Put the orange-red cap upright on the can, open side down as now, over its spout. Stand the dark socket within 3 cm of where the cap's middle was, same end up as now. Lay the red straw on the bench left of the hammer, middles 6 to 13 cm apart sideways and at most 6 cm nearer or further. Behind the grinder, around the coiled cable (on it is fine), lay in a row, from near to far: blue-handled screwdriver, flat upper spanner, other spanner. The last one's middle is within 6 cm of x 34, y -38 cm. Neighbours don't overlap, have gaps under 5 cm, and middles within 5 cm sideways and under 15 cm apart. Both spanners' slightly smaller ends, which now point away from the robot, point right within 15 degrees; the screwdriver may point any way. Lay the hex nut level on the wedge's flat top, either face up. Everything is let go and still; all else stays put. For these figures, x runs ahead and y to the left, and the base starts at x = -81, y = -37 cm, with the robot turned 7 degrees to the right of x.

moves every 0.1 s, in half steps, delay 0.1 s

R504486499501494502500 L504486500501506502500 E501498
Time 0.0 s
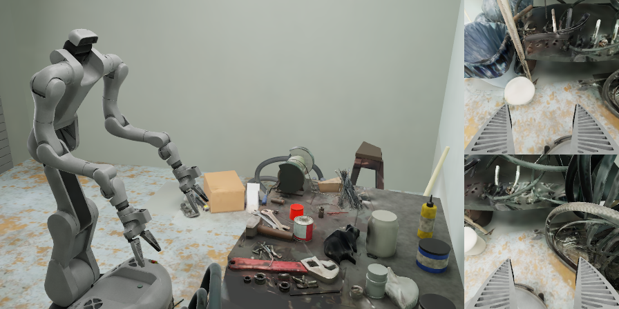C520 R415762647545587480465496406119e311655698 L462757759551585484467502406119e353654808 E500533

R507472497501490502500 L510472498501512504500
R519432493502476506494 L525434497505526507489
R525404493502466510494 L533406498506538511489
R529374491500462513490 L544376509510548509485
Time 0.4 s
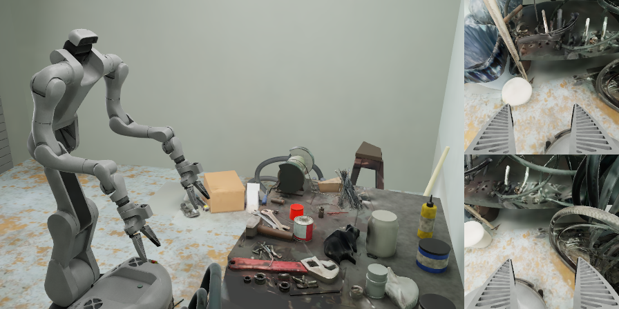C520 R417754647544589487476497403114e310655691 L464750757544587479455501411110e360652814 E500533

R526366501503458507493 L544364515514554510491
R517410494499476509500 L536410521512532504495
R501416504496484517494e539428285 L537406531514532503491
R491390522495480526494e575396273 L520386518516548509490
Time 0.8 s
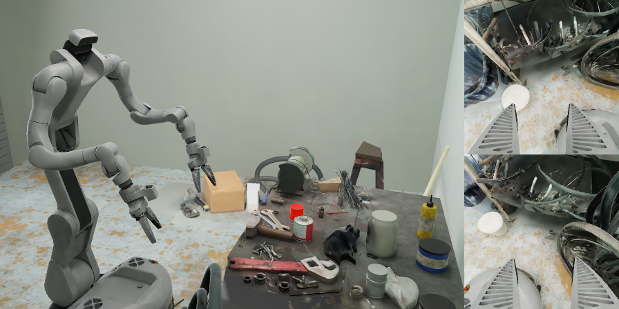C520 R422734651543590500499500400102e314653666 L468729755530591471429500429093e389633830 E500533

R476352545496480534491e604384283 L533340543527562509485e683244572
R457322563494480541495e623314242 L552314570531564503491e659230541
R434306587495486549493e650220211 L551304568530564499487e613252515
R405294589491498557500e682146218 L541298553527564498492e574286498
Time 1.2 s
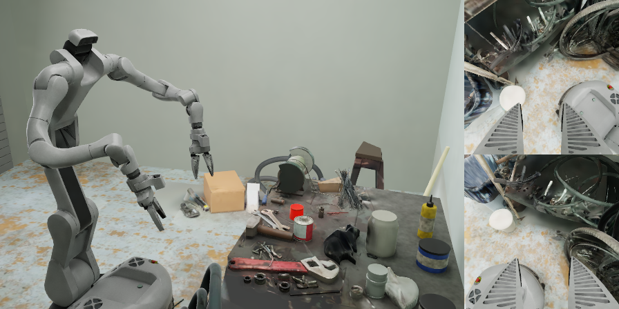C520 R428725665541591507511502401092e321646651 L466711757512596475409501459075e410605837 E500533

R360302566486518570494e706092253 L529294543527566498487e550312490
R313318521477540581500e720046306 L517290534527570498492e533330485
R283340475470558590494e706050360 L511298530525568499489e520346484
R272356440461570594500e693056412 L508308527525566499494e509330478
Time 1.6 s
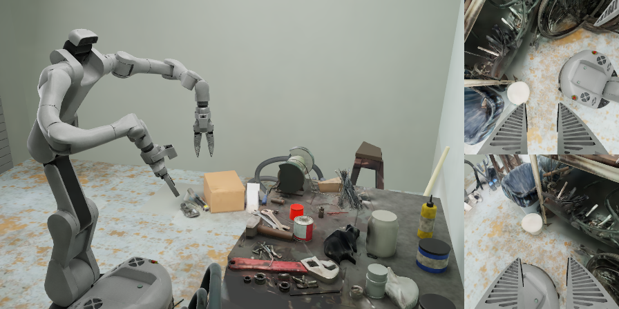C520 R434704703537590524534511407084e343627633 L465685764501599488400501497058e420577835 E500533

R285382395453574590500e661092446 L513348517518548497494e500348477
R312402364447572580500e629132475 L519378510512536493500e492372478
R354426333445568564500e587194487 L523414500505520492500e489418489
R405442328448558543500e549264494 L526448490499506492500
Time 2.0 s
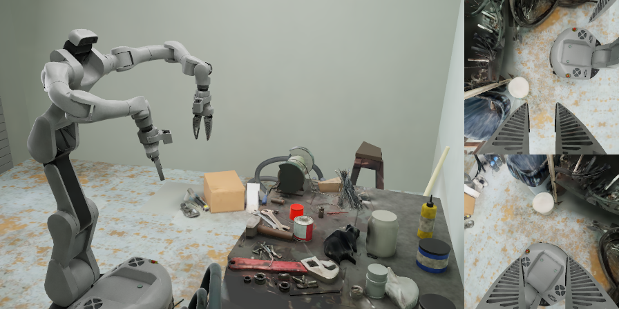C520 R414692714512597521523518404081e362597626 L464664768498600499403498524050e421556831 E500533

R461452363459542522500e522342500 L507488495
R517462436480516499500e508426504
R513488489
hold
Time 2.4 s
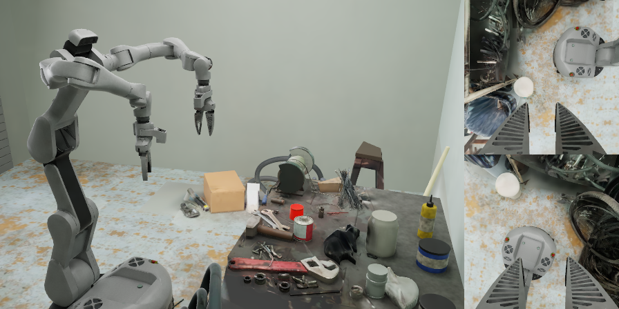C520 R405686695500600499501499400081e368572625 L467660767500600499403500525050e421552831 E500533

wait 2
B505500501
B510499502
B515499502
B519499502
B521498503
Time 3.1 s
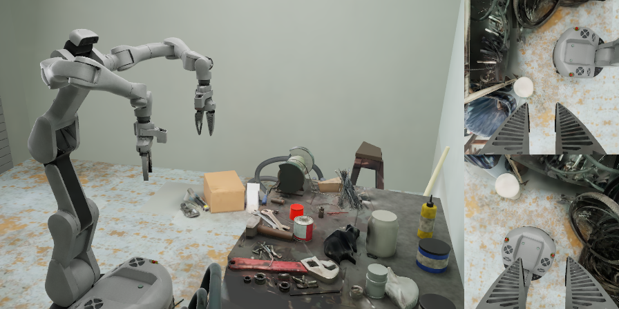C520 R407686694500600499501499400081e369571625 L468660766500600499403500525050e422552830 E500533

B522498503
B522497504
B523497504
B523497503
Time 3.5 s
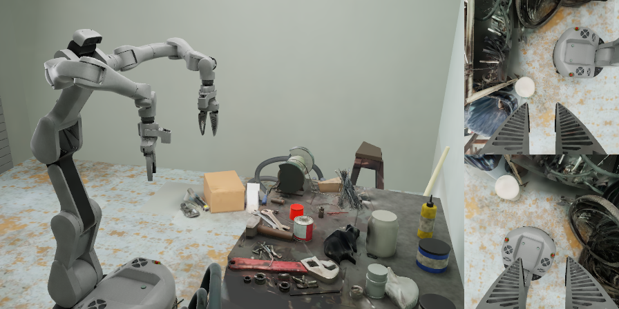C520 R412686693501600499501499400081e374571624 L472660765500600499403500525050e426552829 E500533

B523497503
B523497503
B523497504
B522496504
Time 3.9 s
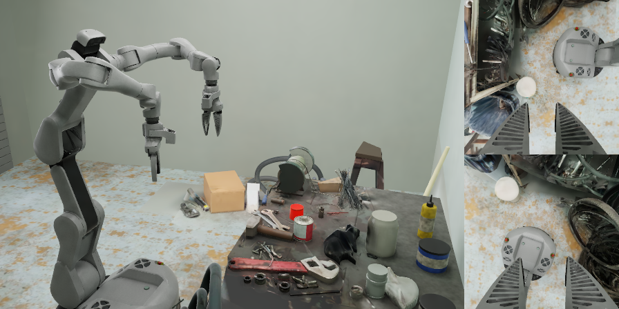C520 R417686692501600499502499400081e380571622 L476660764500600499403500524050e430552828 E500533

B522496504
B522496503
B522496503
B523497503
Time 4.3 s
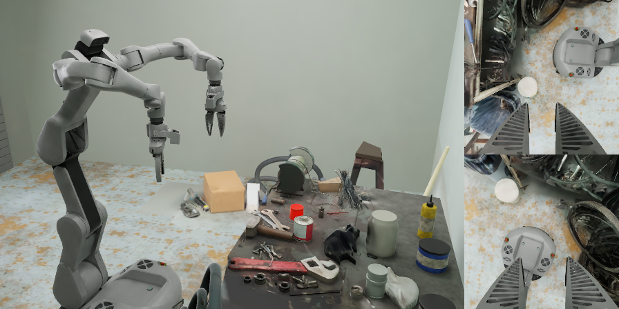C520 R422686690501600499502499400081e385571620 L481660763500600499403500523050e434552826 E500533

B523497503
B523497503
B523497504
B522496504
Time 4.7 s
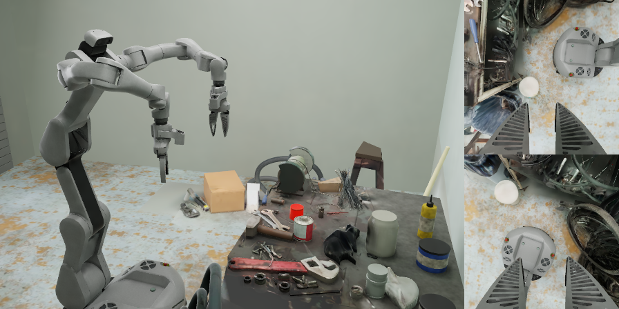C520 R427686688501600499503499400081e391571618 L485660762500600499403500523050e438552825 E500533

B522496503
B522496503
B522496503
B523497504
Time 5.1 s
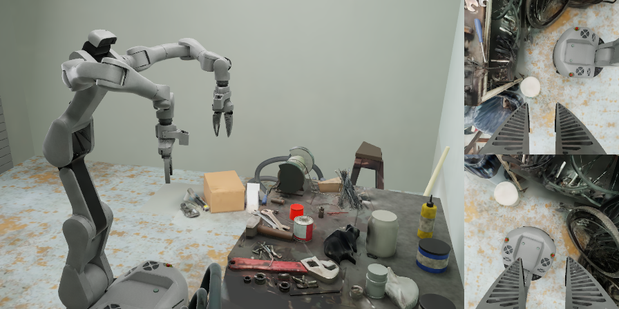C520 R431686687501600499504499400081e396571616 L490660760500600499403500522050e442552823 E500533

B523497504
B523497503
B523497503
B522496503
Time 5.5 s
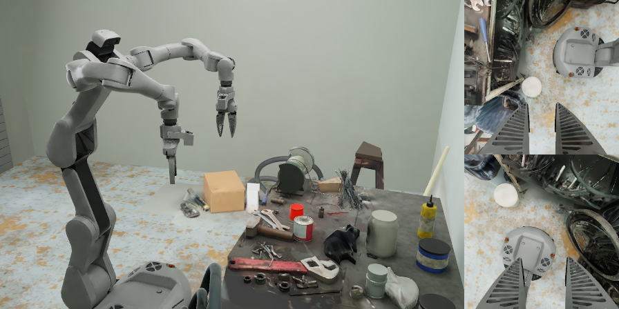C520 R436686685501600499504499400081e401571614 L494660759500600499402500522050e446552822 E500533

B522496504
B522496504
B522496504
B522497503
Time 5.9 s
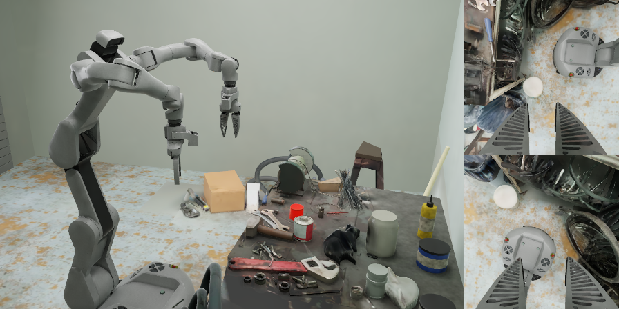C520 R442686683501600499505499400081e407571613 L499660758500600499402500521050e451552820 E500533

B523497503
B523497503
B523497503
B523496503
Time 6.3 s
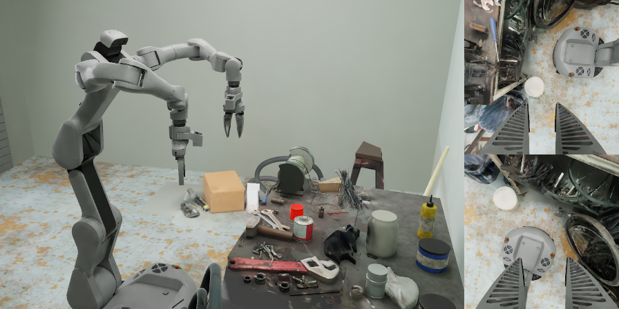C520 R447686682501600499506499400081e413571611 L504660757500600499402500520050e455552819 E500533

B522496504
B522496504
B522496504
B522497503
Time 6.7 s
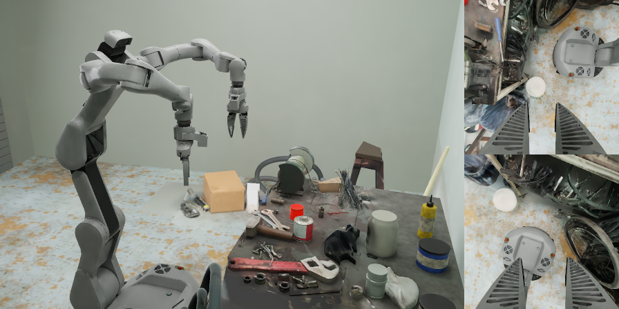C520 R451686681501600499506499400081e418571609 L508660756500600499402500520050e458552817 E500533

B522497503
B523497503
B523497504
B523496503
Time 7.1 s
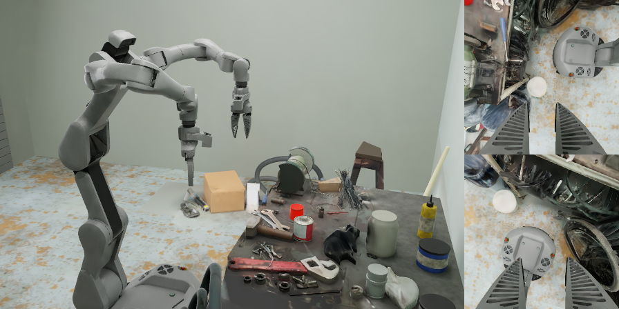C520 R456686679501600499507499400081e423571608 L512660755500600499402500519050e462552816 E500533

B523496503
B522496503
B522496504
B522497504
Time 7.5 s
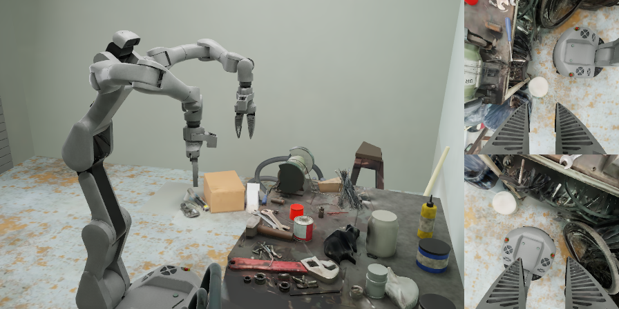C520 R461686678501600499507499400081e428571606 L517660754500600499402500519050e467552815 E500533

B522497504
B522497503
B523497503
B523497503
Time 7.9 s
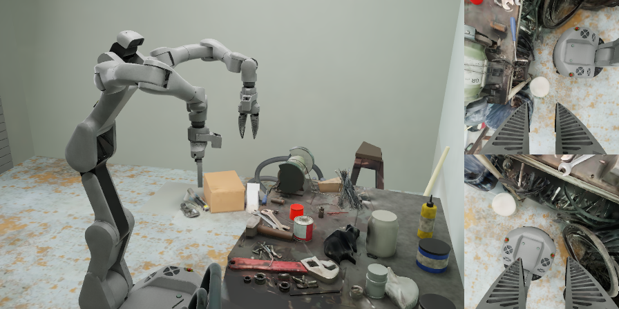C520 R467686676501600499508499400081e434571604 L522660753500600499402500518050e471552813 E500533

B523497503
B523497504
B522497504
B522497503
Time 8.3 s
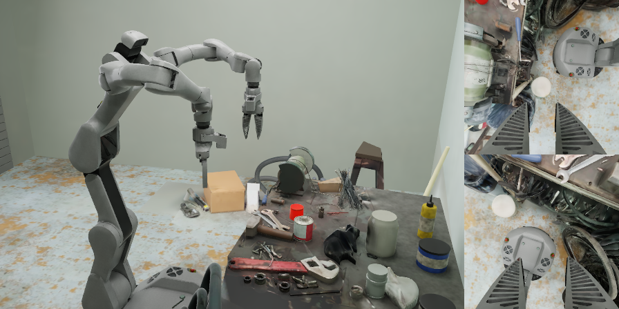C520 R472686675501600499509499400081e440571603 L526660752500600499401500517050e475552812 E500533

B522497503
B522497503
B522496504
B522497504
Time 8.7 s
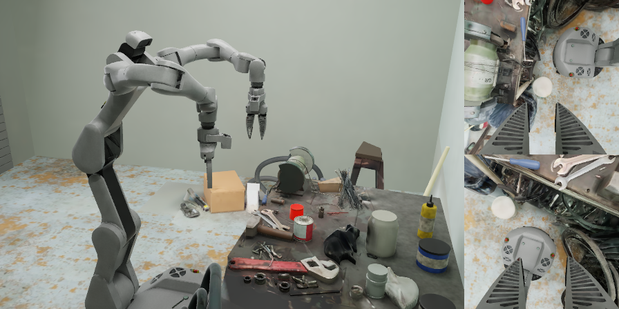C520 R476686674501600499509499400081e445571602 L530660751500600499401500517050e479552811 E500533

B523497504
B523497503
B523497503
B523497503
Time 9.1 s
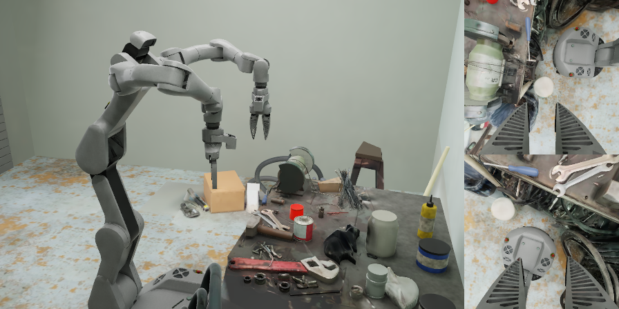C520 R481686673501600499510499401081e450571600 L535660750500600499401500516050e483552809 E500533

B522497503
B522497504
B522497504
B522497503
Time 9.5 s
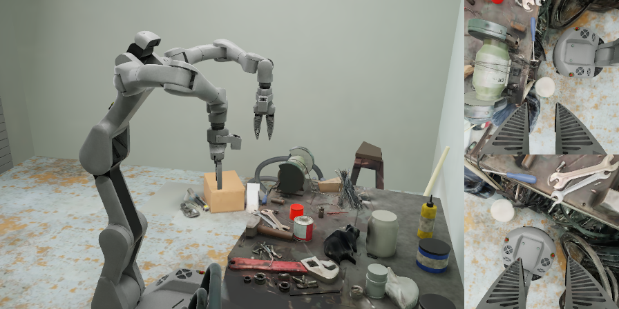C520 R486686671501600499511499401081e455571599 L539660749500600499401500515050e487552808 E500533

B522497503
B523497503
B523497504
B523497504
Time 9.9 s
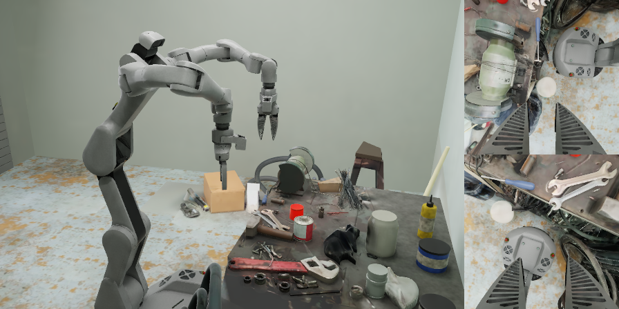C520 R491686670501600499511499401081e461571597 L544660748500600499401500515050e491552807 E500533

B523497504
B522497503
B522498503
B522498503
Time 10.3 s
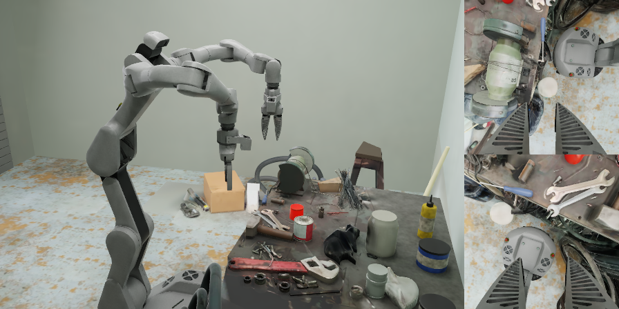C520 R497686669501600499512499401081e467571595 L549660747500600499401500514050e496552805 E500533

B522498503
B523498503
B523498504
B523498504
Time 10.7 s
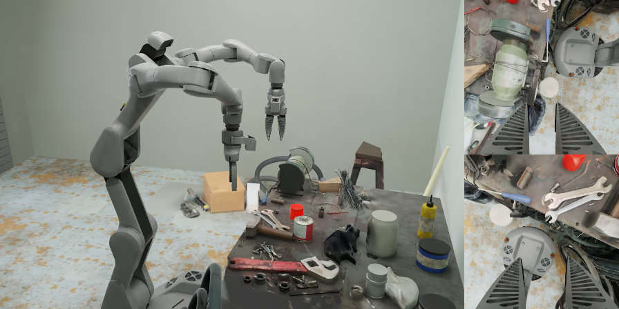C520 R502686667501600499512499401081e472571594 L553660746500600499401500514050e500552804 E500533

B523498504
B523499503
B522499503
B522499503
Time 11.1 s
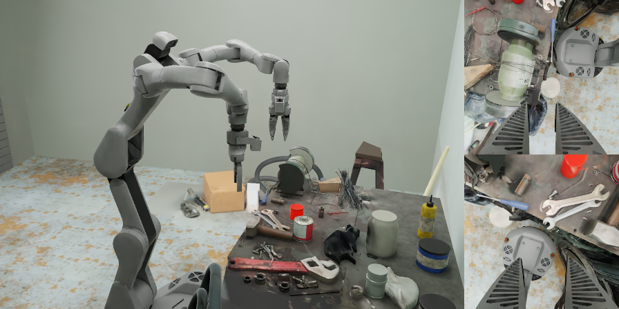C520 R506686666501600499513499401081e477571593 L557660745500600499401500513050e504552803 E500533

B522499504
B523499503
B523500503
B523500504
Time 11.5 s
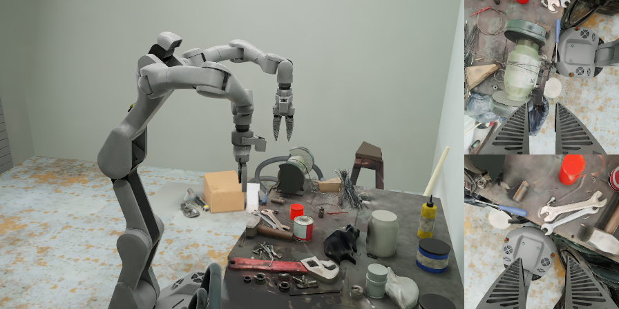C520 R512686665501600499514499401081e483571591 L562660744500600499401500512050e508552802 E500533

B518500503
B513501502
B508501501
hold
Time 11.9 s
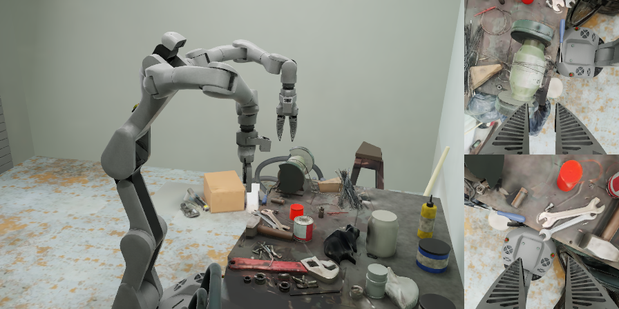C520 R515686664501600499514499401081e487571590 L566660744500600499401500512050e511552801 E500533

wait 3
B507501500
B512502500
B517502500
B520502500
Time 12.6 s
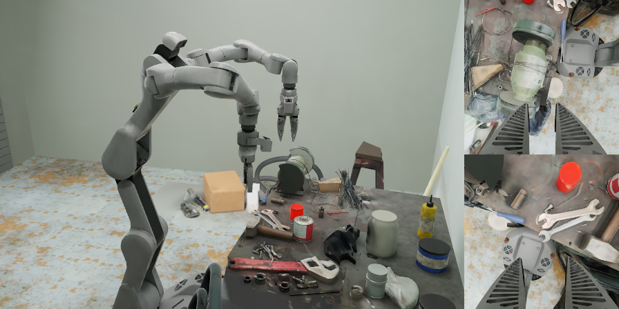C520 R516686664501600499514499401081e488571590 L567660743500600499401500512050e513552800 E500533

B522502500
B523502500
B523502500
B523502500
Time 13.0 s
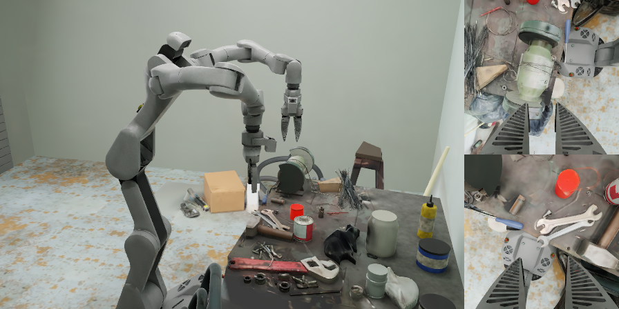C520 R521686663501600499514499401081e494571589 L572660742500600499401500512050e518552800 E500533

B523502500
B523502500
B522502500
B522502500
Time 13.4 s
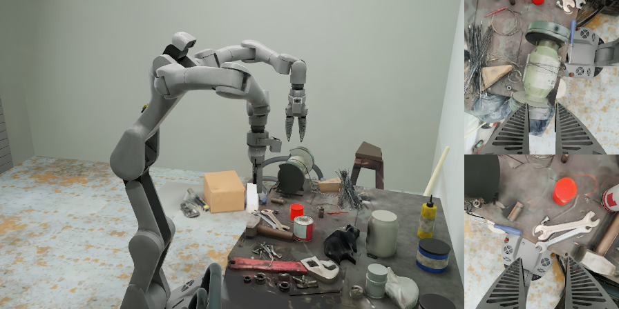C520 R526686662501600499514499401081e498571588 L576660741500600499401500512050e522552799 E500533

B522502500
B522502500
B523502500
B523502500
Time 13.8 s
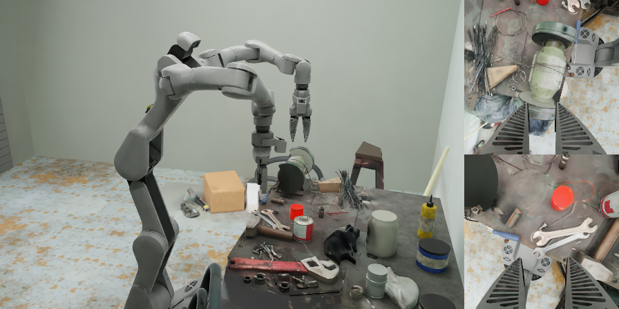C520 R531686661501600499514499401081e503571587 L582660740500600499401500512050e528552798 E500533

B523502500
B523502500
B523502500
B523502500
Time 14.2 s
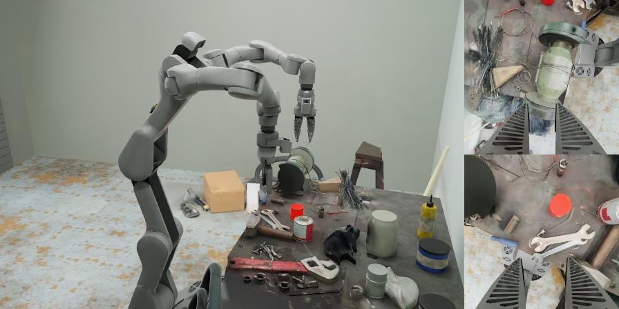C520 R536686660501600499514499401081e508571586 L586660739500600499401500512050e532552797 E500533

B523502500
B523502499
B522502500
B522502500
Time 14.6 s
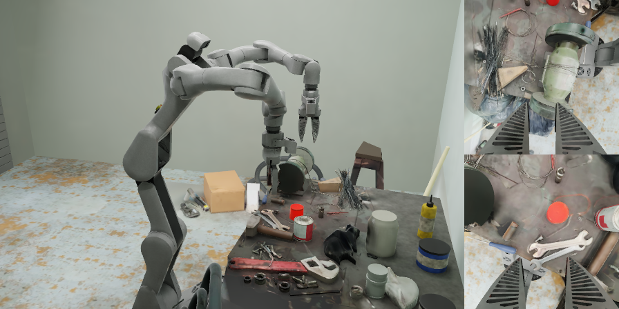C520 R541686659501600499514499401081e513571585 L592660738500600499401500512050e538552796 E500533

B522502500
B522502499
B523502500
B523502500
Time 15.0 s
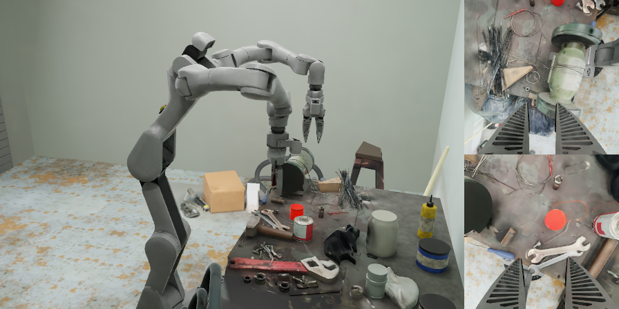C520 R546686658501600499514499401081e518571584 L596660737500600499401500512050e542552795 E500533

B523502500
B523502500
B523502500
B523502500
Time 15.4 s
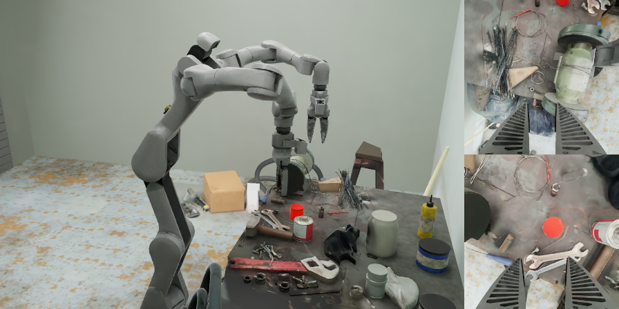C520 R551686657501600499514499401081e523571583 L601660736500600499401500512050e547552794 E500533

B523502500
B522502499
B522502499
B522502500
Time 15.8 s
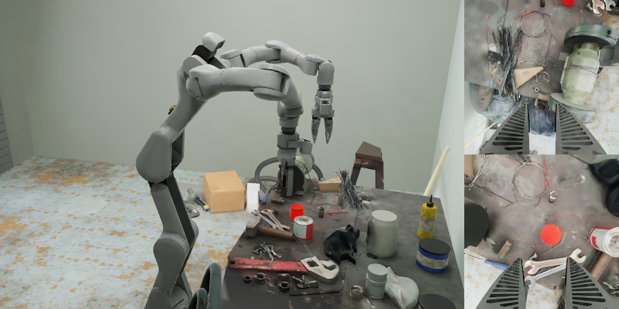C520 R555686656501600499514499401081e528571582 L606660735500600499401500512050e552552793 E500533

B522502500
B523502500
B523502500
B523502500
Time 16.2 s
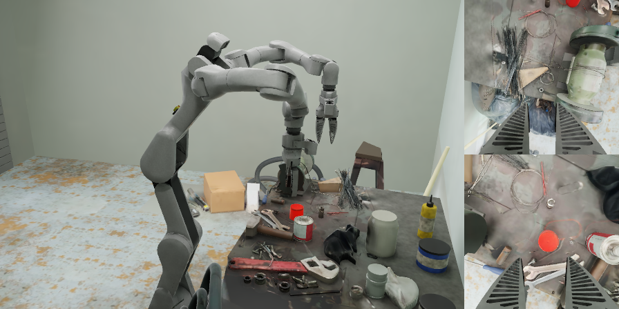C520 R561686655501600499514499401081e533571581 L611660734500600499401500512050e557552792 E500533

B523502500
B518502500
B513502500
B508501500
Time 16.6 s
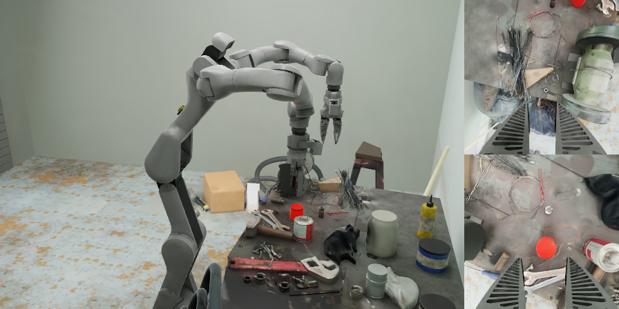C520 R565686654501600499514499401081e537571580 L616660734500600499401500512050e561552791 E500533

hold
hold
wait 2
R500514498
R502528498
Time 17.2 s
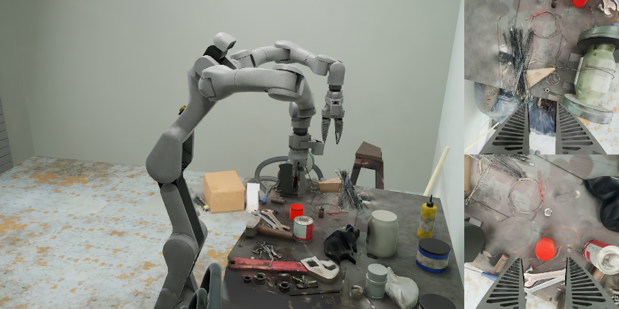C520 R566686654501600499514499401081e538571580 L616660733500600499401500512050e562552791 E500533

R501566494e511510512
R501592494e517518519
R503584497
R500574500
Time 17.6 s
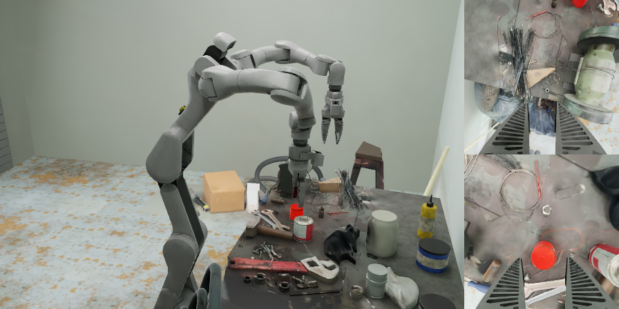C520 R567699653501600499514499401081e540574582 L616660733500600499401500512050e562552791 E500533

R496554501
R494536501e517492519
R498520500e517476519
R508506500
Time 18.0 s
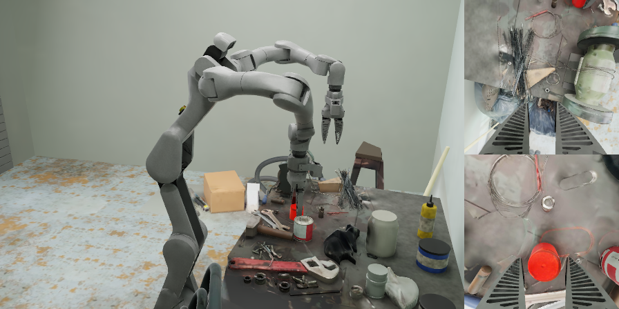C520 R565709653500600499514499401081e542578585 L616660733500600499401500512050e562552791 E500533

R506502501500500500470
R502504500500502502470
R498502500500500502487e506486507
R496502501500500502491e506486507
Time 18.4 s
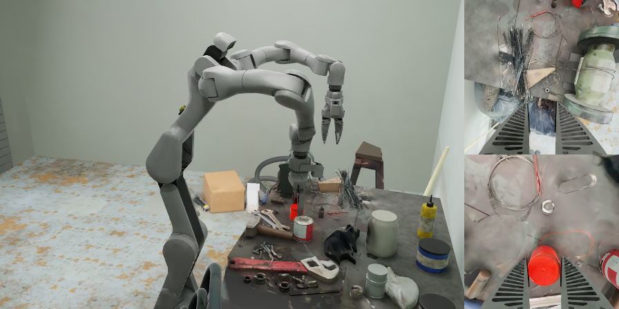C520 R567709653500600499514499401061e544576586 L616660733500600499401500512050e562552791 E500533

R496502501500500500491
R498502498500500500490
hold
hold
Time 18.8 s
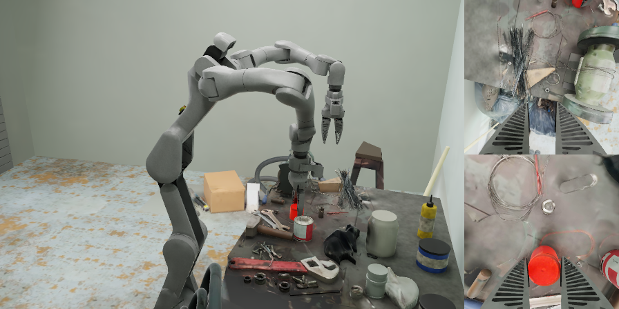C520 R567709653500600499514499401061e544574587 L616660733500600499401500512050e562552791 E500533

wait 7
R498490498
R498478498
R497446495
R500418492
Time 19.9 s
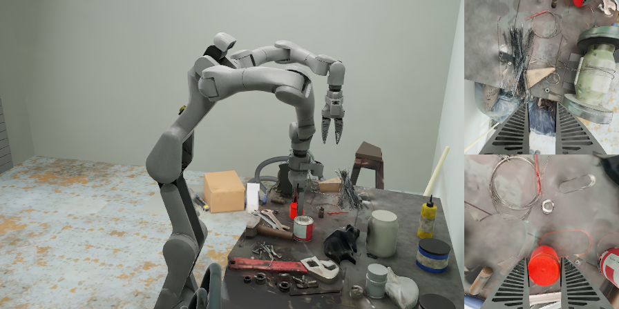C520 R566706652500600499514499401061e543572586 L616660733500600499401500512050e562552791 E500533

R506408462502490500490
R507410431502482498490
R508430398500476498490e433436450
R507448386500472498490e429458448
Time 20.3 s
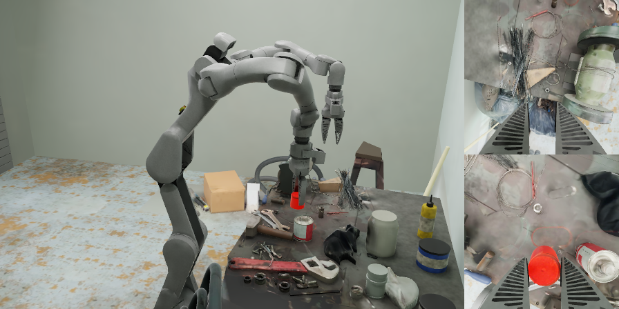C520 R566691643500600500523500403061e536561579 L616660733500600499401500512050e562552791 E500533

R508456383500472498490
R503460387500474500490
R501472405500480500490
R499484422500486500490
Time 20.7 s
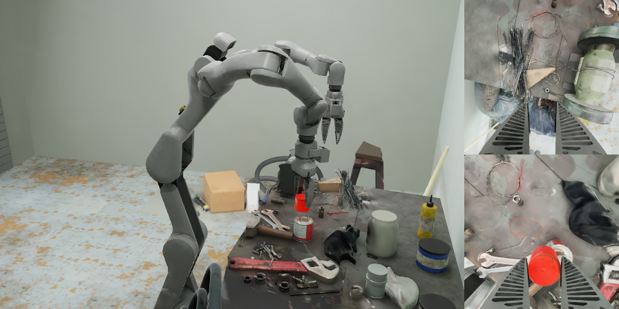C520 R567683621501600499542499409061e523557571 L616660733500600499401500512050e562552791 E500533

R499506457500492500490
R498522480
R497518495e499522496
R498508498
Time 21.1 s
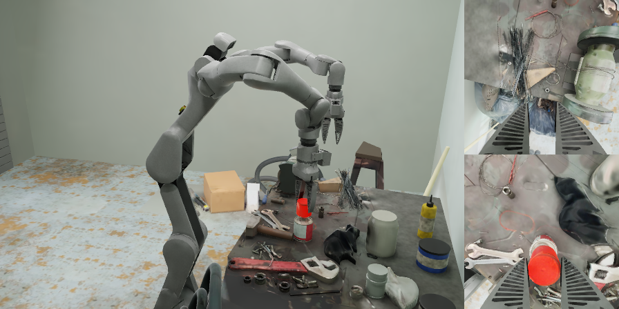C520 R566684613501600500547499412061e518559567 L616660733500600499401500512050e562552791 E500533

hold
hold
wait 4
R502512500
R502524502
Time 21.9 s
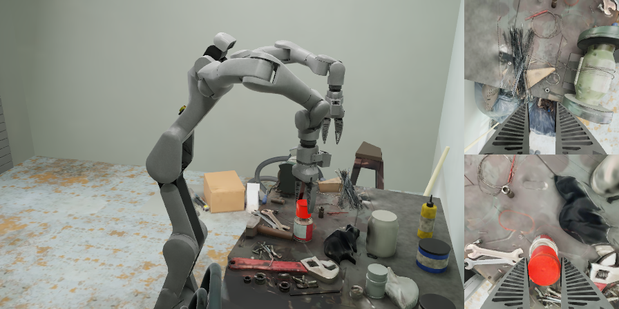C520 R566685613500600499547499412061e518561567 L616660733500600499401500512050e562552791 E500533

R503528503
R503524505
R503516503
R505512503
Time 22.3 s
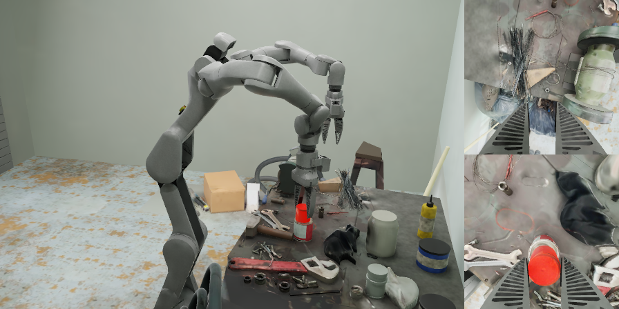C520 R566689613500600499547499412061e519563567 L616660733500600499401500512050e562552791 E500533

R504506501502500500516
R504504501502500500516
R502502502500500500512
hold
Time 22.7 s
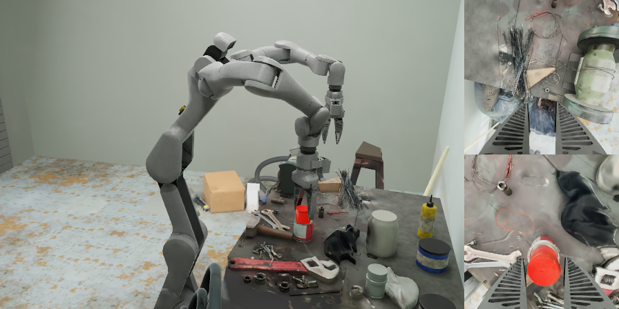C520 R566691613500600500547500412075e519564567 L616660733500600499401500512050e562552791 E500533

hold
hold
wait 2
R502484502
R502470502
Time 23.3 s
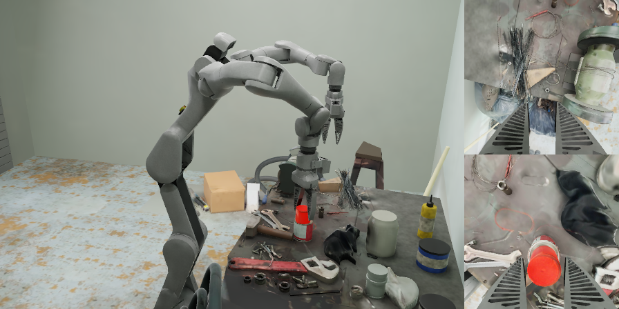C520 R566690613500600500547500412075e519563567 L616660733500600499401500512050e562552791 E500533

R499438504500496500500
R494414512500494500500
R480440548500480498495
R466478577500468498495
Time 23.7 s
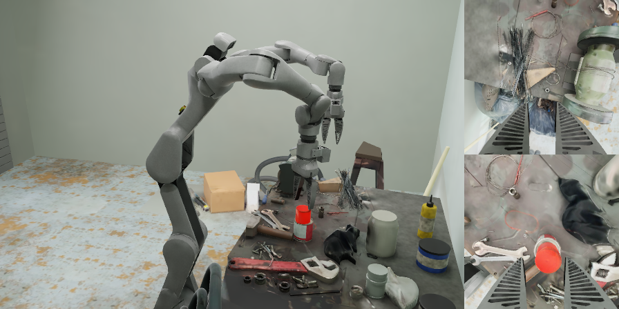C520 R565679616500600500550500413074e519558568 L616660733500600499401500512050e562552791 E500533

R450518604500460500491
R445542611498456500495
R440552614498454502491
R440554614500454502494e586538564
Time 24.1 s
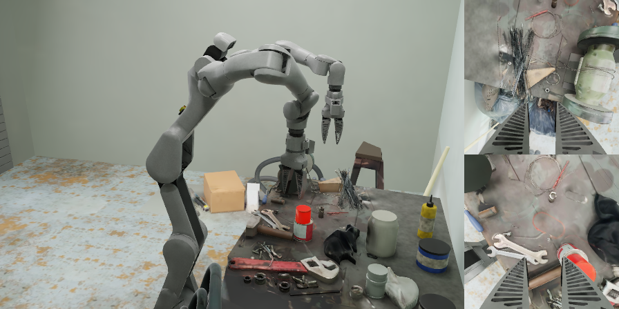C520 R557682636501600500571499430062e529557575 L616660733500600499401500512050e562552791 E500533

R440554614500454500491e587548575
R434556616498454502495
R434554616498452502492
R436554615498452502495
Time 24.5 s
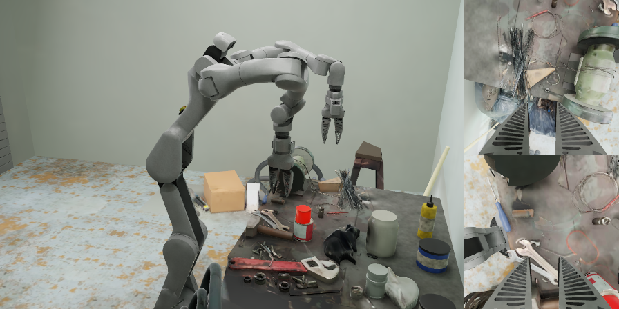C520 R547691658501600500589499455050e546564591 L616660733500600499401500512050e562552791 E500533

R444548605500458502493
R450544597500462500500e540562606
R466532567500472500500e523550575
R472522539498482502500
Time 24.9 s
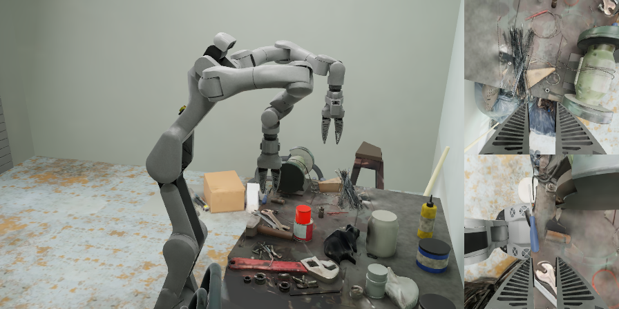C520 R538700678501600501598499480042e556573611 L616660733500600499401500512050e562552791 E500533

R487510515498492500500
R495504503
hold
hold
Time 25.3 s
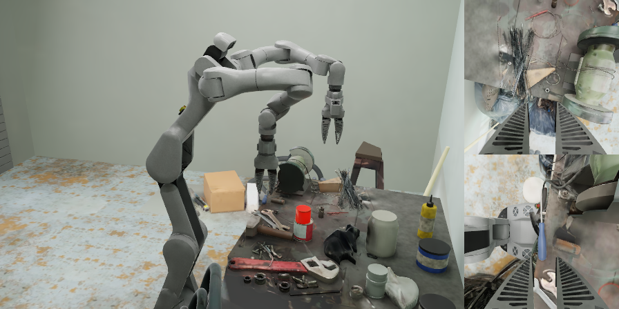C520 R535702682501600500599499485042e558577617 L616660733500600499401500512050e562552791 E500533

hold
R497514497500498500493
R495528497500500500493
R493546497500500500494
R496556501
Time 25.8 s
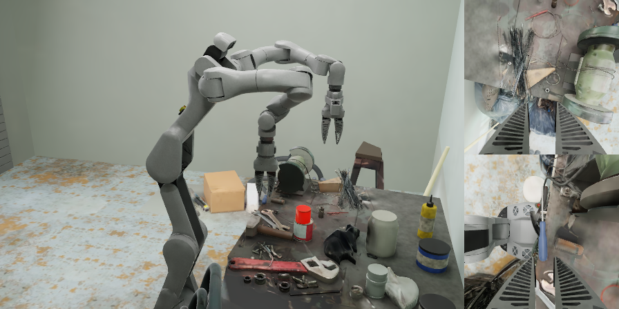C520 R535705681501600500599499486034e558579617 L616660733500600499401500512050e562552791 E500533

R494546501
R497530503
R498518502
R500512500
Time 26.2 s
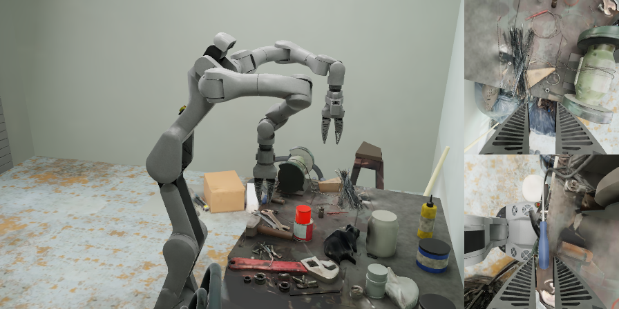C520 R534713682501600501599499486032e557585618 L616660733500600499401500512050e562552791 E500533

R500508498500500500479
R500506498500500500479
R500504498500500500491
R500504498500500500491
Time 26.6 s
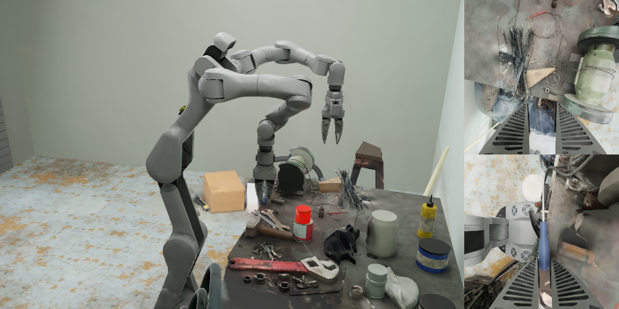C520 R534714682501600501599499486020e557585617 L616660733500600499401500512050e562552791 E500533

R500504498500500500491
R500504498
R500504498
R500504498
R500504498
R500504498
R500504498
R500504498
R500504498
R500504498
R500504498
R499496488
R499488480
R503470452500502500490
R511458430
R536460406498504498490
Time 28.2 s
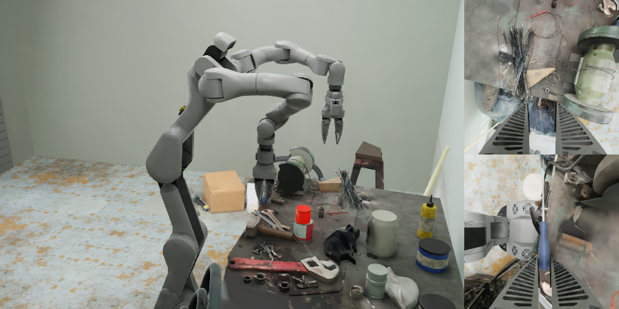C520 R534710676500600501599500485020e556583612 L616660733500600499401500512050e562552791 E500533

R558466393
R569476396498504498490e450472397
R569482404500506500490e446484408
R569492435500510500490
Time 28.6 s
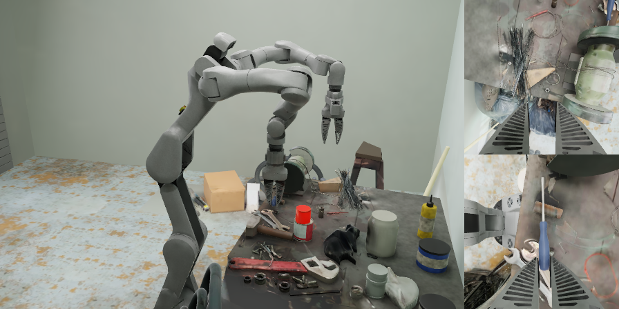C520 R546704656501600501599500484020e549575594 L616660733500600499401500512050e562552791 E500533

R574498456498514500490
R591510494498510498490
R605518521500506498490
R596524536
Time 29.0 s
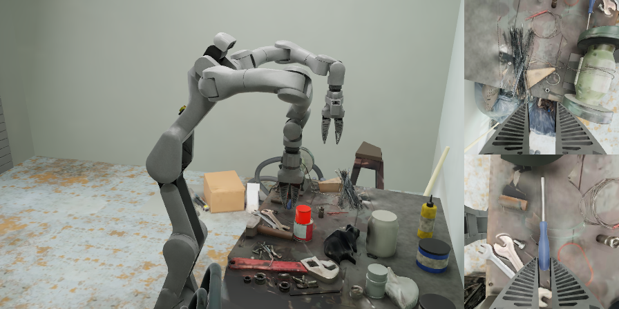C520 R560705653501600500597500477020e547575591 L616660733500600499401500512050e562552791 E500533

R584524534
R558516528
R537510520
R517504511
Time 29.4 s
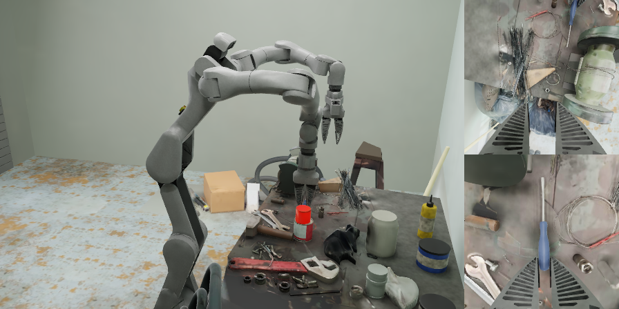C520 R575709659500600500597500476020e552578600 L616660733500600499401500512050e562552791 E500533

R507502505
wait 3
R502498502
R502500502
hold
hold
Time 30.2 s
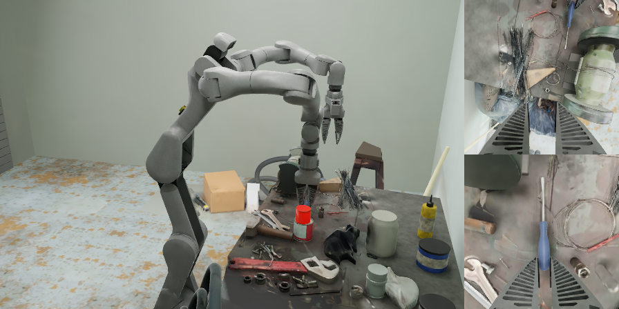C520 R576709659501600500597499477020e553578601 L616660733500600499401500512050e562552791 E500533

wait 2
R500508500
R500516500
R498520500
R497520497
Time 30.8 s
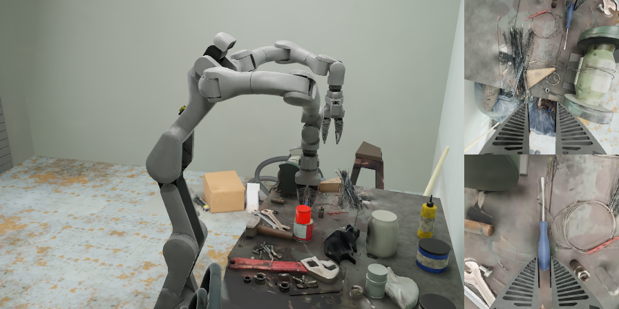C520 R577711660501600501597499477020e553579601 L616660733500600499401500512050e562552791 E500533

R497516497
R497512495
R499508494498500500514
R501506494498500500513
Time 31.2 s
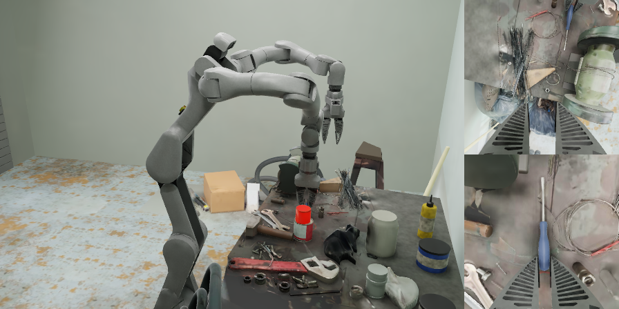C520 R577713660501600501597500477022e553581602 L616660733500600499401500512050e562552791 E500533

R499504494498500500510
R497502495
R497502495
R497502495
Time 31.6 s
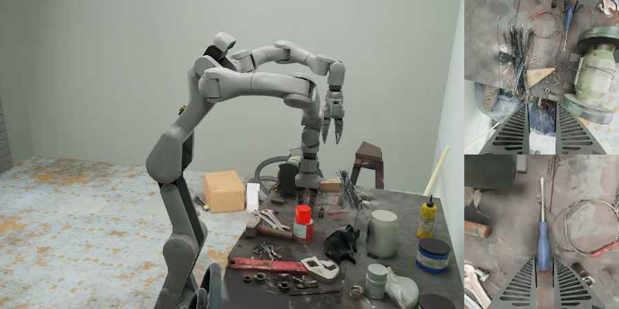C520 R577713660501600501597499477031e553581602 L616660733500600499401500512050e562552791 E500533

R497502495
R497502495
R497500497
hold
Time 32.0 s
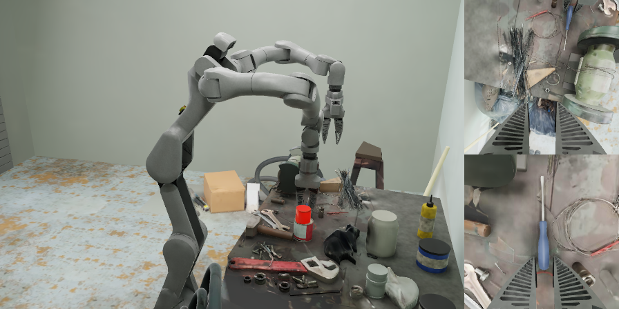C520 R577713660501600500597499477031e553581602 L616660733500600499401500512050e562552791 E500533

hold
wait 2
R500486500
R500472500
R518440496502494498500
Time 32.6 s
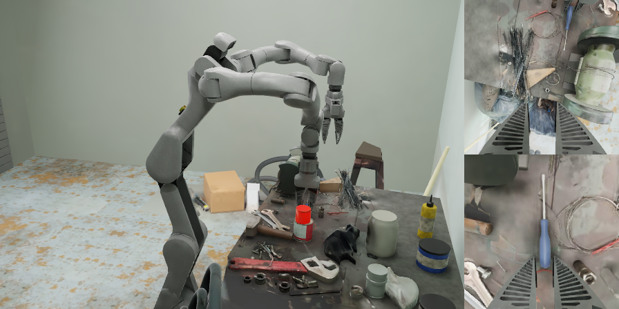C520 R576712659500600500597500477031e553580602 L616660733500600499401500512050e562552791 E500533

R531416491502488498500
R566426477502474498509
R589450465500464498509
R574472473500470498507
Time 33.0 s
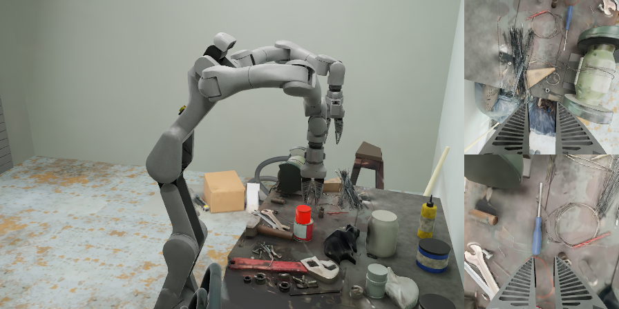C520 R583700655500600500599500490037e552570600 L616660733500600499401500512050e562552791 E500533

R551482488502480498500e497488497
R526492498502490498500e496502493
R509496502
R502498508
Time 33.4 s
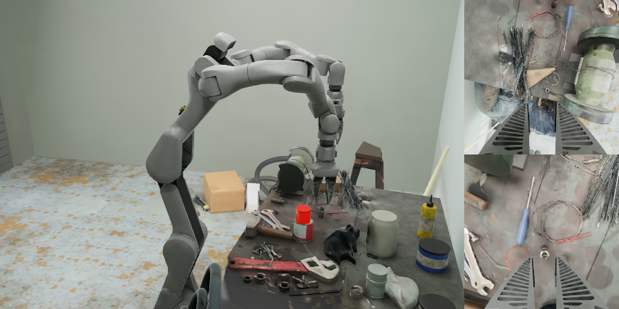C520 R591698651501600499600499501041e552567600 L616660733500600499401500512050e562552791 E500533

R503498505
R503498505
R503498505
R501498506
R501500504
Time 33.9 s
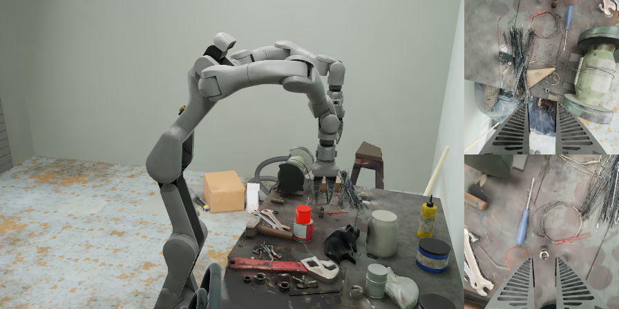C520 R592698652501600500600499501041e552567600 L616660733500600499401500512050e562552791 E500533

hold
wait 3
R500514502
R500528502
R500548500
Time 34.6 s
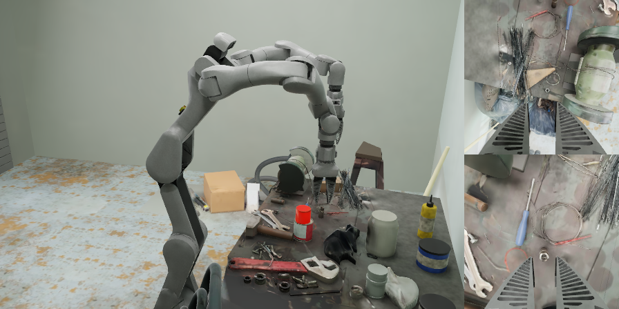C520 R592699652501600500600499502041e552568600 L616660733500600499401500512050e562552791 E500533

R500560498
R495550497
R495534497
R499520496
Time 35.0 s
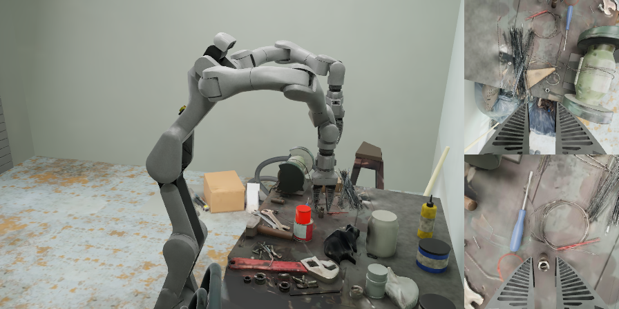C520 R592708653501600500600499502041e553575601 L616660733500600499401500512050e562552791 E500533

R499514496
R499510496500500500473
R499508494500500500473
R501504494500500500488
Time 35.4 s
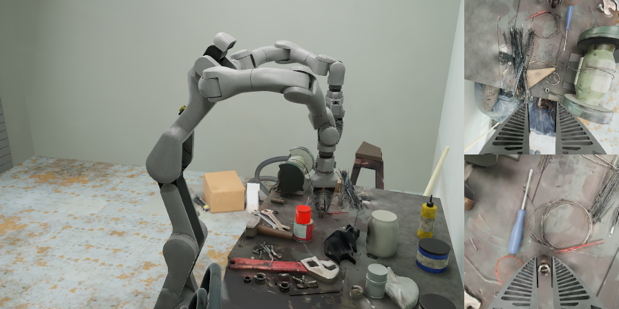C520 R592710653501600501600499502025e553576602 L616660733500600499401500512050e562552791 E500533

R501504494498500500492
R499504494498500500492
R498504492498500500492
R496504493
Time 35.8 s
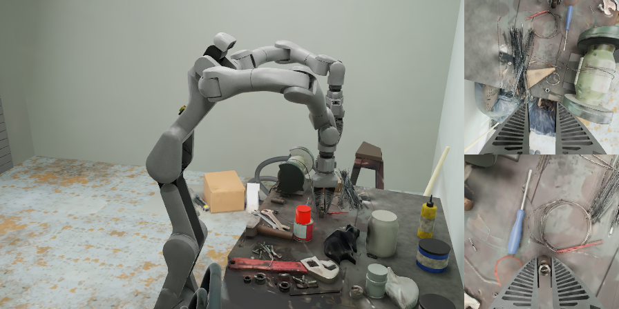C520 R592710653501600501600499502023e553575601 L616660733500600499401500512050e562552791 E500533

R496504493
R496504493
R496504493
R496504493
R496504493
R496504493
R496504493
R496504493
R496488493
R496474493
R478456493500494500490
R459446493500486500490
R426462492500472498490
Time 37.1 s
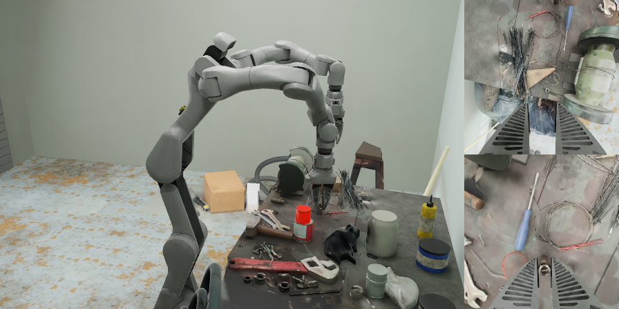C520 R587703653500600501600500507023e551570599 L616660733500600499401500512050e562552791 E500533

R405482489500460498490
R400496494500462500490
R417500496500468500490e484490475
R450514497500480500490e493512485
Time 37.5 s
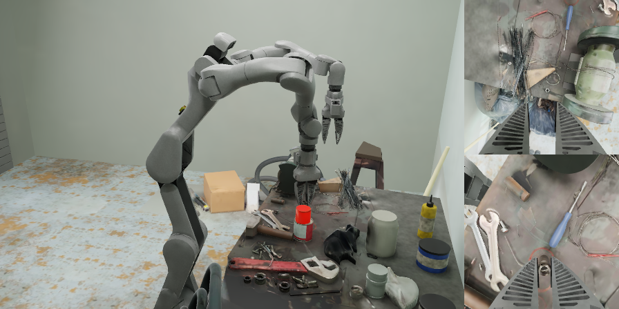C520 R570702651501600501594499533023e548564594 L616660733500600499401500512050e562552791 E500533

R472528494498492500490
R490522494
R495510495
R501502494
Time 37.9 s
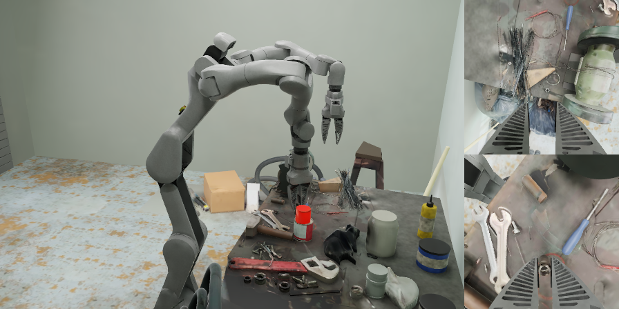C520 R566705651500600501593499536023e548566593 L616660733500600499401500512050e562552791 E500533

R503500493
R503500493
R503500493
R501500496
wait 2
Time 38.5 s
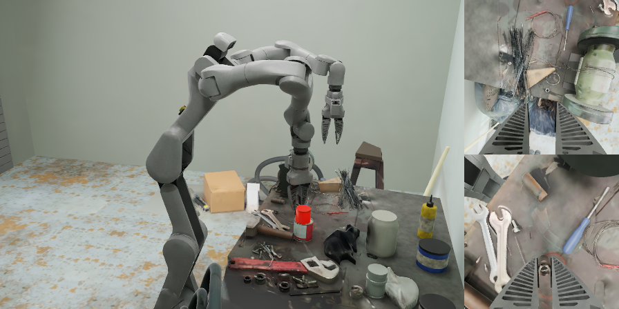C520 R566705651501600500593499536023e548566593 L616660733500600499401500512050e562552791 E500533

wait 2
R500508500
R500518500
R500522500
R498520502
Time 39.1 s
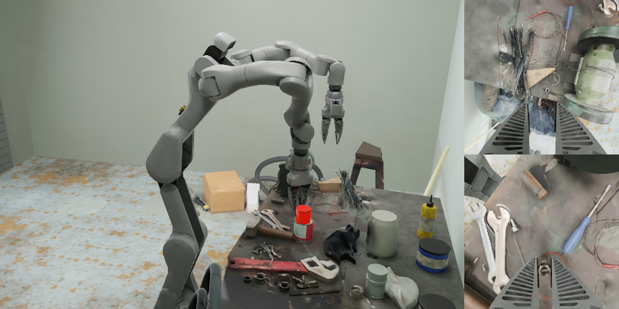C520 R567707650501600500593499536023e548567593 L616660733500600499401500512050e562552791 E500533

R499514504
R497510505
R498506502502500502516
R498504502502500502516
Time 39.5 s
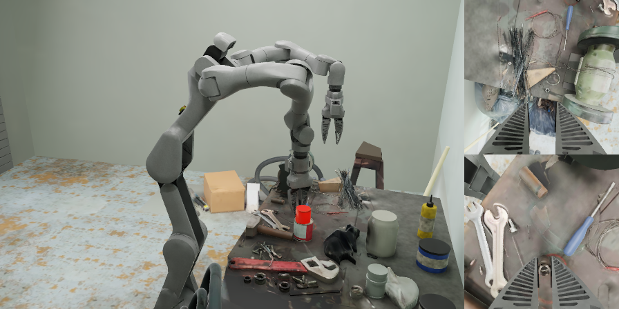C520 R567709650501600500593499536024e549569594 L616660733500600499401500512050e562552791 E500533

R497502503502502502513
R497502503
R497502505
R497500505
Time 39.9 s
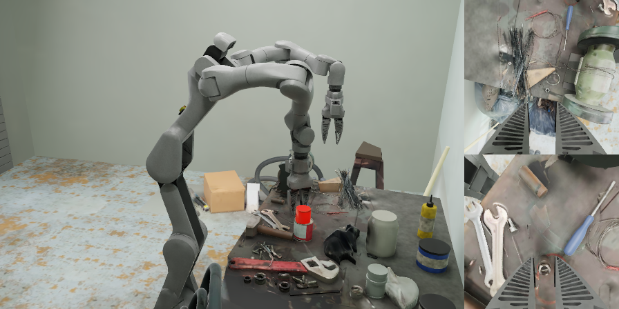C520 R567710651500600501594499535037e548569593 L616660733500600499401500512050e562552791 E500533

R499500504
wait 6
R500486500
R500472500
R492438500
R485412499
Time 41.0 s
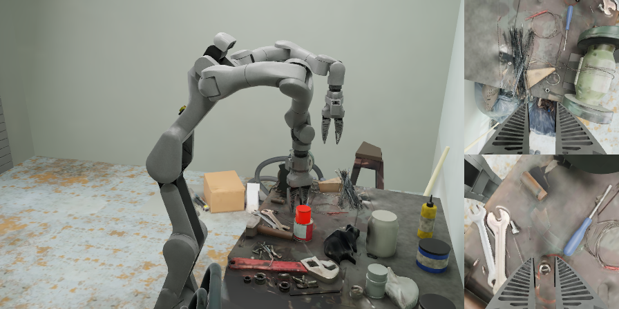C520 R566706651500600501594500535037e548567592 L616660733500600499401500512050e562552791 E500533

R452442497497502497500
R420486498497504497500
R397522499498504500500e496558484
R398538501e499582488
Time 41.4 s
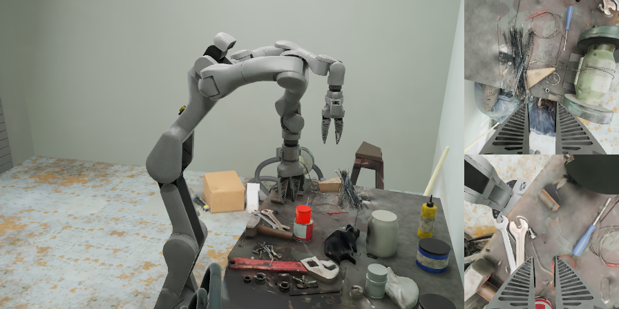C520 R555698653501600501594498533037e546564590 L616660733500600499401500512050e562552791 E500533

R418536498498504502500
R442524499
R475510498
R491504496e503498505
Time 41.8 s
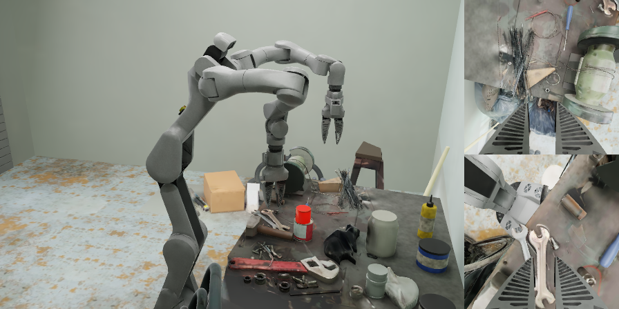C520 R541703653500600501595499531037e546575589 L616660733500600499401500512050e562552791 E500533

R501500496e504490507
R503500495
R503500495
R501500496
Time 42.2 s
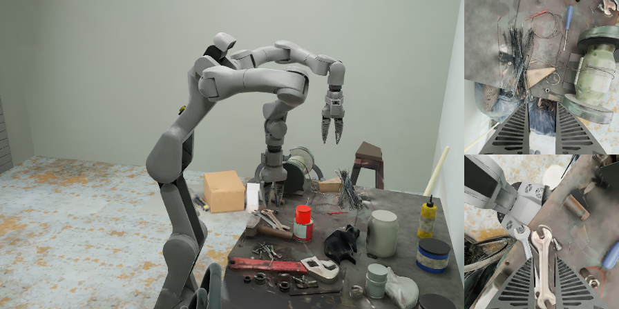C520 R541704653500600501595499531037e546574589 L616660733500600499401500512050e562552791 E500533

R501500496
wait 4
R498512500
R498524500
R497540503500498500492
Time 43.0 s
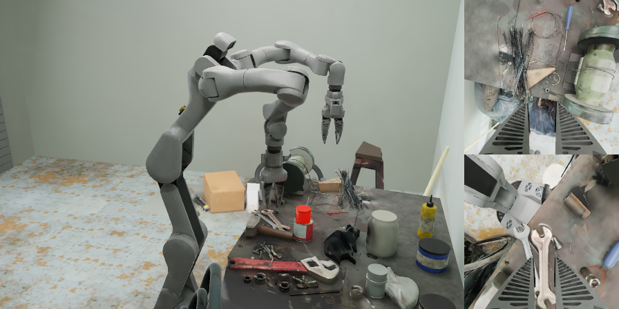C520 R541705652501600500595499531037e546575590 L616660733500600499401500512050e562552791 E500533

R497548505500498500492
R495540507500498500495e510520516
R495528507e507508513
R495514505
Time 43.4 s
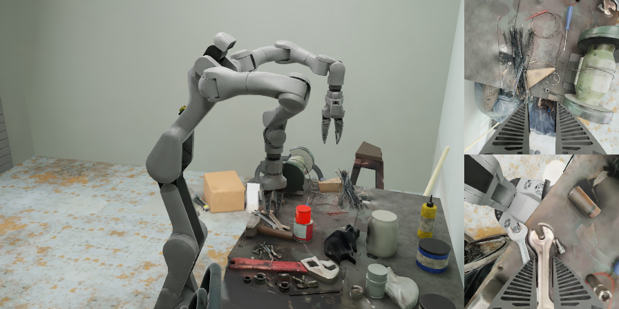C520 R541712652501600500595499533029e547579592 L616660733500600499401500512050e562552791 E500533

R497510503
R497506503
R498504502
hold
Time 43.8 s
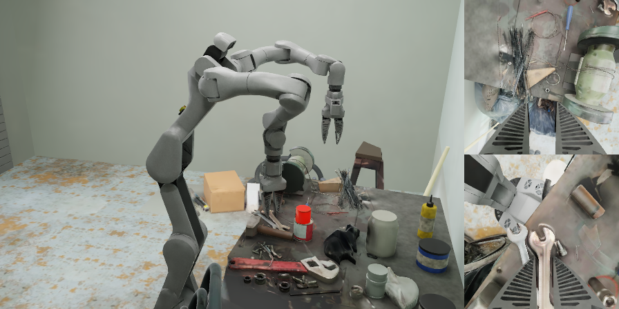C520 R540714652501600500595499533029e548580593 L616660733500600499401500512050e562552791 E500533

R499500504
R499500504
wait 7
R500500502500500500487
R500500502500500502487
R500500500500500502491
R500500498500500500492
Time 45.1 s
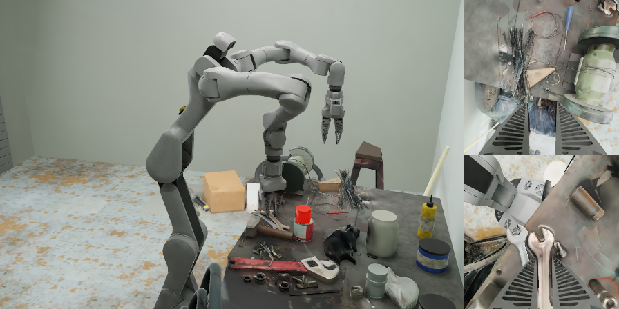C520 R540714653500600501595499533024e548580593 L616660733500600499401500512050e562552791 E500533

R501500494500500500492
R497500495
R497500497
hold
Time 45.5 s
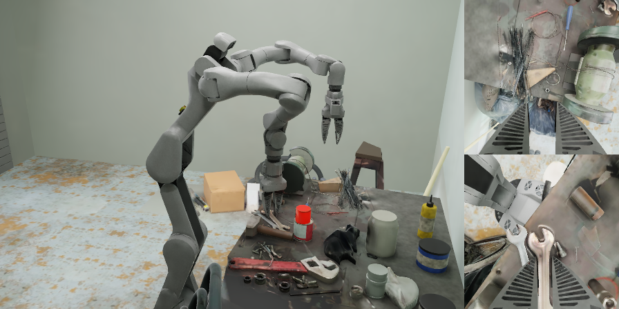C520 R540714653500600501595499533024e548580592 L616660733500600499401500512050e562552791 E500533

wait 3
R500486500
R500472500
R516442509500504500490
R532420513500510498490
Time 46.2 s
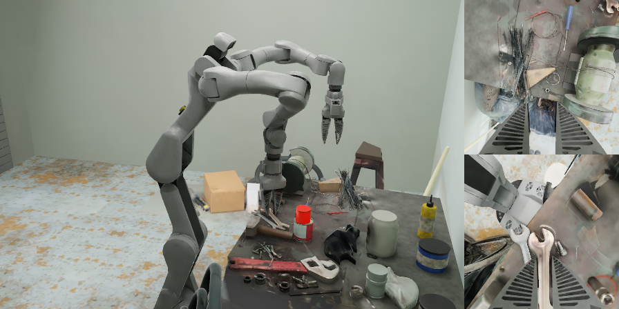C520 R540710653500600501595500532024e548577592 L616660733500600499401500512050e562552791 E500533

R571440525499520496490
R596470536498528498490
R619488547498534498490
R621494553498538500490
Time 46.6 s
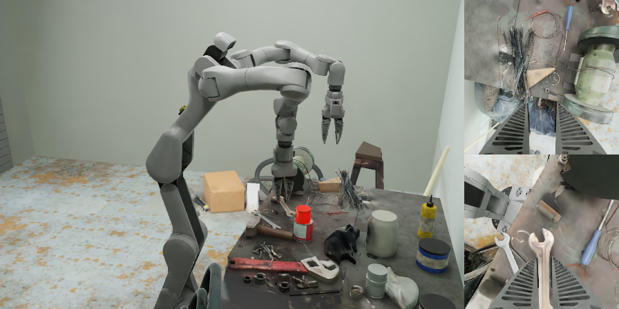C520 R554700660501600501598499517024e550573596 L616660733500600499401500512050e562552791 E500533

R624496556500538500490
R622496558500538500490
R615496556498538500490e528514586
R611498555498536500490e523514593
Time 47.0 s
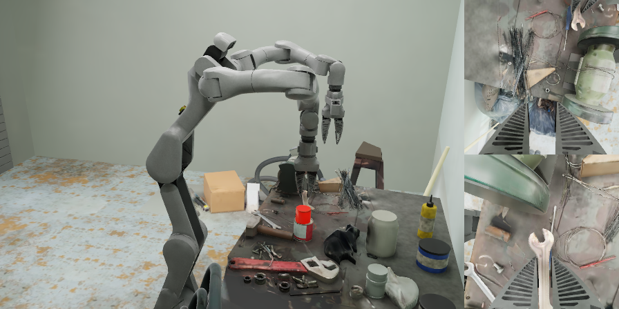C520 R582699672501600500599499487024e556578610 L616660733500600499401500512050e562552791 E500533

R593522547500528500490
R568548538500522500490
R532552523500512500490
R507546515
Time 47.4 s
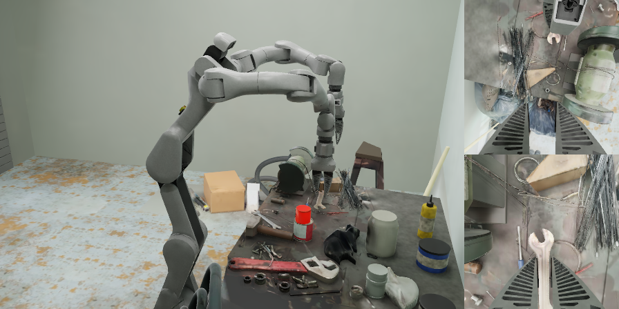C520 R596704679501600500596499472024e558582623 L616660733500600499401500512050e562552791 E500533

R497526505
R498510502e499498506
Re501492506
R503496505
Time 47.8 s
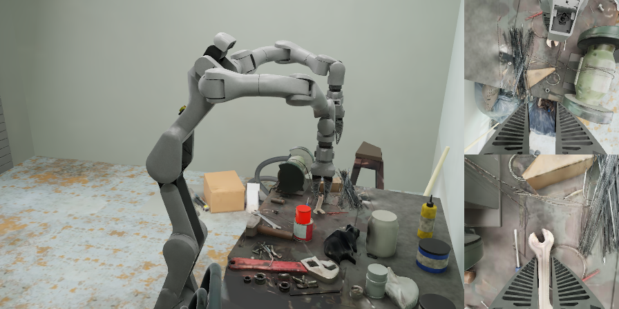C520 R596709679501600500596499472024e558586625 L616660733500600499401500512050e562552791 E500533

R503498503
hold
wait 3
R498508502
R500516502
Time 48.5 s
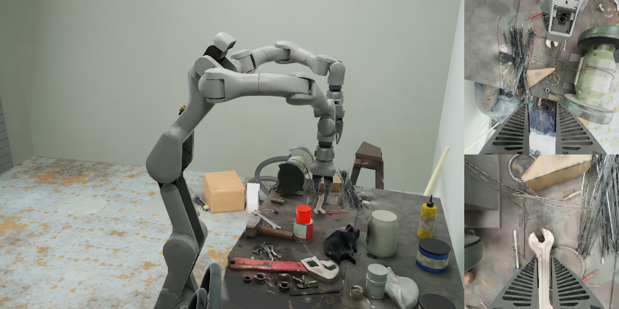C520 R597708680501600500596499471024e558585625 L616660733500600499401500512050e562552791 E500533

R498522500
R498520498
R498514498
R500510498
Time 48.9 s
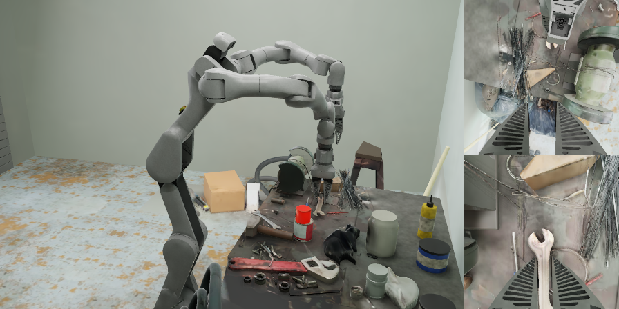C520 R596711680501600500596499471024e558587626 L616660733500600499401500512050e562552791 E500533

R502508498500500500514
R502506498500500500507
R500504498
R498504498
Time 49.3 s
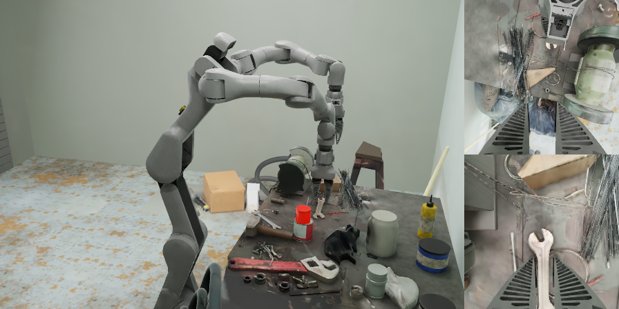C520 R597712680501600500596499471031e558588626 L616660733500600499401500512050e562552791 E500533

hold
hold
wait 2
R500486500
R500472500
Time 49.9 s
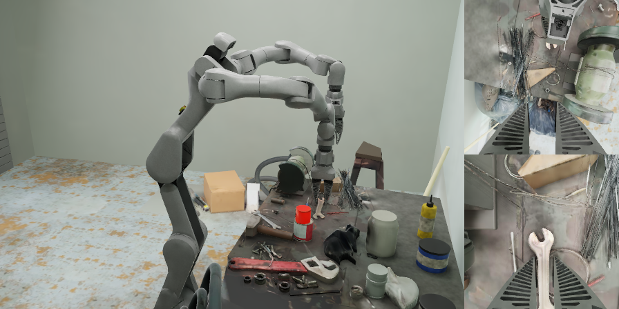C520 R597713680501600500596499471030e558588626 L616660733500600499401500512050e562552791 E500533

R514466491502516500500
R524468480502532498500
R543478464503550495500
R546490459505558495500
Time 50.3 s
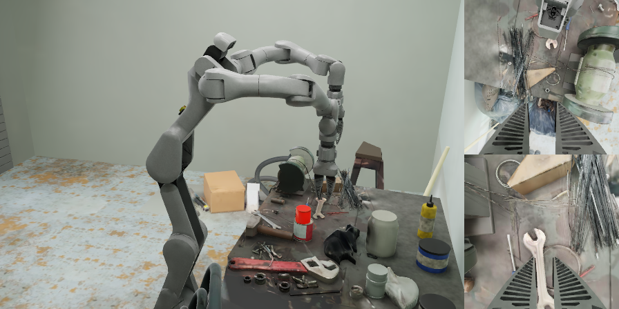C520 R600707679503600502591498458030e558587623 L616660733500600499401500512050e562552791 E500533

R549496452505564495506e493518469
R547496452505566495506e493514471
R559492454505566493506
R558492456507564494500
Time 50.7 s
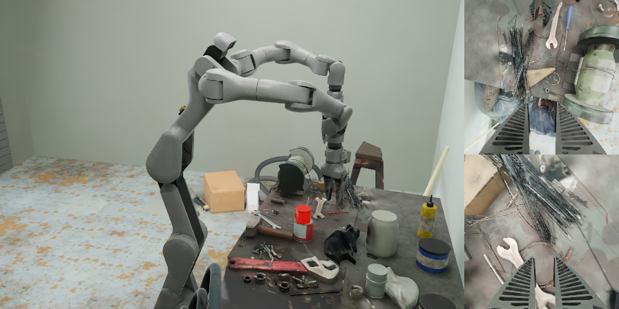C520 R609706671508600503564497423035e556591618 L616660733500600499401500512050e562552791 E500533

R551494462505558495500
R545494465505554495500
R532494478505538495500
R521496483503524497500
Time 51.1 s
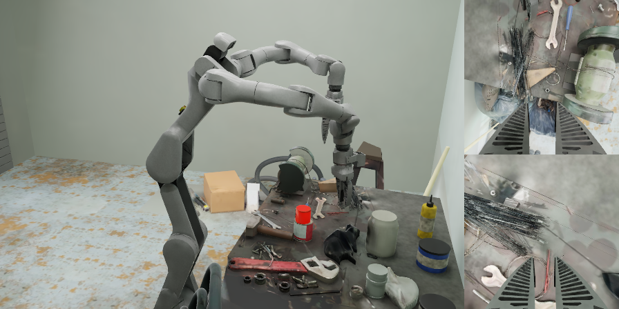C520 R619705664513599502530498405037e555594613 L616660733500600499401500512050e562552791 E500533

R505496497502510500500
R502496502
R501496504
R501496504
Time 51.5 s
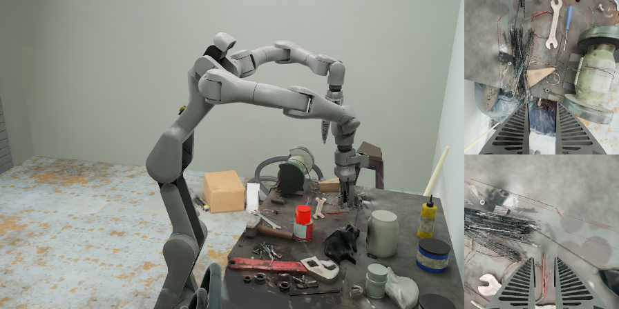C520 R621705663514599502523499403037e554594611 L616660733500600499401500512050e562552791 E500533

R501496504
R501496506
R499498504
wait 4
R500512498500502500489
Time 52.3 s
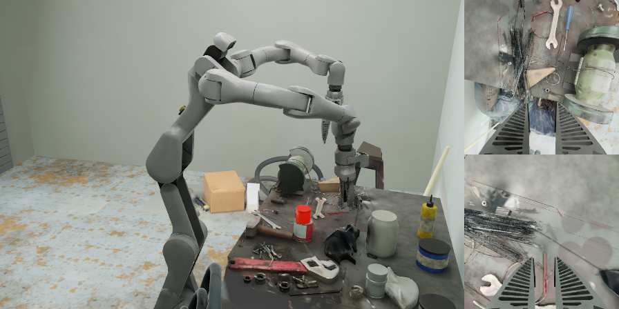C520 R621704663514599502523499403037e554594612 L616660733500600499401500512050e562552791 E500533

R500524498500504500489
R503540497500504500480
R503548497500504498488
R499542496498502498494
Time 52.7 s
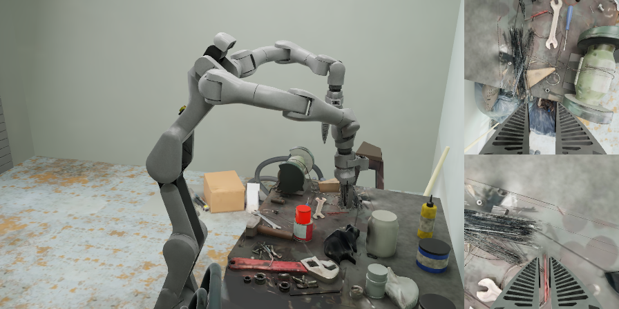C520 R621709664514599503520500402014e554597613 L616660733500600499401500512050e562552791 E500533

R497530497
R502518498
R503512497
R501506496
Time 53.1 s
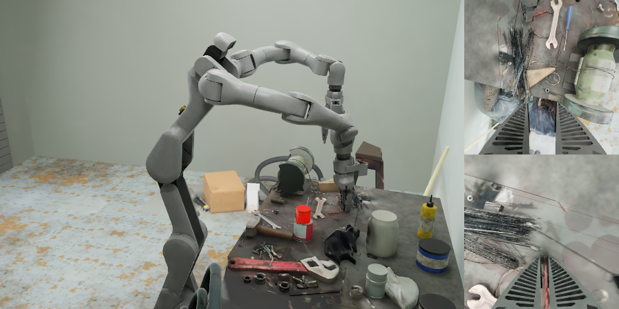C520 R621714664514599502520499402011e553600614 L616660733500600499401500512050e562552791 E500533

R501504496
R501504494
R501504494
R501504494
hold
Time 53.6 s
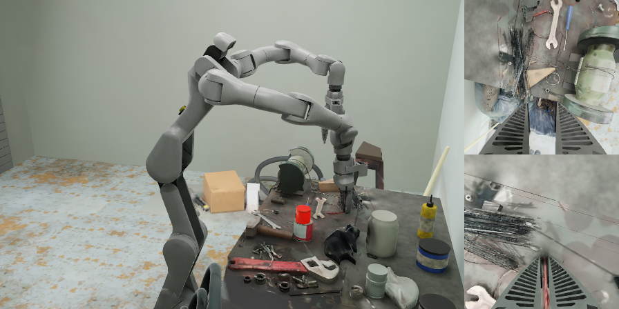C520 R621714663514599502520499402011e553600614 L616660733500600499401500512050e562552791 E500533

hold
R502500498500500500489
R502500498500500500489
hold
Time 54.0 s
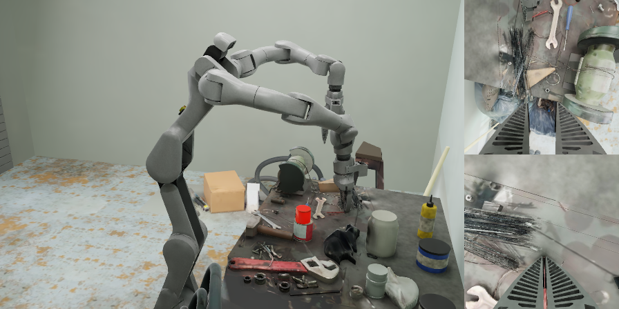C520 R621714663514599502520499402002e553600614 L616660733500600499401500512050e562552791 E500533

hold
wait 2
R500486500
R500470500
R485438499500490500499
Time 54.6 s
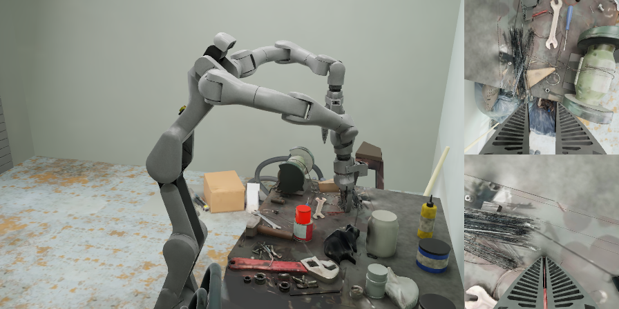C520 R621713663514599501520499402002e553599613 L616660733500600499401500512050e562552791 E500533

R473414500502480500499
R443436494502462500499
R422468489500446500499
R401488490500436502499
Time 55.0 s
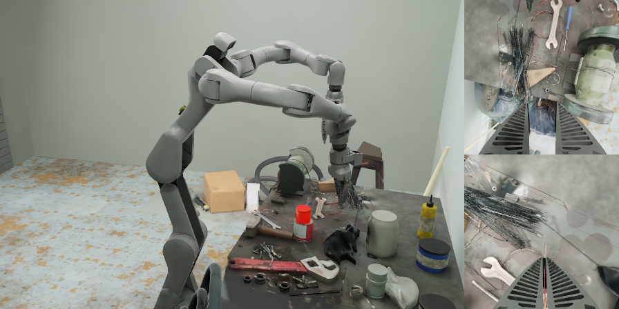C520 R613702662514599504539499408002e552591604 L616660733500600499401500512050e562552791 E500533

R396492487500434502499
R392492486500432502499e463494437
R391492488500432502499e464492441
R387494491502434502499
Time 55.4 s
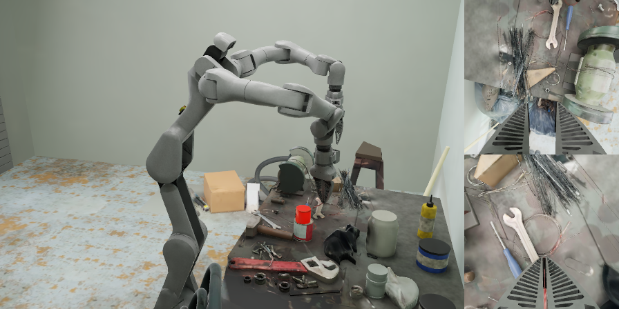C520 R590701659509599511581499442002e546587591 L616660733500600499401500512050e562552791 E500533

R389494488500434502499
R393492488500434502499
R395490489500432500499
R397488497504432499499
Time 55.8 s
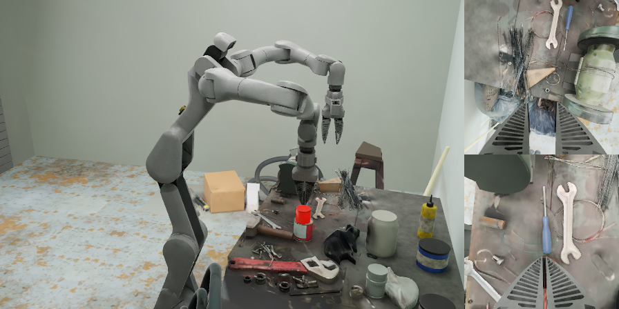C520 R568702655502599512599499486002e539582582 L616660733500600499401500512050e562552791 E500533

R399486498504432499499
R403486499502434500499
R405486499502434500499
R418512502502444500499
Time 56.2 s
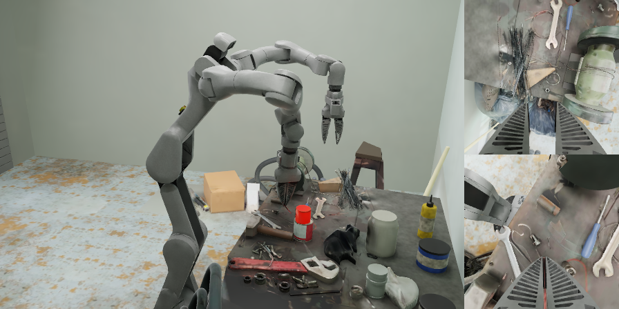C520 R550701653497599513596500527002e535574577 L616660733500600499401500512050e562552791 E500533

R435538503502454500499e503502503
R460544505502474502499e505524505
R473540506503492503499
R493524506
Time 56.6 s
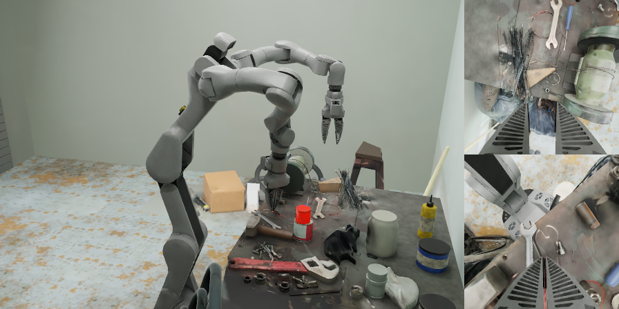C520 R540708652494599512586499551002e535573578 L616660733500600499401500512050e562552791 E500533

R495508505
R499500504
R499500504
R499500504
R499498506
R499498504
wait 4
R500508502
R500518502
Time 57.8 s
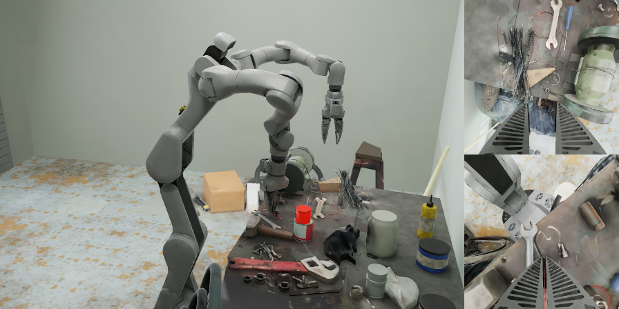C520 R540710652493599513586499551002e536575578 L616660733500600499401500512050e562552791 E500533

R502520500
R500520498
R500516498
R497512497
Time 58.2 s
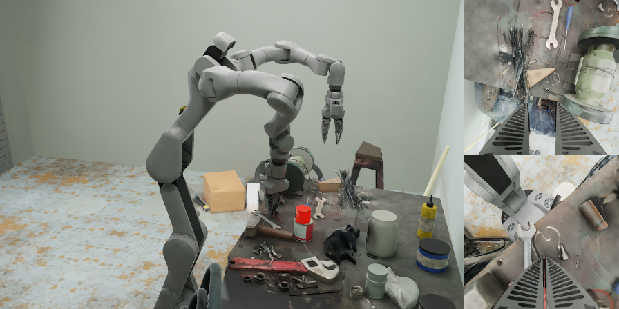C520 R540713653493599513586499551002e536577578 L616660733500600499401500512050e562552791 E500533

R500506498500498500514
R499504496498498500511
R501504496498500500508
R501502494
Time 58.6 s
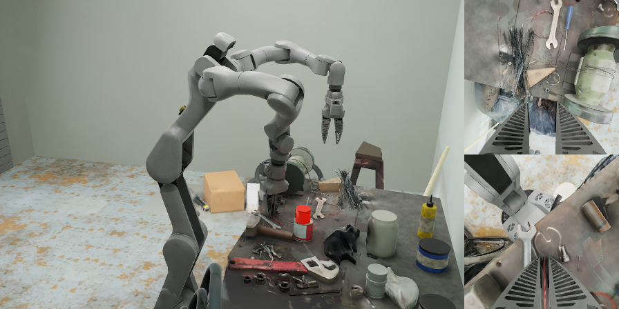C520 R540714653493599513586499552012e537578579 L616660733500600499401500512050e562552791 E500533

R501502496
R501502496
hold
hold
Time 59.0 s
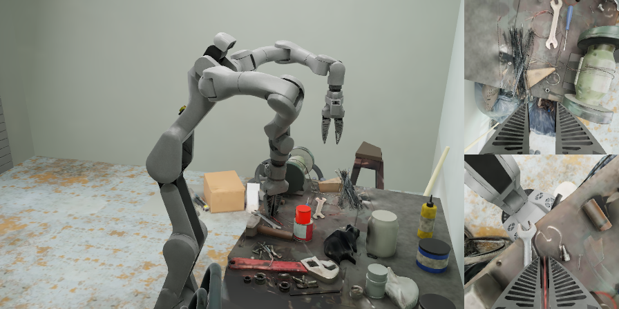C520 R540714653493599513586499551012e537578579 L616660733500600499401500512050e562552791 E500533

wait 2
R500486500
R500472500
R490458484492500494519
R478450466483500488519
R476460466483500488521
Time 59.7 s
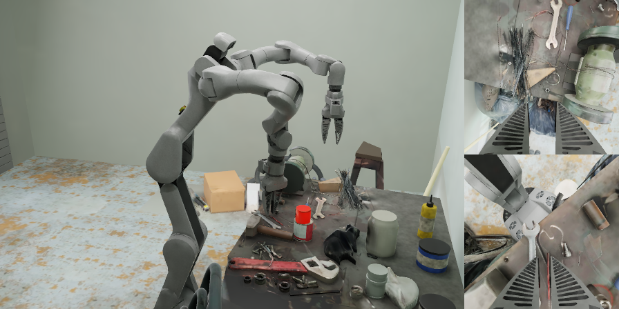C520 R538709650495600509586500551024e537575579 L616660733500600499401500512050e562552791 E500533

R482474473486500491512
R489490486493500495506
R493498497
hold
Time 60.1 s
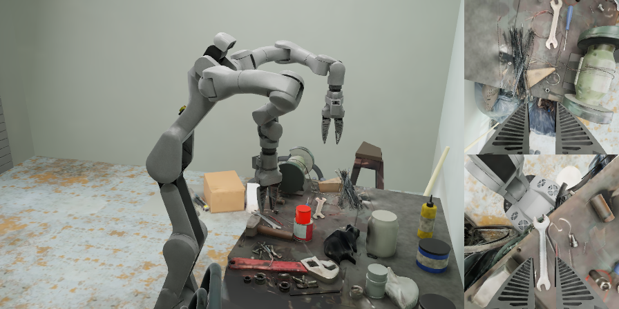C520 R535704646501600501586499550039e539576581 L616660733500600499401500512050e562552791 E500533

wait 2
R498512500500500500494
R498524498500500500494
R499540496500500500490
R500548498500500500494
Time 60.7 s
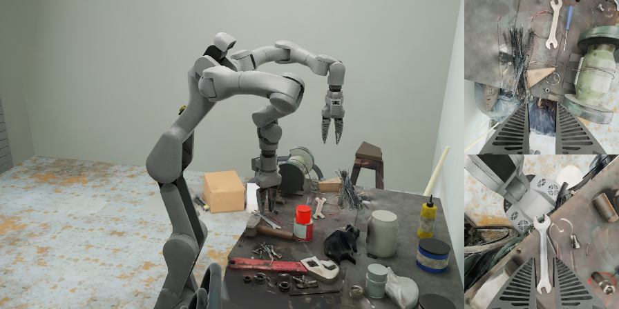C520 R535707645501600500586499550031e539578581 L616660733500600499401500512050e562552791 E500533

R497538503
R495526503
R497516503
R498512502e508496506
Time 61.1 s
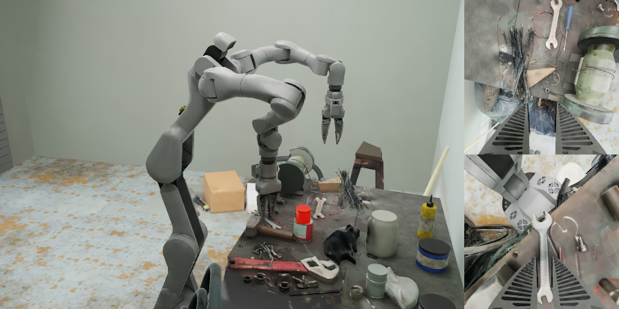C520 R535713645501600500586499550026e540582582 L616660733500600499401500512050e562552791 E500533

R500506502e506492507
hold
hold
hold
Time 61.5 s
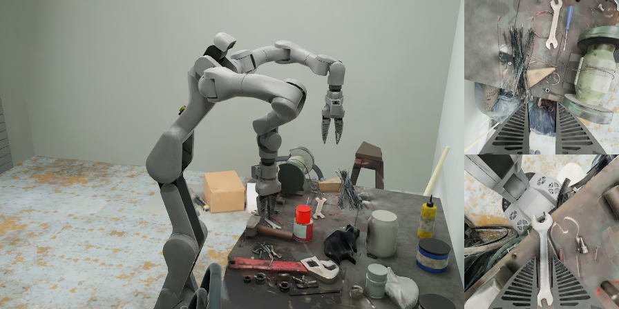C520 R535714646501600500586499550026e540582583 L616660733500600499401500512050e562552791 E500533

hold
R500502500500500500482
R500502500500498500482
R500502500500498500493
R498500500500500500495
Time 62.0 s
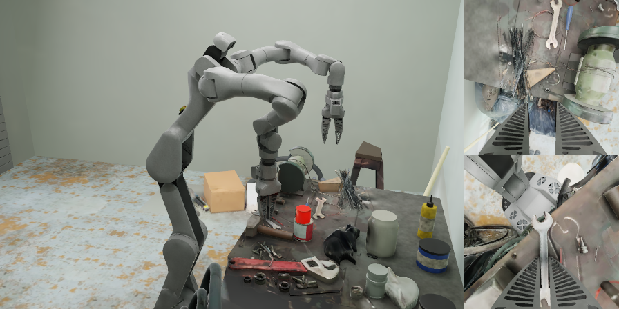C520 R535714645501600500586499551014e541581583 L616660733500600499401500512050e562552791 E500533

R498500500500500500495
R498500500500500500495
R498486500
R498470500
R519442504500506500490
R537420508500510500490
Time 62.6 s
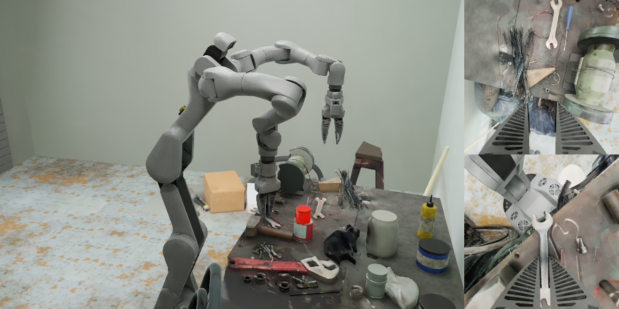C520 R534711646500600501586500550014e541579583 L616660733500600499401500512050e562552791 E500533

R578440517500520498490
R606470525500530498490
R628490530500536498490
R628496532500538500490
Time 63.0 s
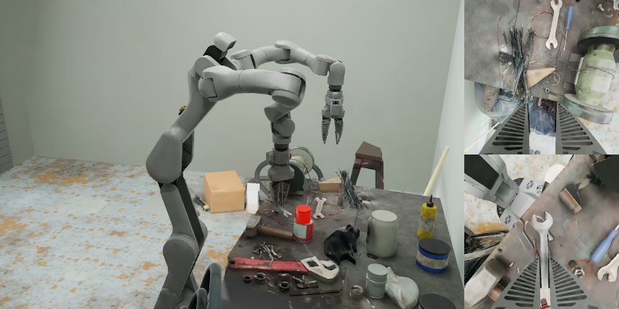C520 R550701651501600501593499536014e542575584 L616660733500600499401500512050e562552791 E500533

R631498534500540500490
R629500534498540500490
R629500534498540502490
R630498538498540502490
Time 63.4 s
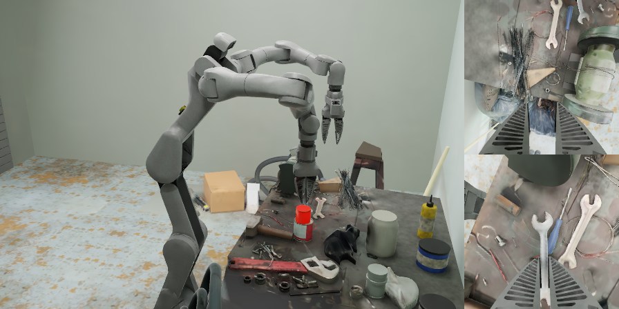C520 R577699658501600501600499509014e549580594 L616660733500600499401500512050e562552791 E500533

R625498537500540500490
R620498538500538500490
R593524532500530502490e522530589
R576548528500522500490
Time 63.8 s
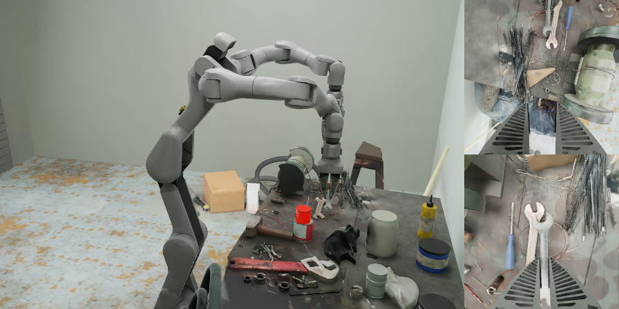C520 R602699664501600500598499482014e555586610 L616660733500600499401500512050e562552791 E500533

R535552521500510502490
R509546512
R497526507
R497510503
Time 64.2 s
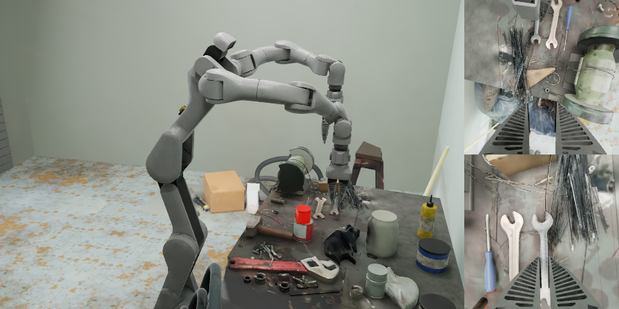C520 R609708667501600500597499475014e556592620 L616660733500600499401500512050e562552791 E500533

hold
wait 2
R500510500
R498518500
R498522500
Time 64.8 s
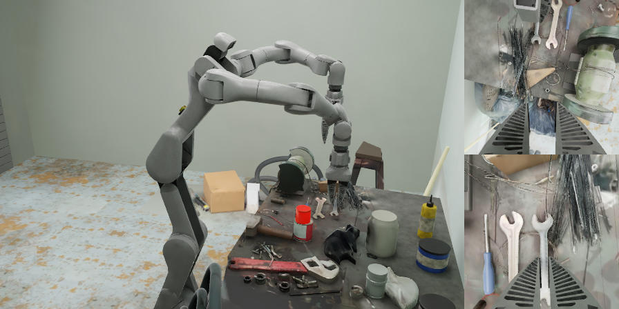C520 R609710667500600500597500476014e556593620 L616660733500600499401500512050e562552791 E500533

R500520500
R502514500
R502508500
R502504500500502498514
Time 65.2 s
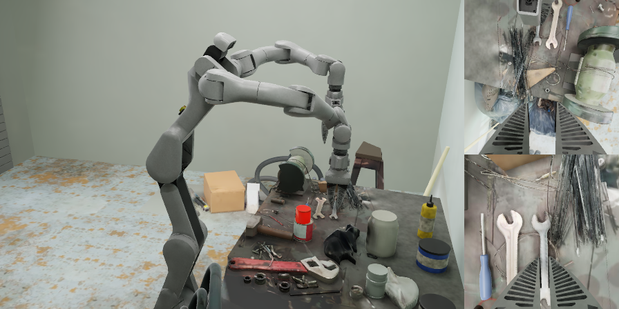C520 R609713668500600501597500476014e556595621 L616660733500600499401500512050e562552791 E500533

R502504498500502498510
R496502501500502500509
hold
hold
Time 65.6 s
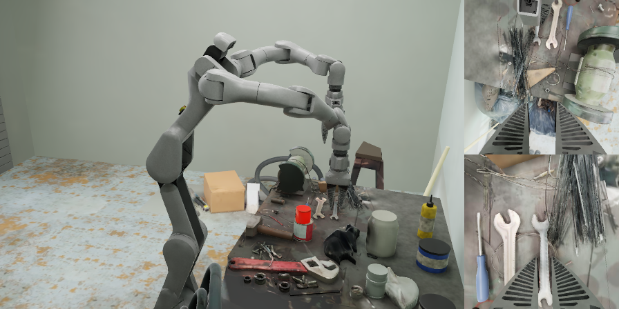C520 R610713667501600500597499475022e555596621 L616660733500600499401500512050e562552791 E500533

hold
hold
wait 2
R500486500 L498512502500496500500
R500474500 L497526505502490500500
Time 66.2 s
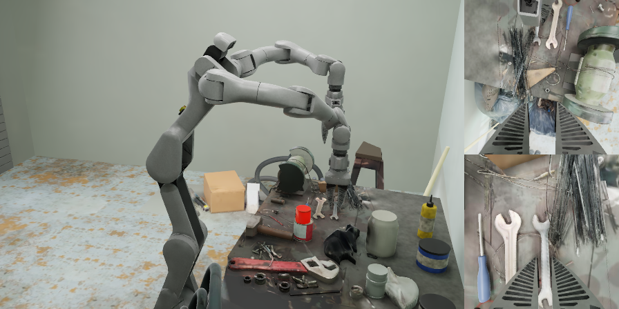C520 R609713668501600500597499475022e556595620 L617661733500600499401500512050e563552790 E500533

R498440492 L490560509506478501500
R491414486 L484584510509468502500e534520468
R474396465500500498515 L476612514511458504493e544542461
R455394449500500498515 L482622520513452503493
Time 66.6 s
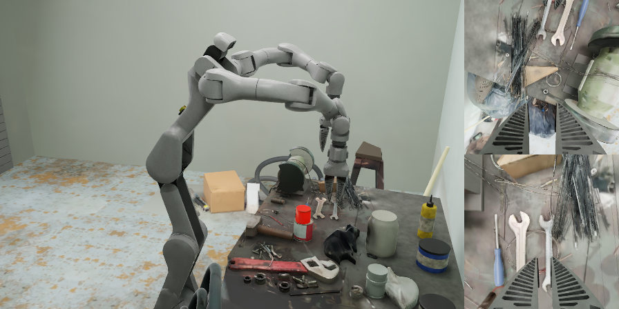C520 R606701667500600501597500475025e556588615 L615673735500600502400500494048e567556787 E500533

R452404443498500498518 L474624522513456505494
R457414446498500498512 L465620524514462507500
R471440462500500498510e484434456 L491578514511472502500e532508450
R486460474500502498505e488440474 L502552510508478498500e522512462
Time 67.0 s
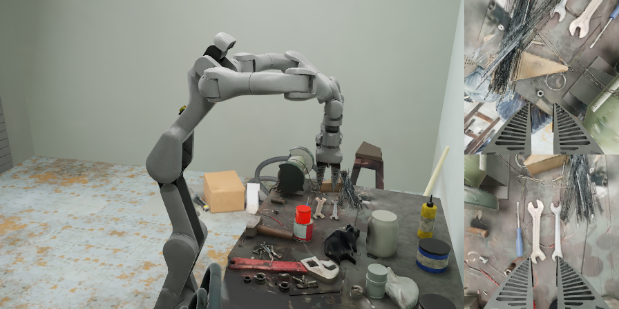C520 R595684658499600500597501475047e553576603 L610694738495599509406498467041e574564779 E500533

R506476488 L504524501503490497500
R507490496 L502508500
hold
hold
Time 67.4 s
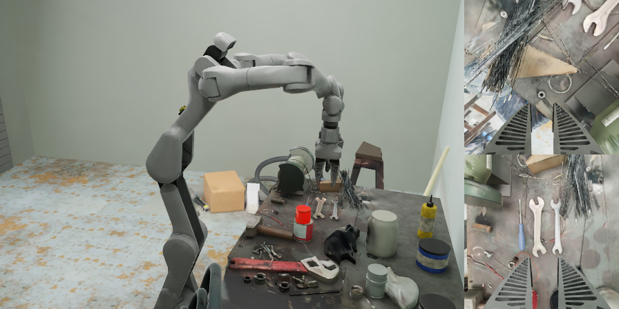C520 R594680656501600500597499475049e552570600 L611699739495599511408500460041e577566775 E500533

hold
L500516500500500500494
L500530502500500500494
L500554502500498500488
L499568506500498500491e515520474
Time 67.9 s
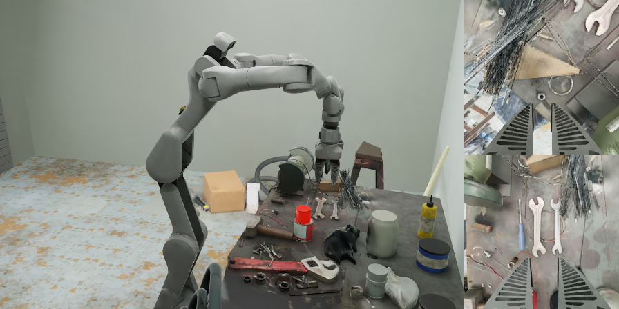C520 R595681656501600500597499475049e552570600 L611704739495599511409500460030e578568773 E500533

L495558503500500502495e514508472
L509530494
L509514494
L500512500
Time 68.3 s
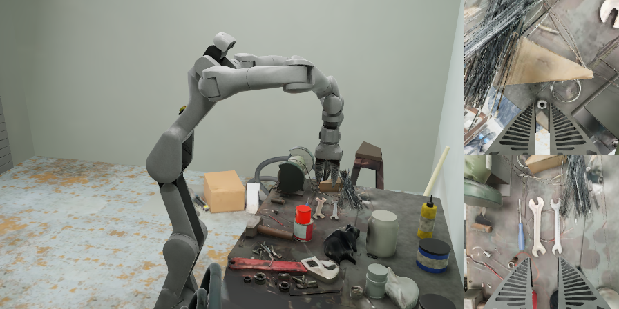C520 R595681656501600500597499475049e552570600 L611712739494599511409500459024e579570770 E500533

L498508500e504490489
L500504500e502488491
L507496496
L504498499
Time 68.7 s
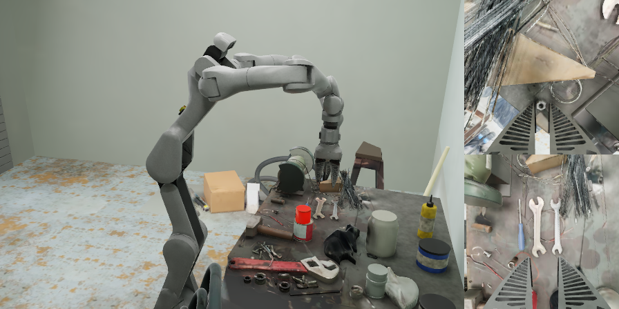C520 R595681656501600500597499475049e552570600 L610714740494599512409499459024e580569768 E500533

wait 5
L500502500
L500504500
L500504500500498500488
L498504500500498500488
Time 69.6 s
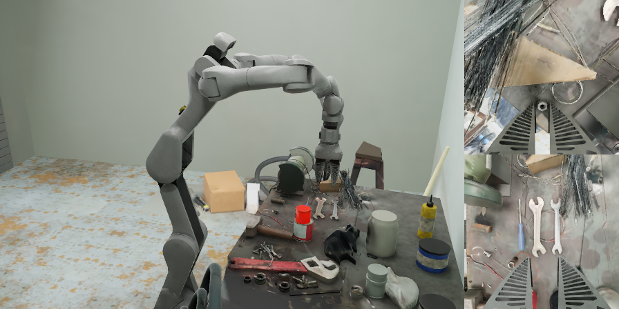C520 R595681656501600500597499475049e552570600 L611714740495599511409500459018e580569768 E500533

L498502500500500500494
L498502500500500500495e503492493
L498502500500500500495e503494493
L498500500500500500495
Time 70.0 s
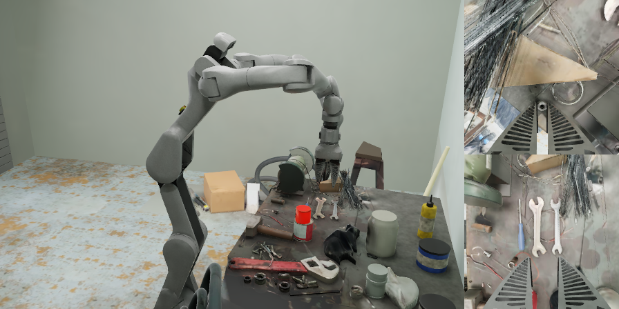C520 R595681656501600500597499475049e552570600 L611714740495599511409500459017e580569768 E500533

L498502500500500500505
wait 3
L500488500
L500474500
L508448482
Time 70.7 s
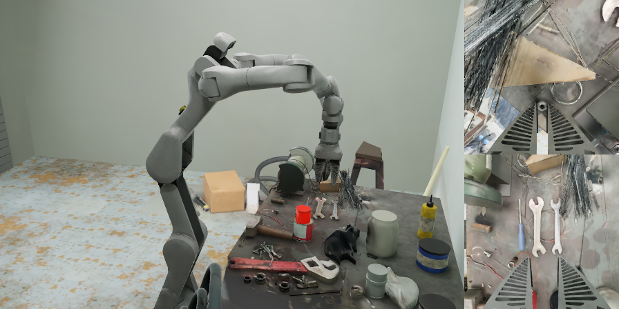C520 R595681656501600500597499475049e552570600 L611713739495599511409500460017e580567768 E500533

L514430462e505448468
L525416437e510438444
L542406425
L538440426
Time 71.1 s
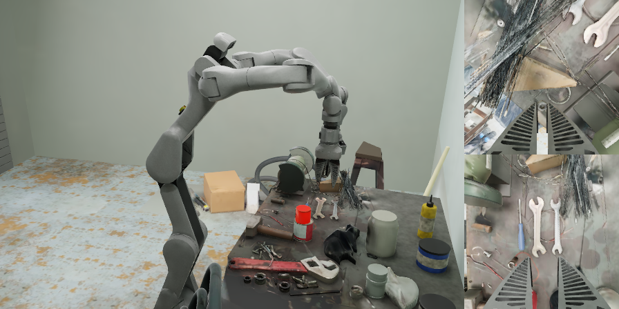C520 R595681656501600500597499475049e552570600 L613700731494599511409499459017e581560762 E500533

L529478436
L512512464e509498441
L501528485e506500455
L506514492
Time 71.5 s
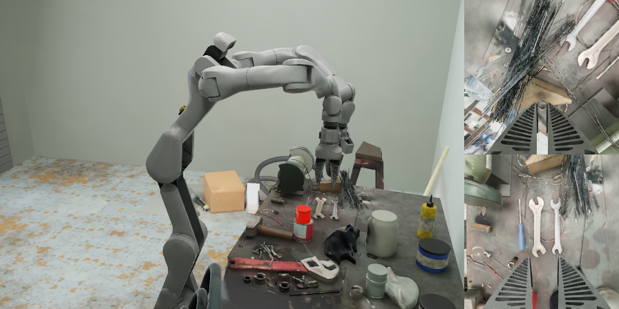C520 R595681656501600500597499475049e552570600 L617698722494599512409500459017e582557751 E500533

L506500492
L503498497
hold
hold
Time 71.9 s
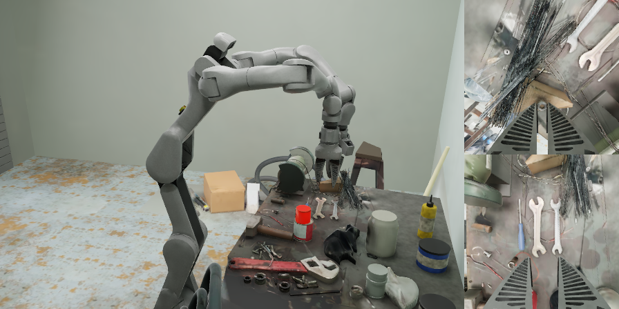C520 R595681656501600500597499475049e552570600 L618698721495599511409500459017e583557749 E500533

L500504500
L500512500
L500514500
L500514502e501496475
L502512502e500490471
L510500491
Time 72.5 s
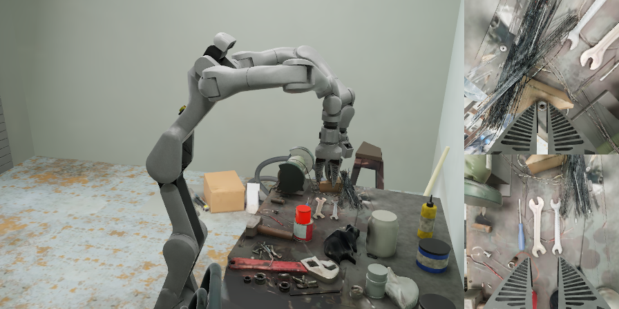C520 R595681656501600500597499475050e552570600 L617702722494599512409500459017e583557747 E500533

L505498493500500500514
L500500500500498500511
L498502500500500500507
Le500496490
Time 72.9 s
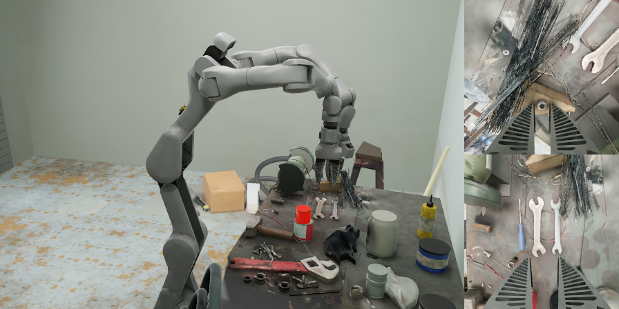C520 R595681656501600500597499475050e552570600 L618701721495599511409500459027e583556745 E500533

Le500496490
L501496496
hold
hold
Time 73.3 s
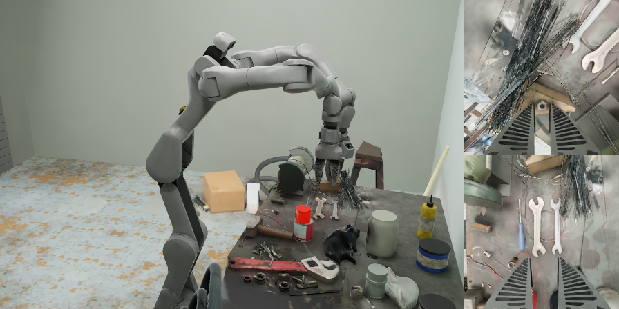C520 R595681656501600500597499475050e552570600 L618702721495599511409500459027e583555745 E500533

hold
hold
hold
hold
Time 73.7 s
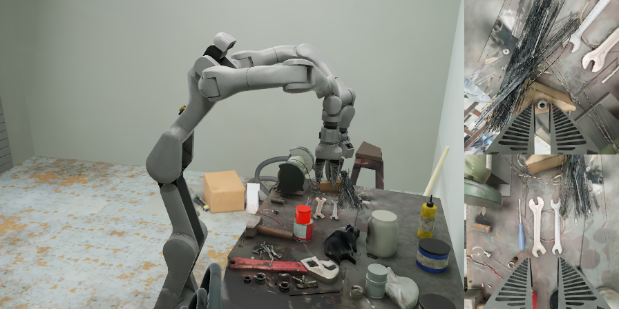C520 R595681656501600500597499475050e552570600 L618701721495599511409500459027e583555745 E500533

hold
L500490498
L498480498
L498452502
L497428505
L497416507500498500517e479436507
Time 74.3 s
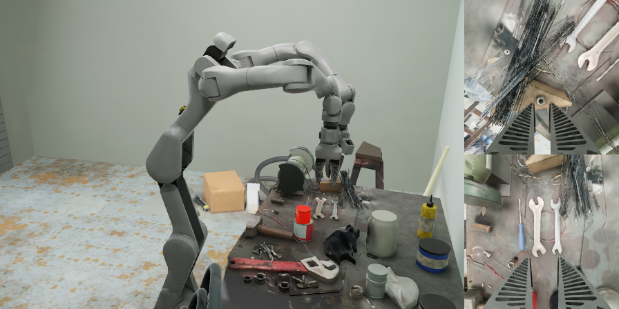C520 R595681656501600500597499475050e552570600 L617694721495599511409500459027e581549746 E500533

L494416508500498500517e475432508
L501436506500500498516
L499456506500500498508
L498480509
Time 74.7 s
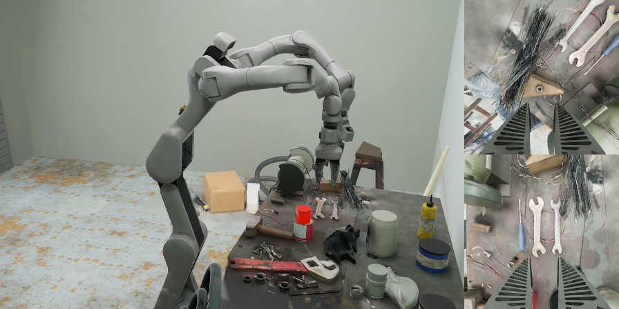C520 R595681656501600500597499475050e552570600 L616681722495599511409500459049e577540747 E500533

L499492504e496490491
L501500504e499494488
L505498497
hold
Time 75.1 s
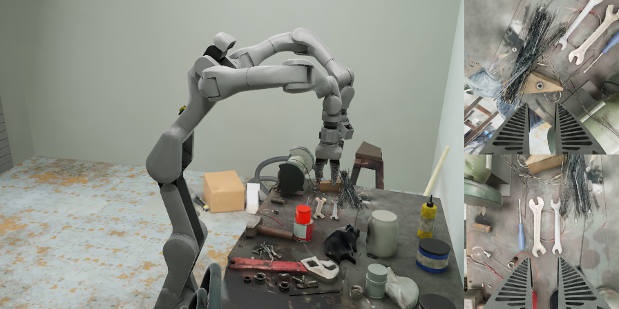C520 R595681656501600500597499475050e552570600 L616681723495599511409500459050e576538747 E500533

hold
hold
hold
hold
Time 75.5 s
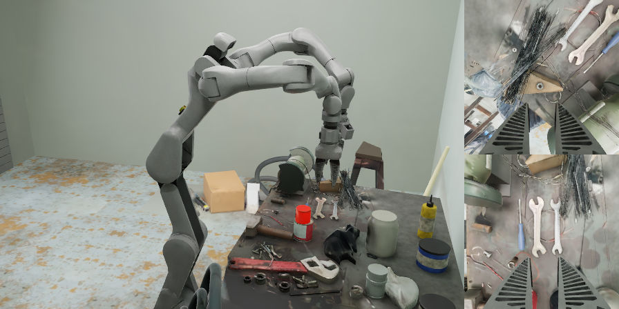C520 R595681656501600500597499475050e552570600 L616680723495599511409500459050e576538747 E500533

hold
hold
hold
hold
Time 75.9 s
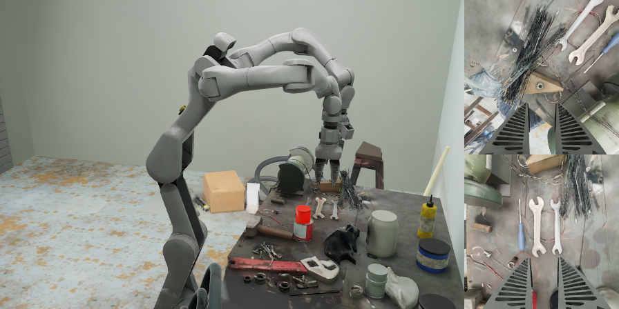C520 R595681656501600500597499475050e552570600 L616680723495599511409500459050e576538747 E500533

hold
hold
hold
hold
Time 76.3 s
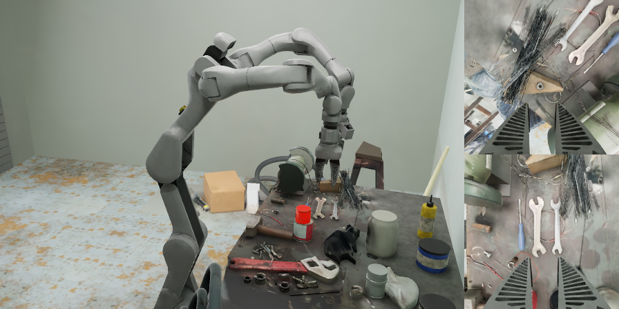C520 R595681656501600500597499475050e552570600 L616680723495599511409500459050e576538747 E500533

done
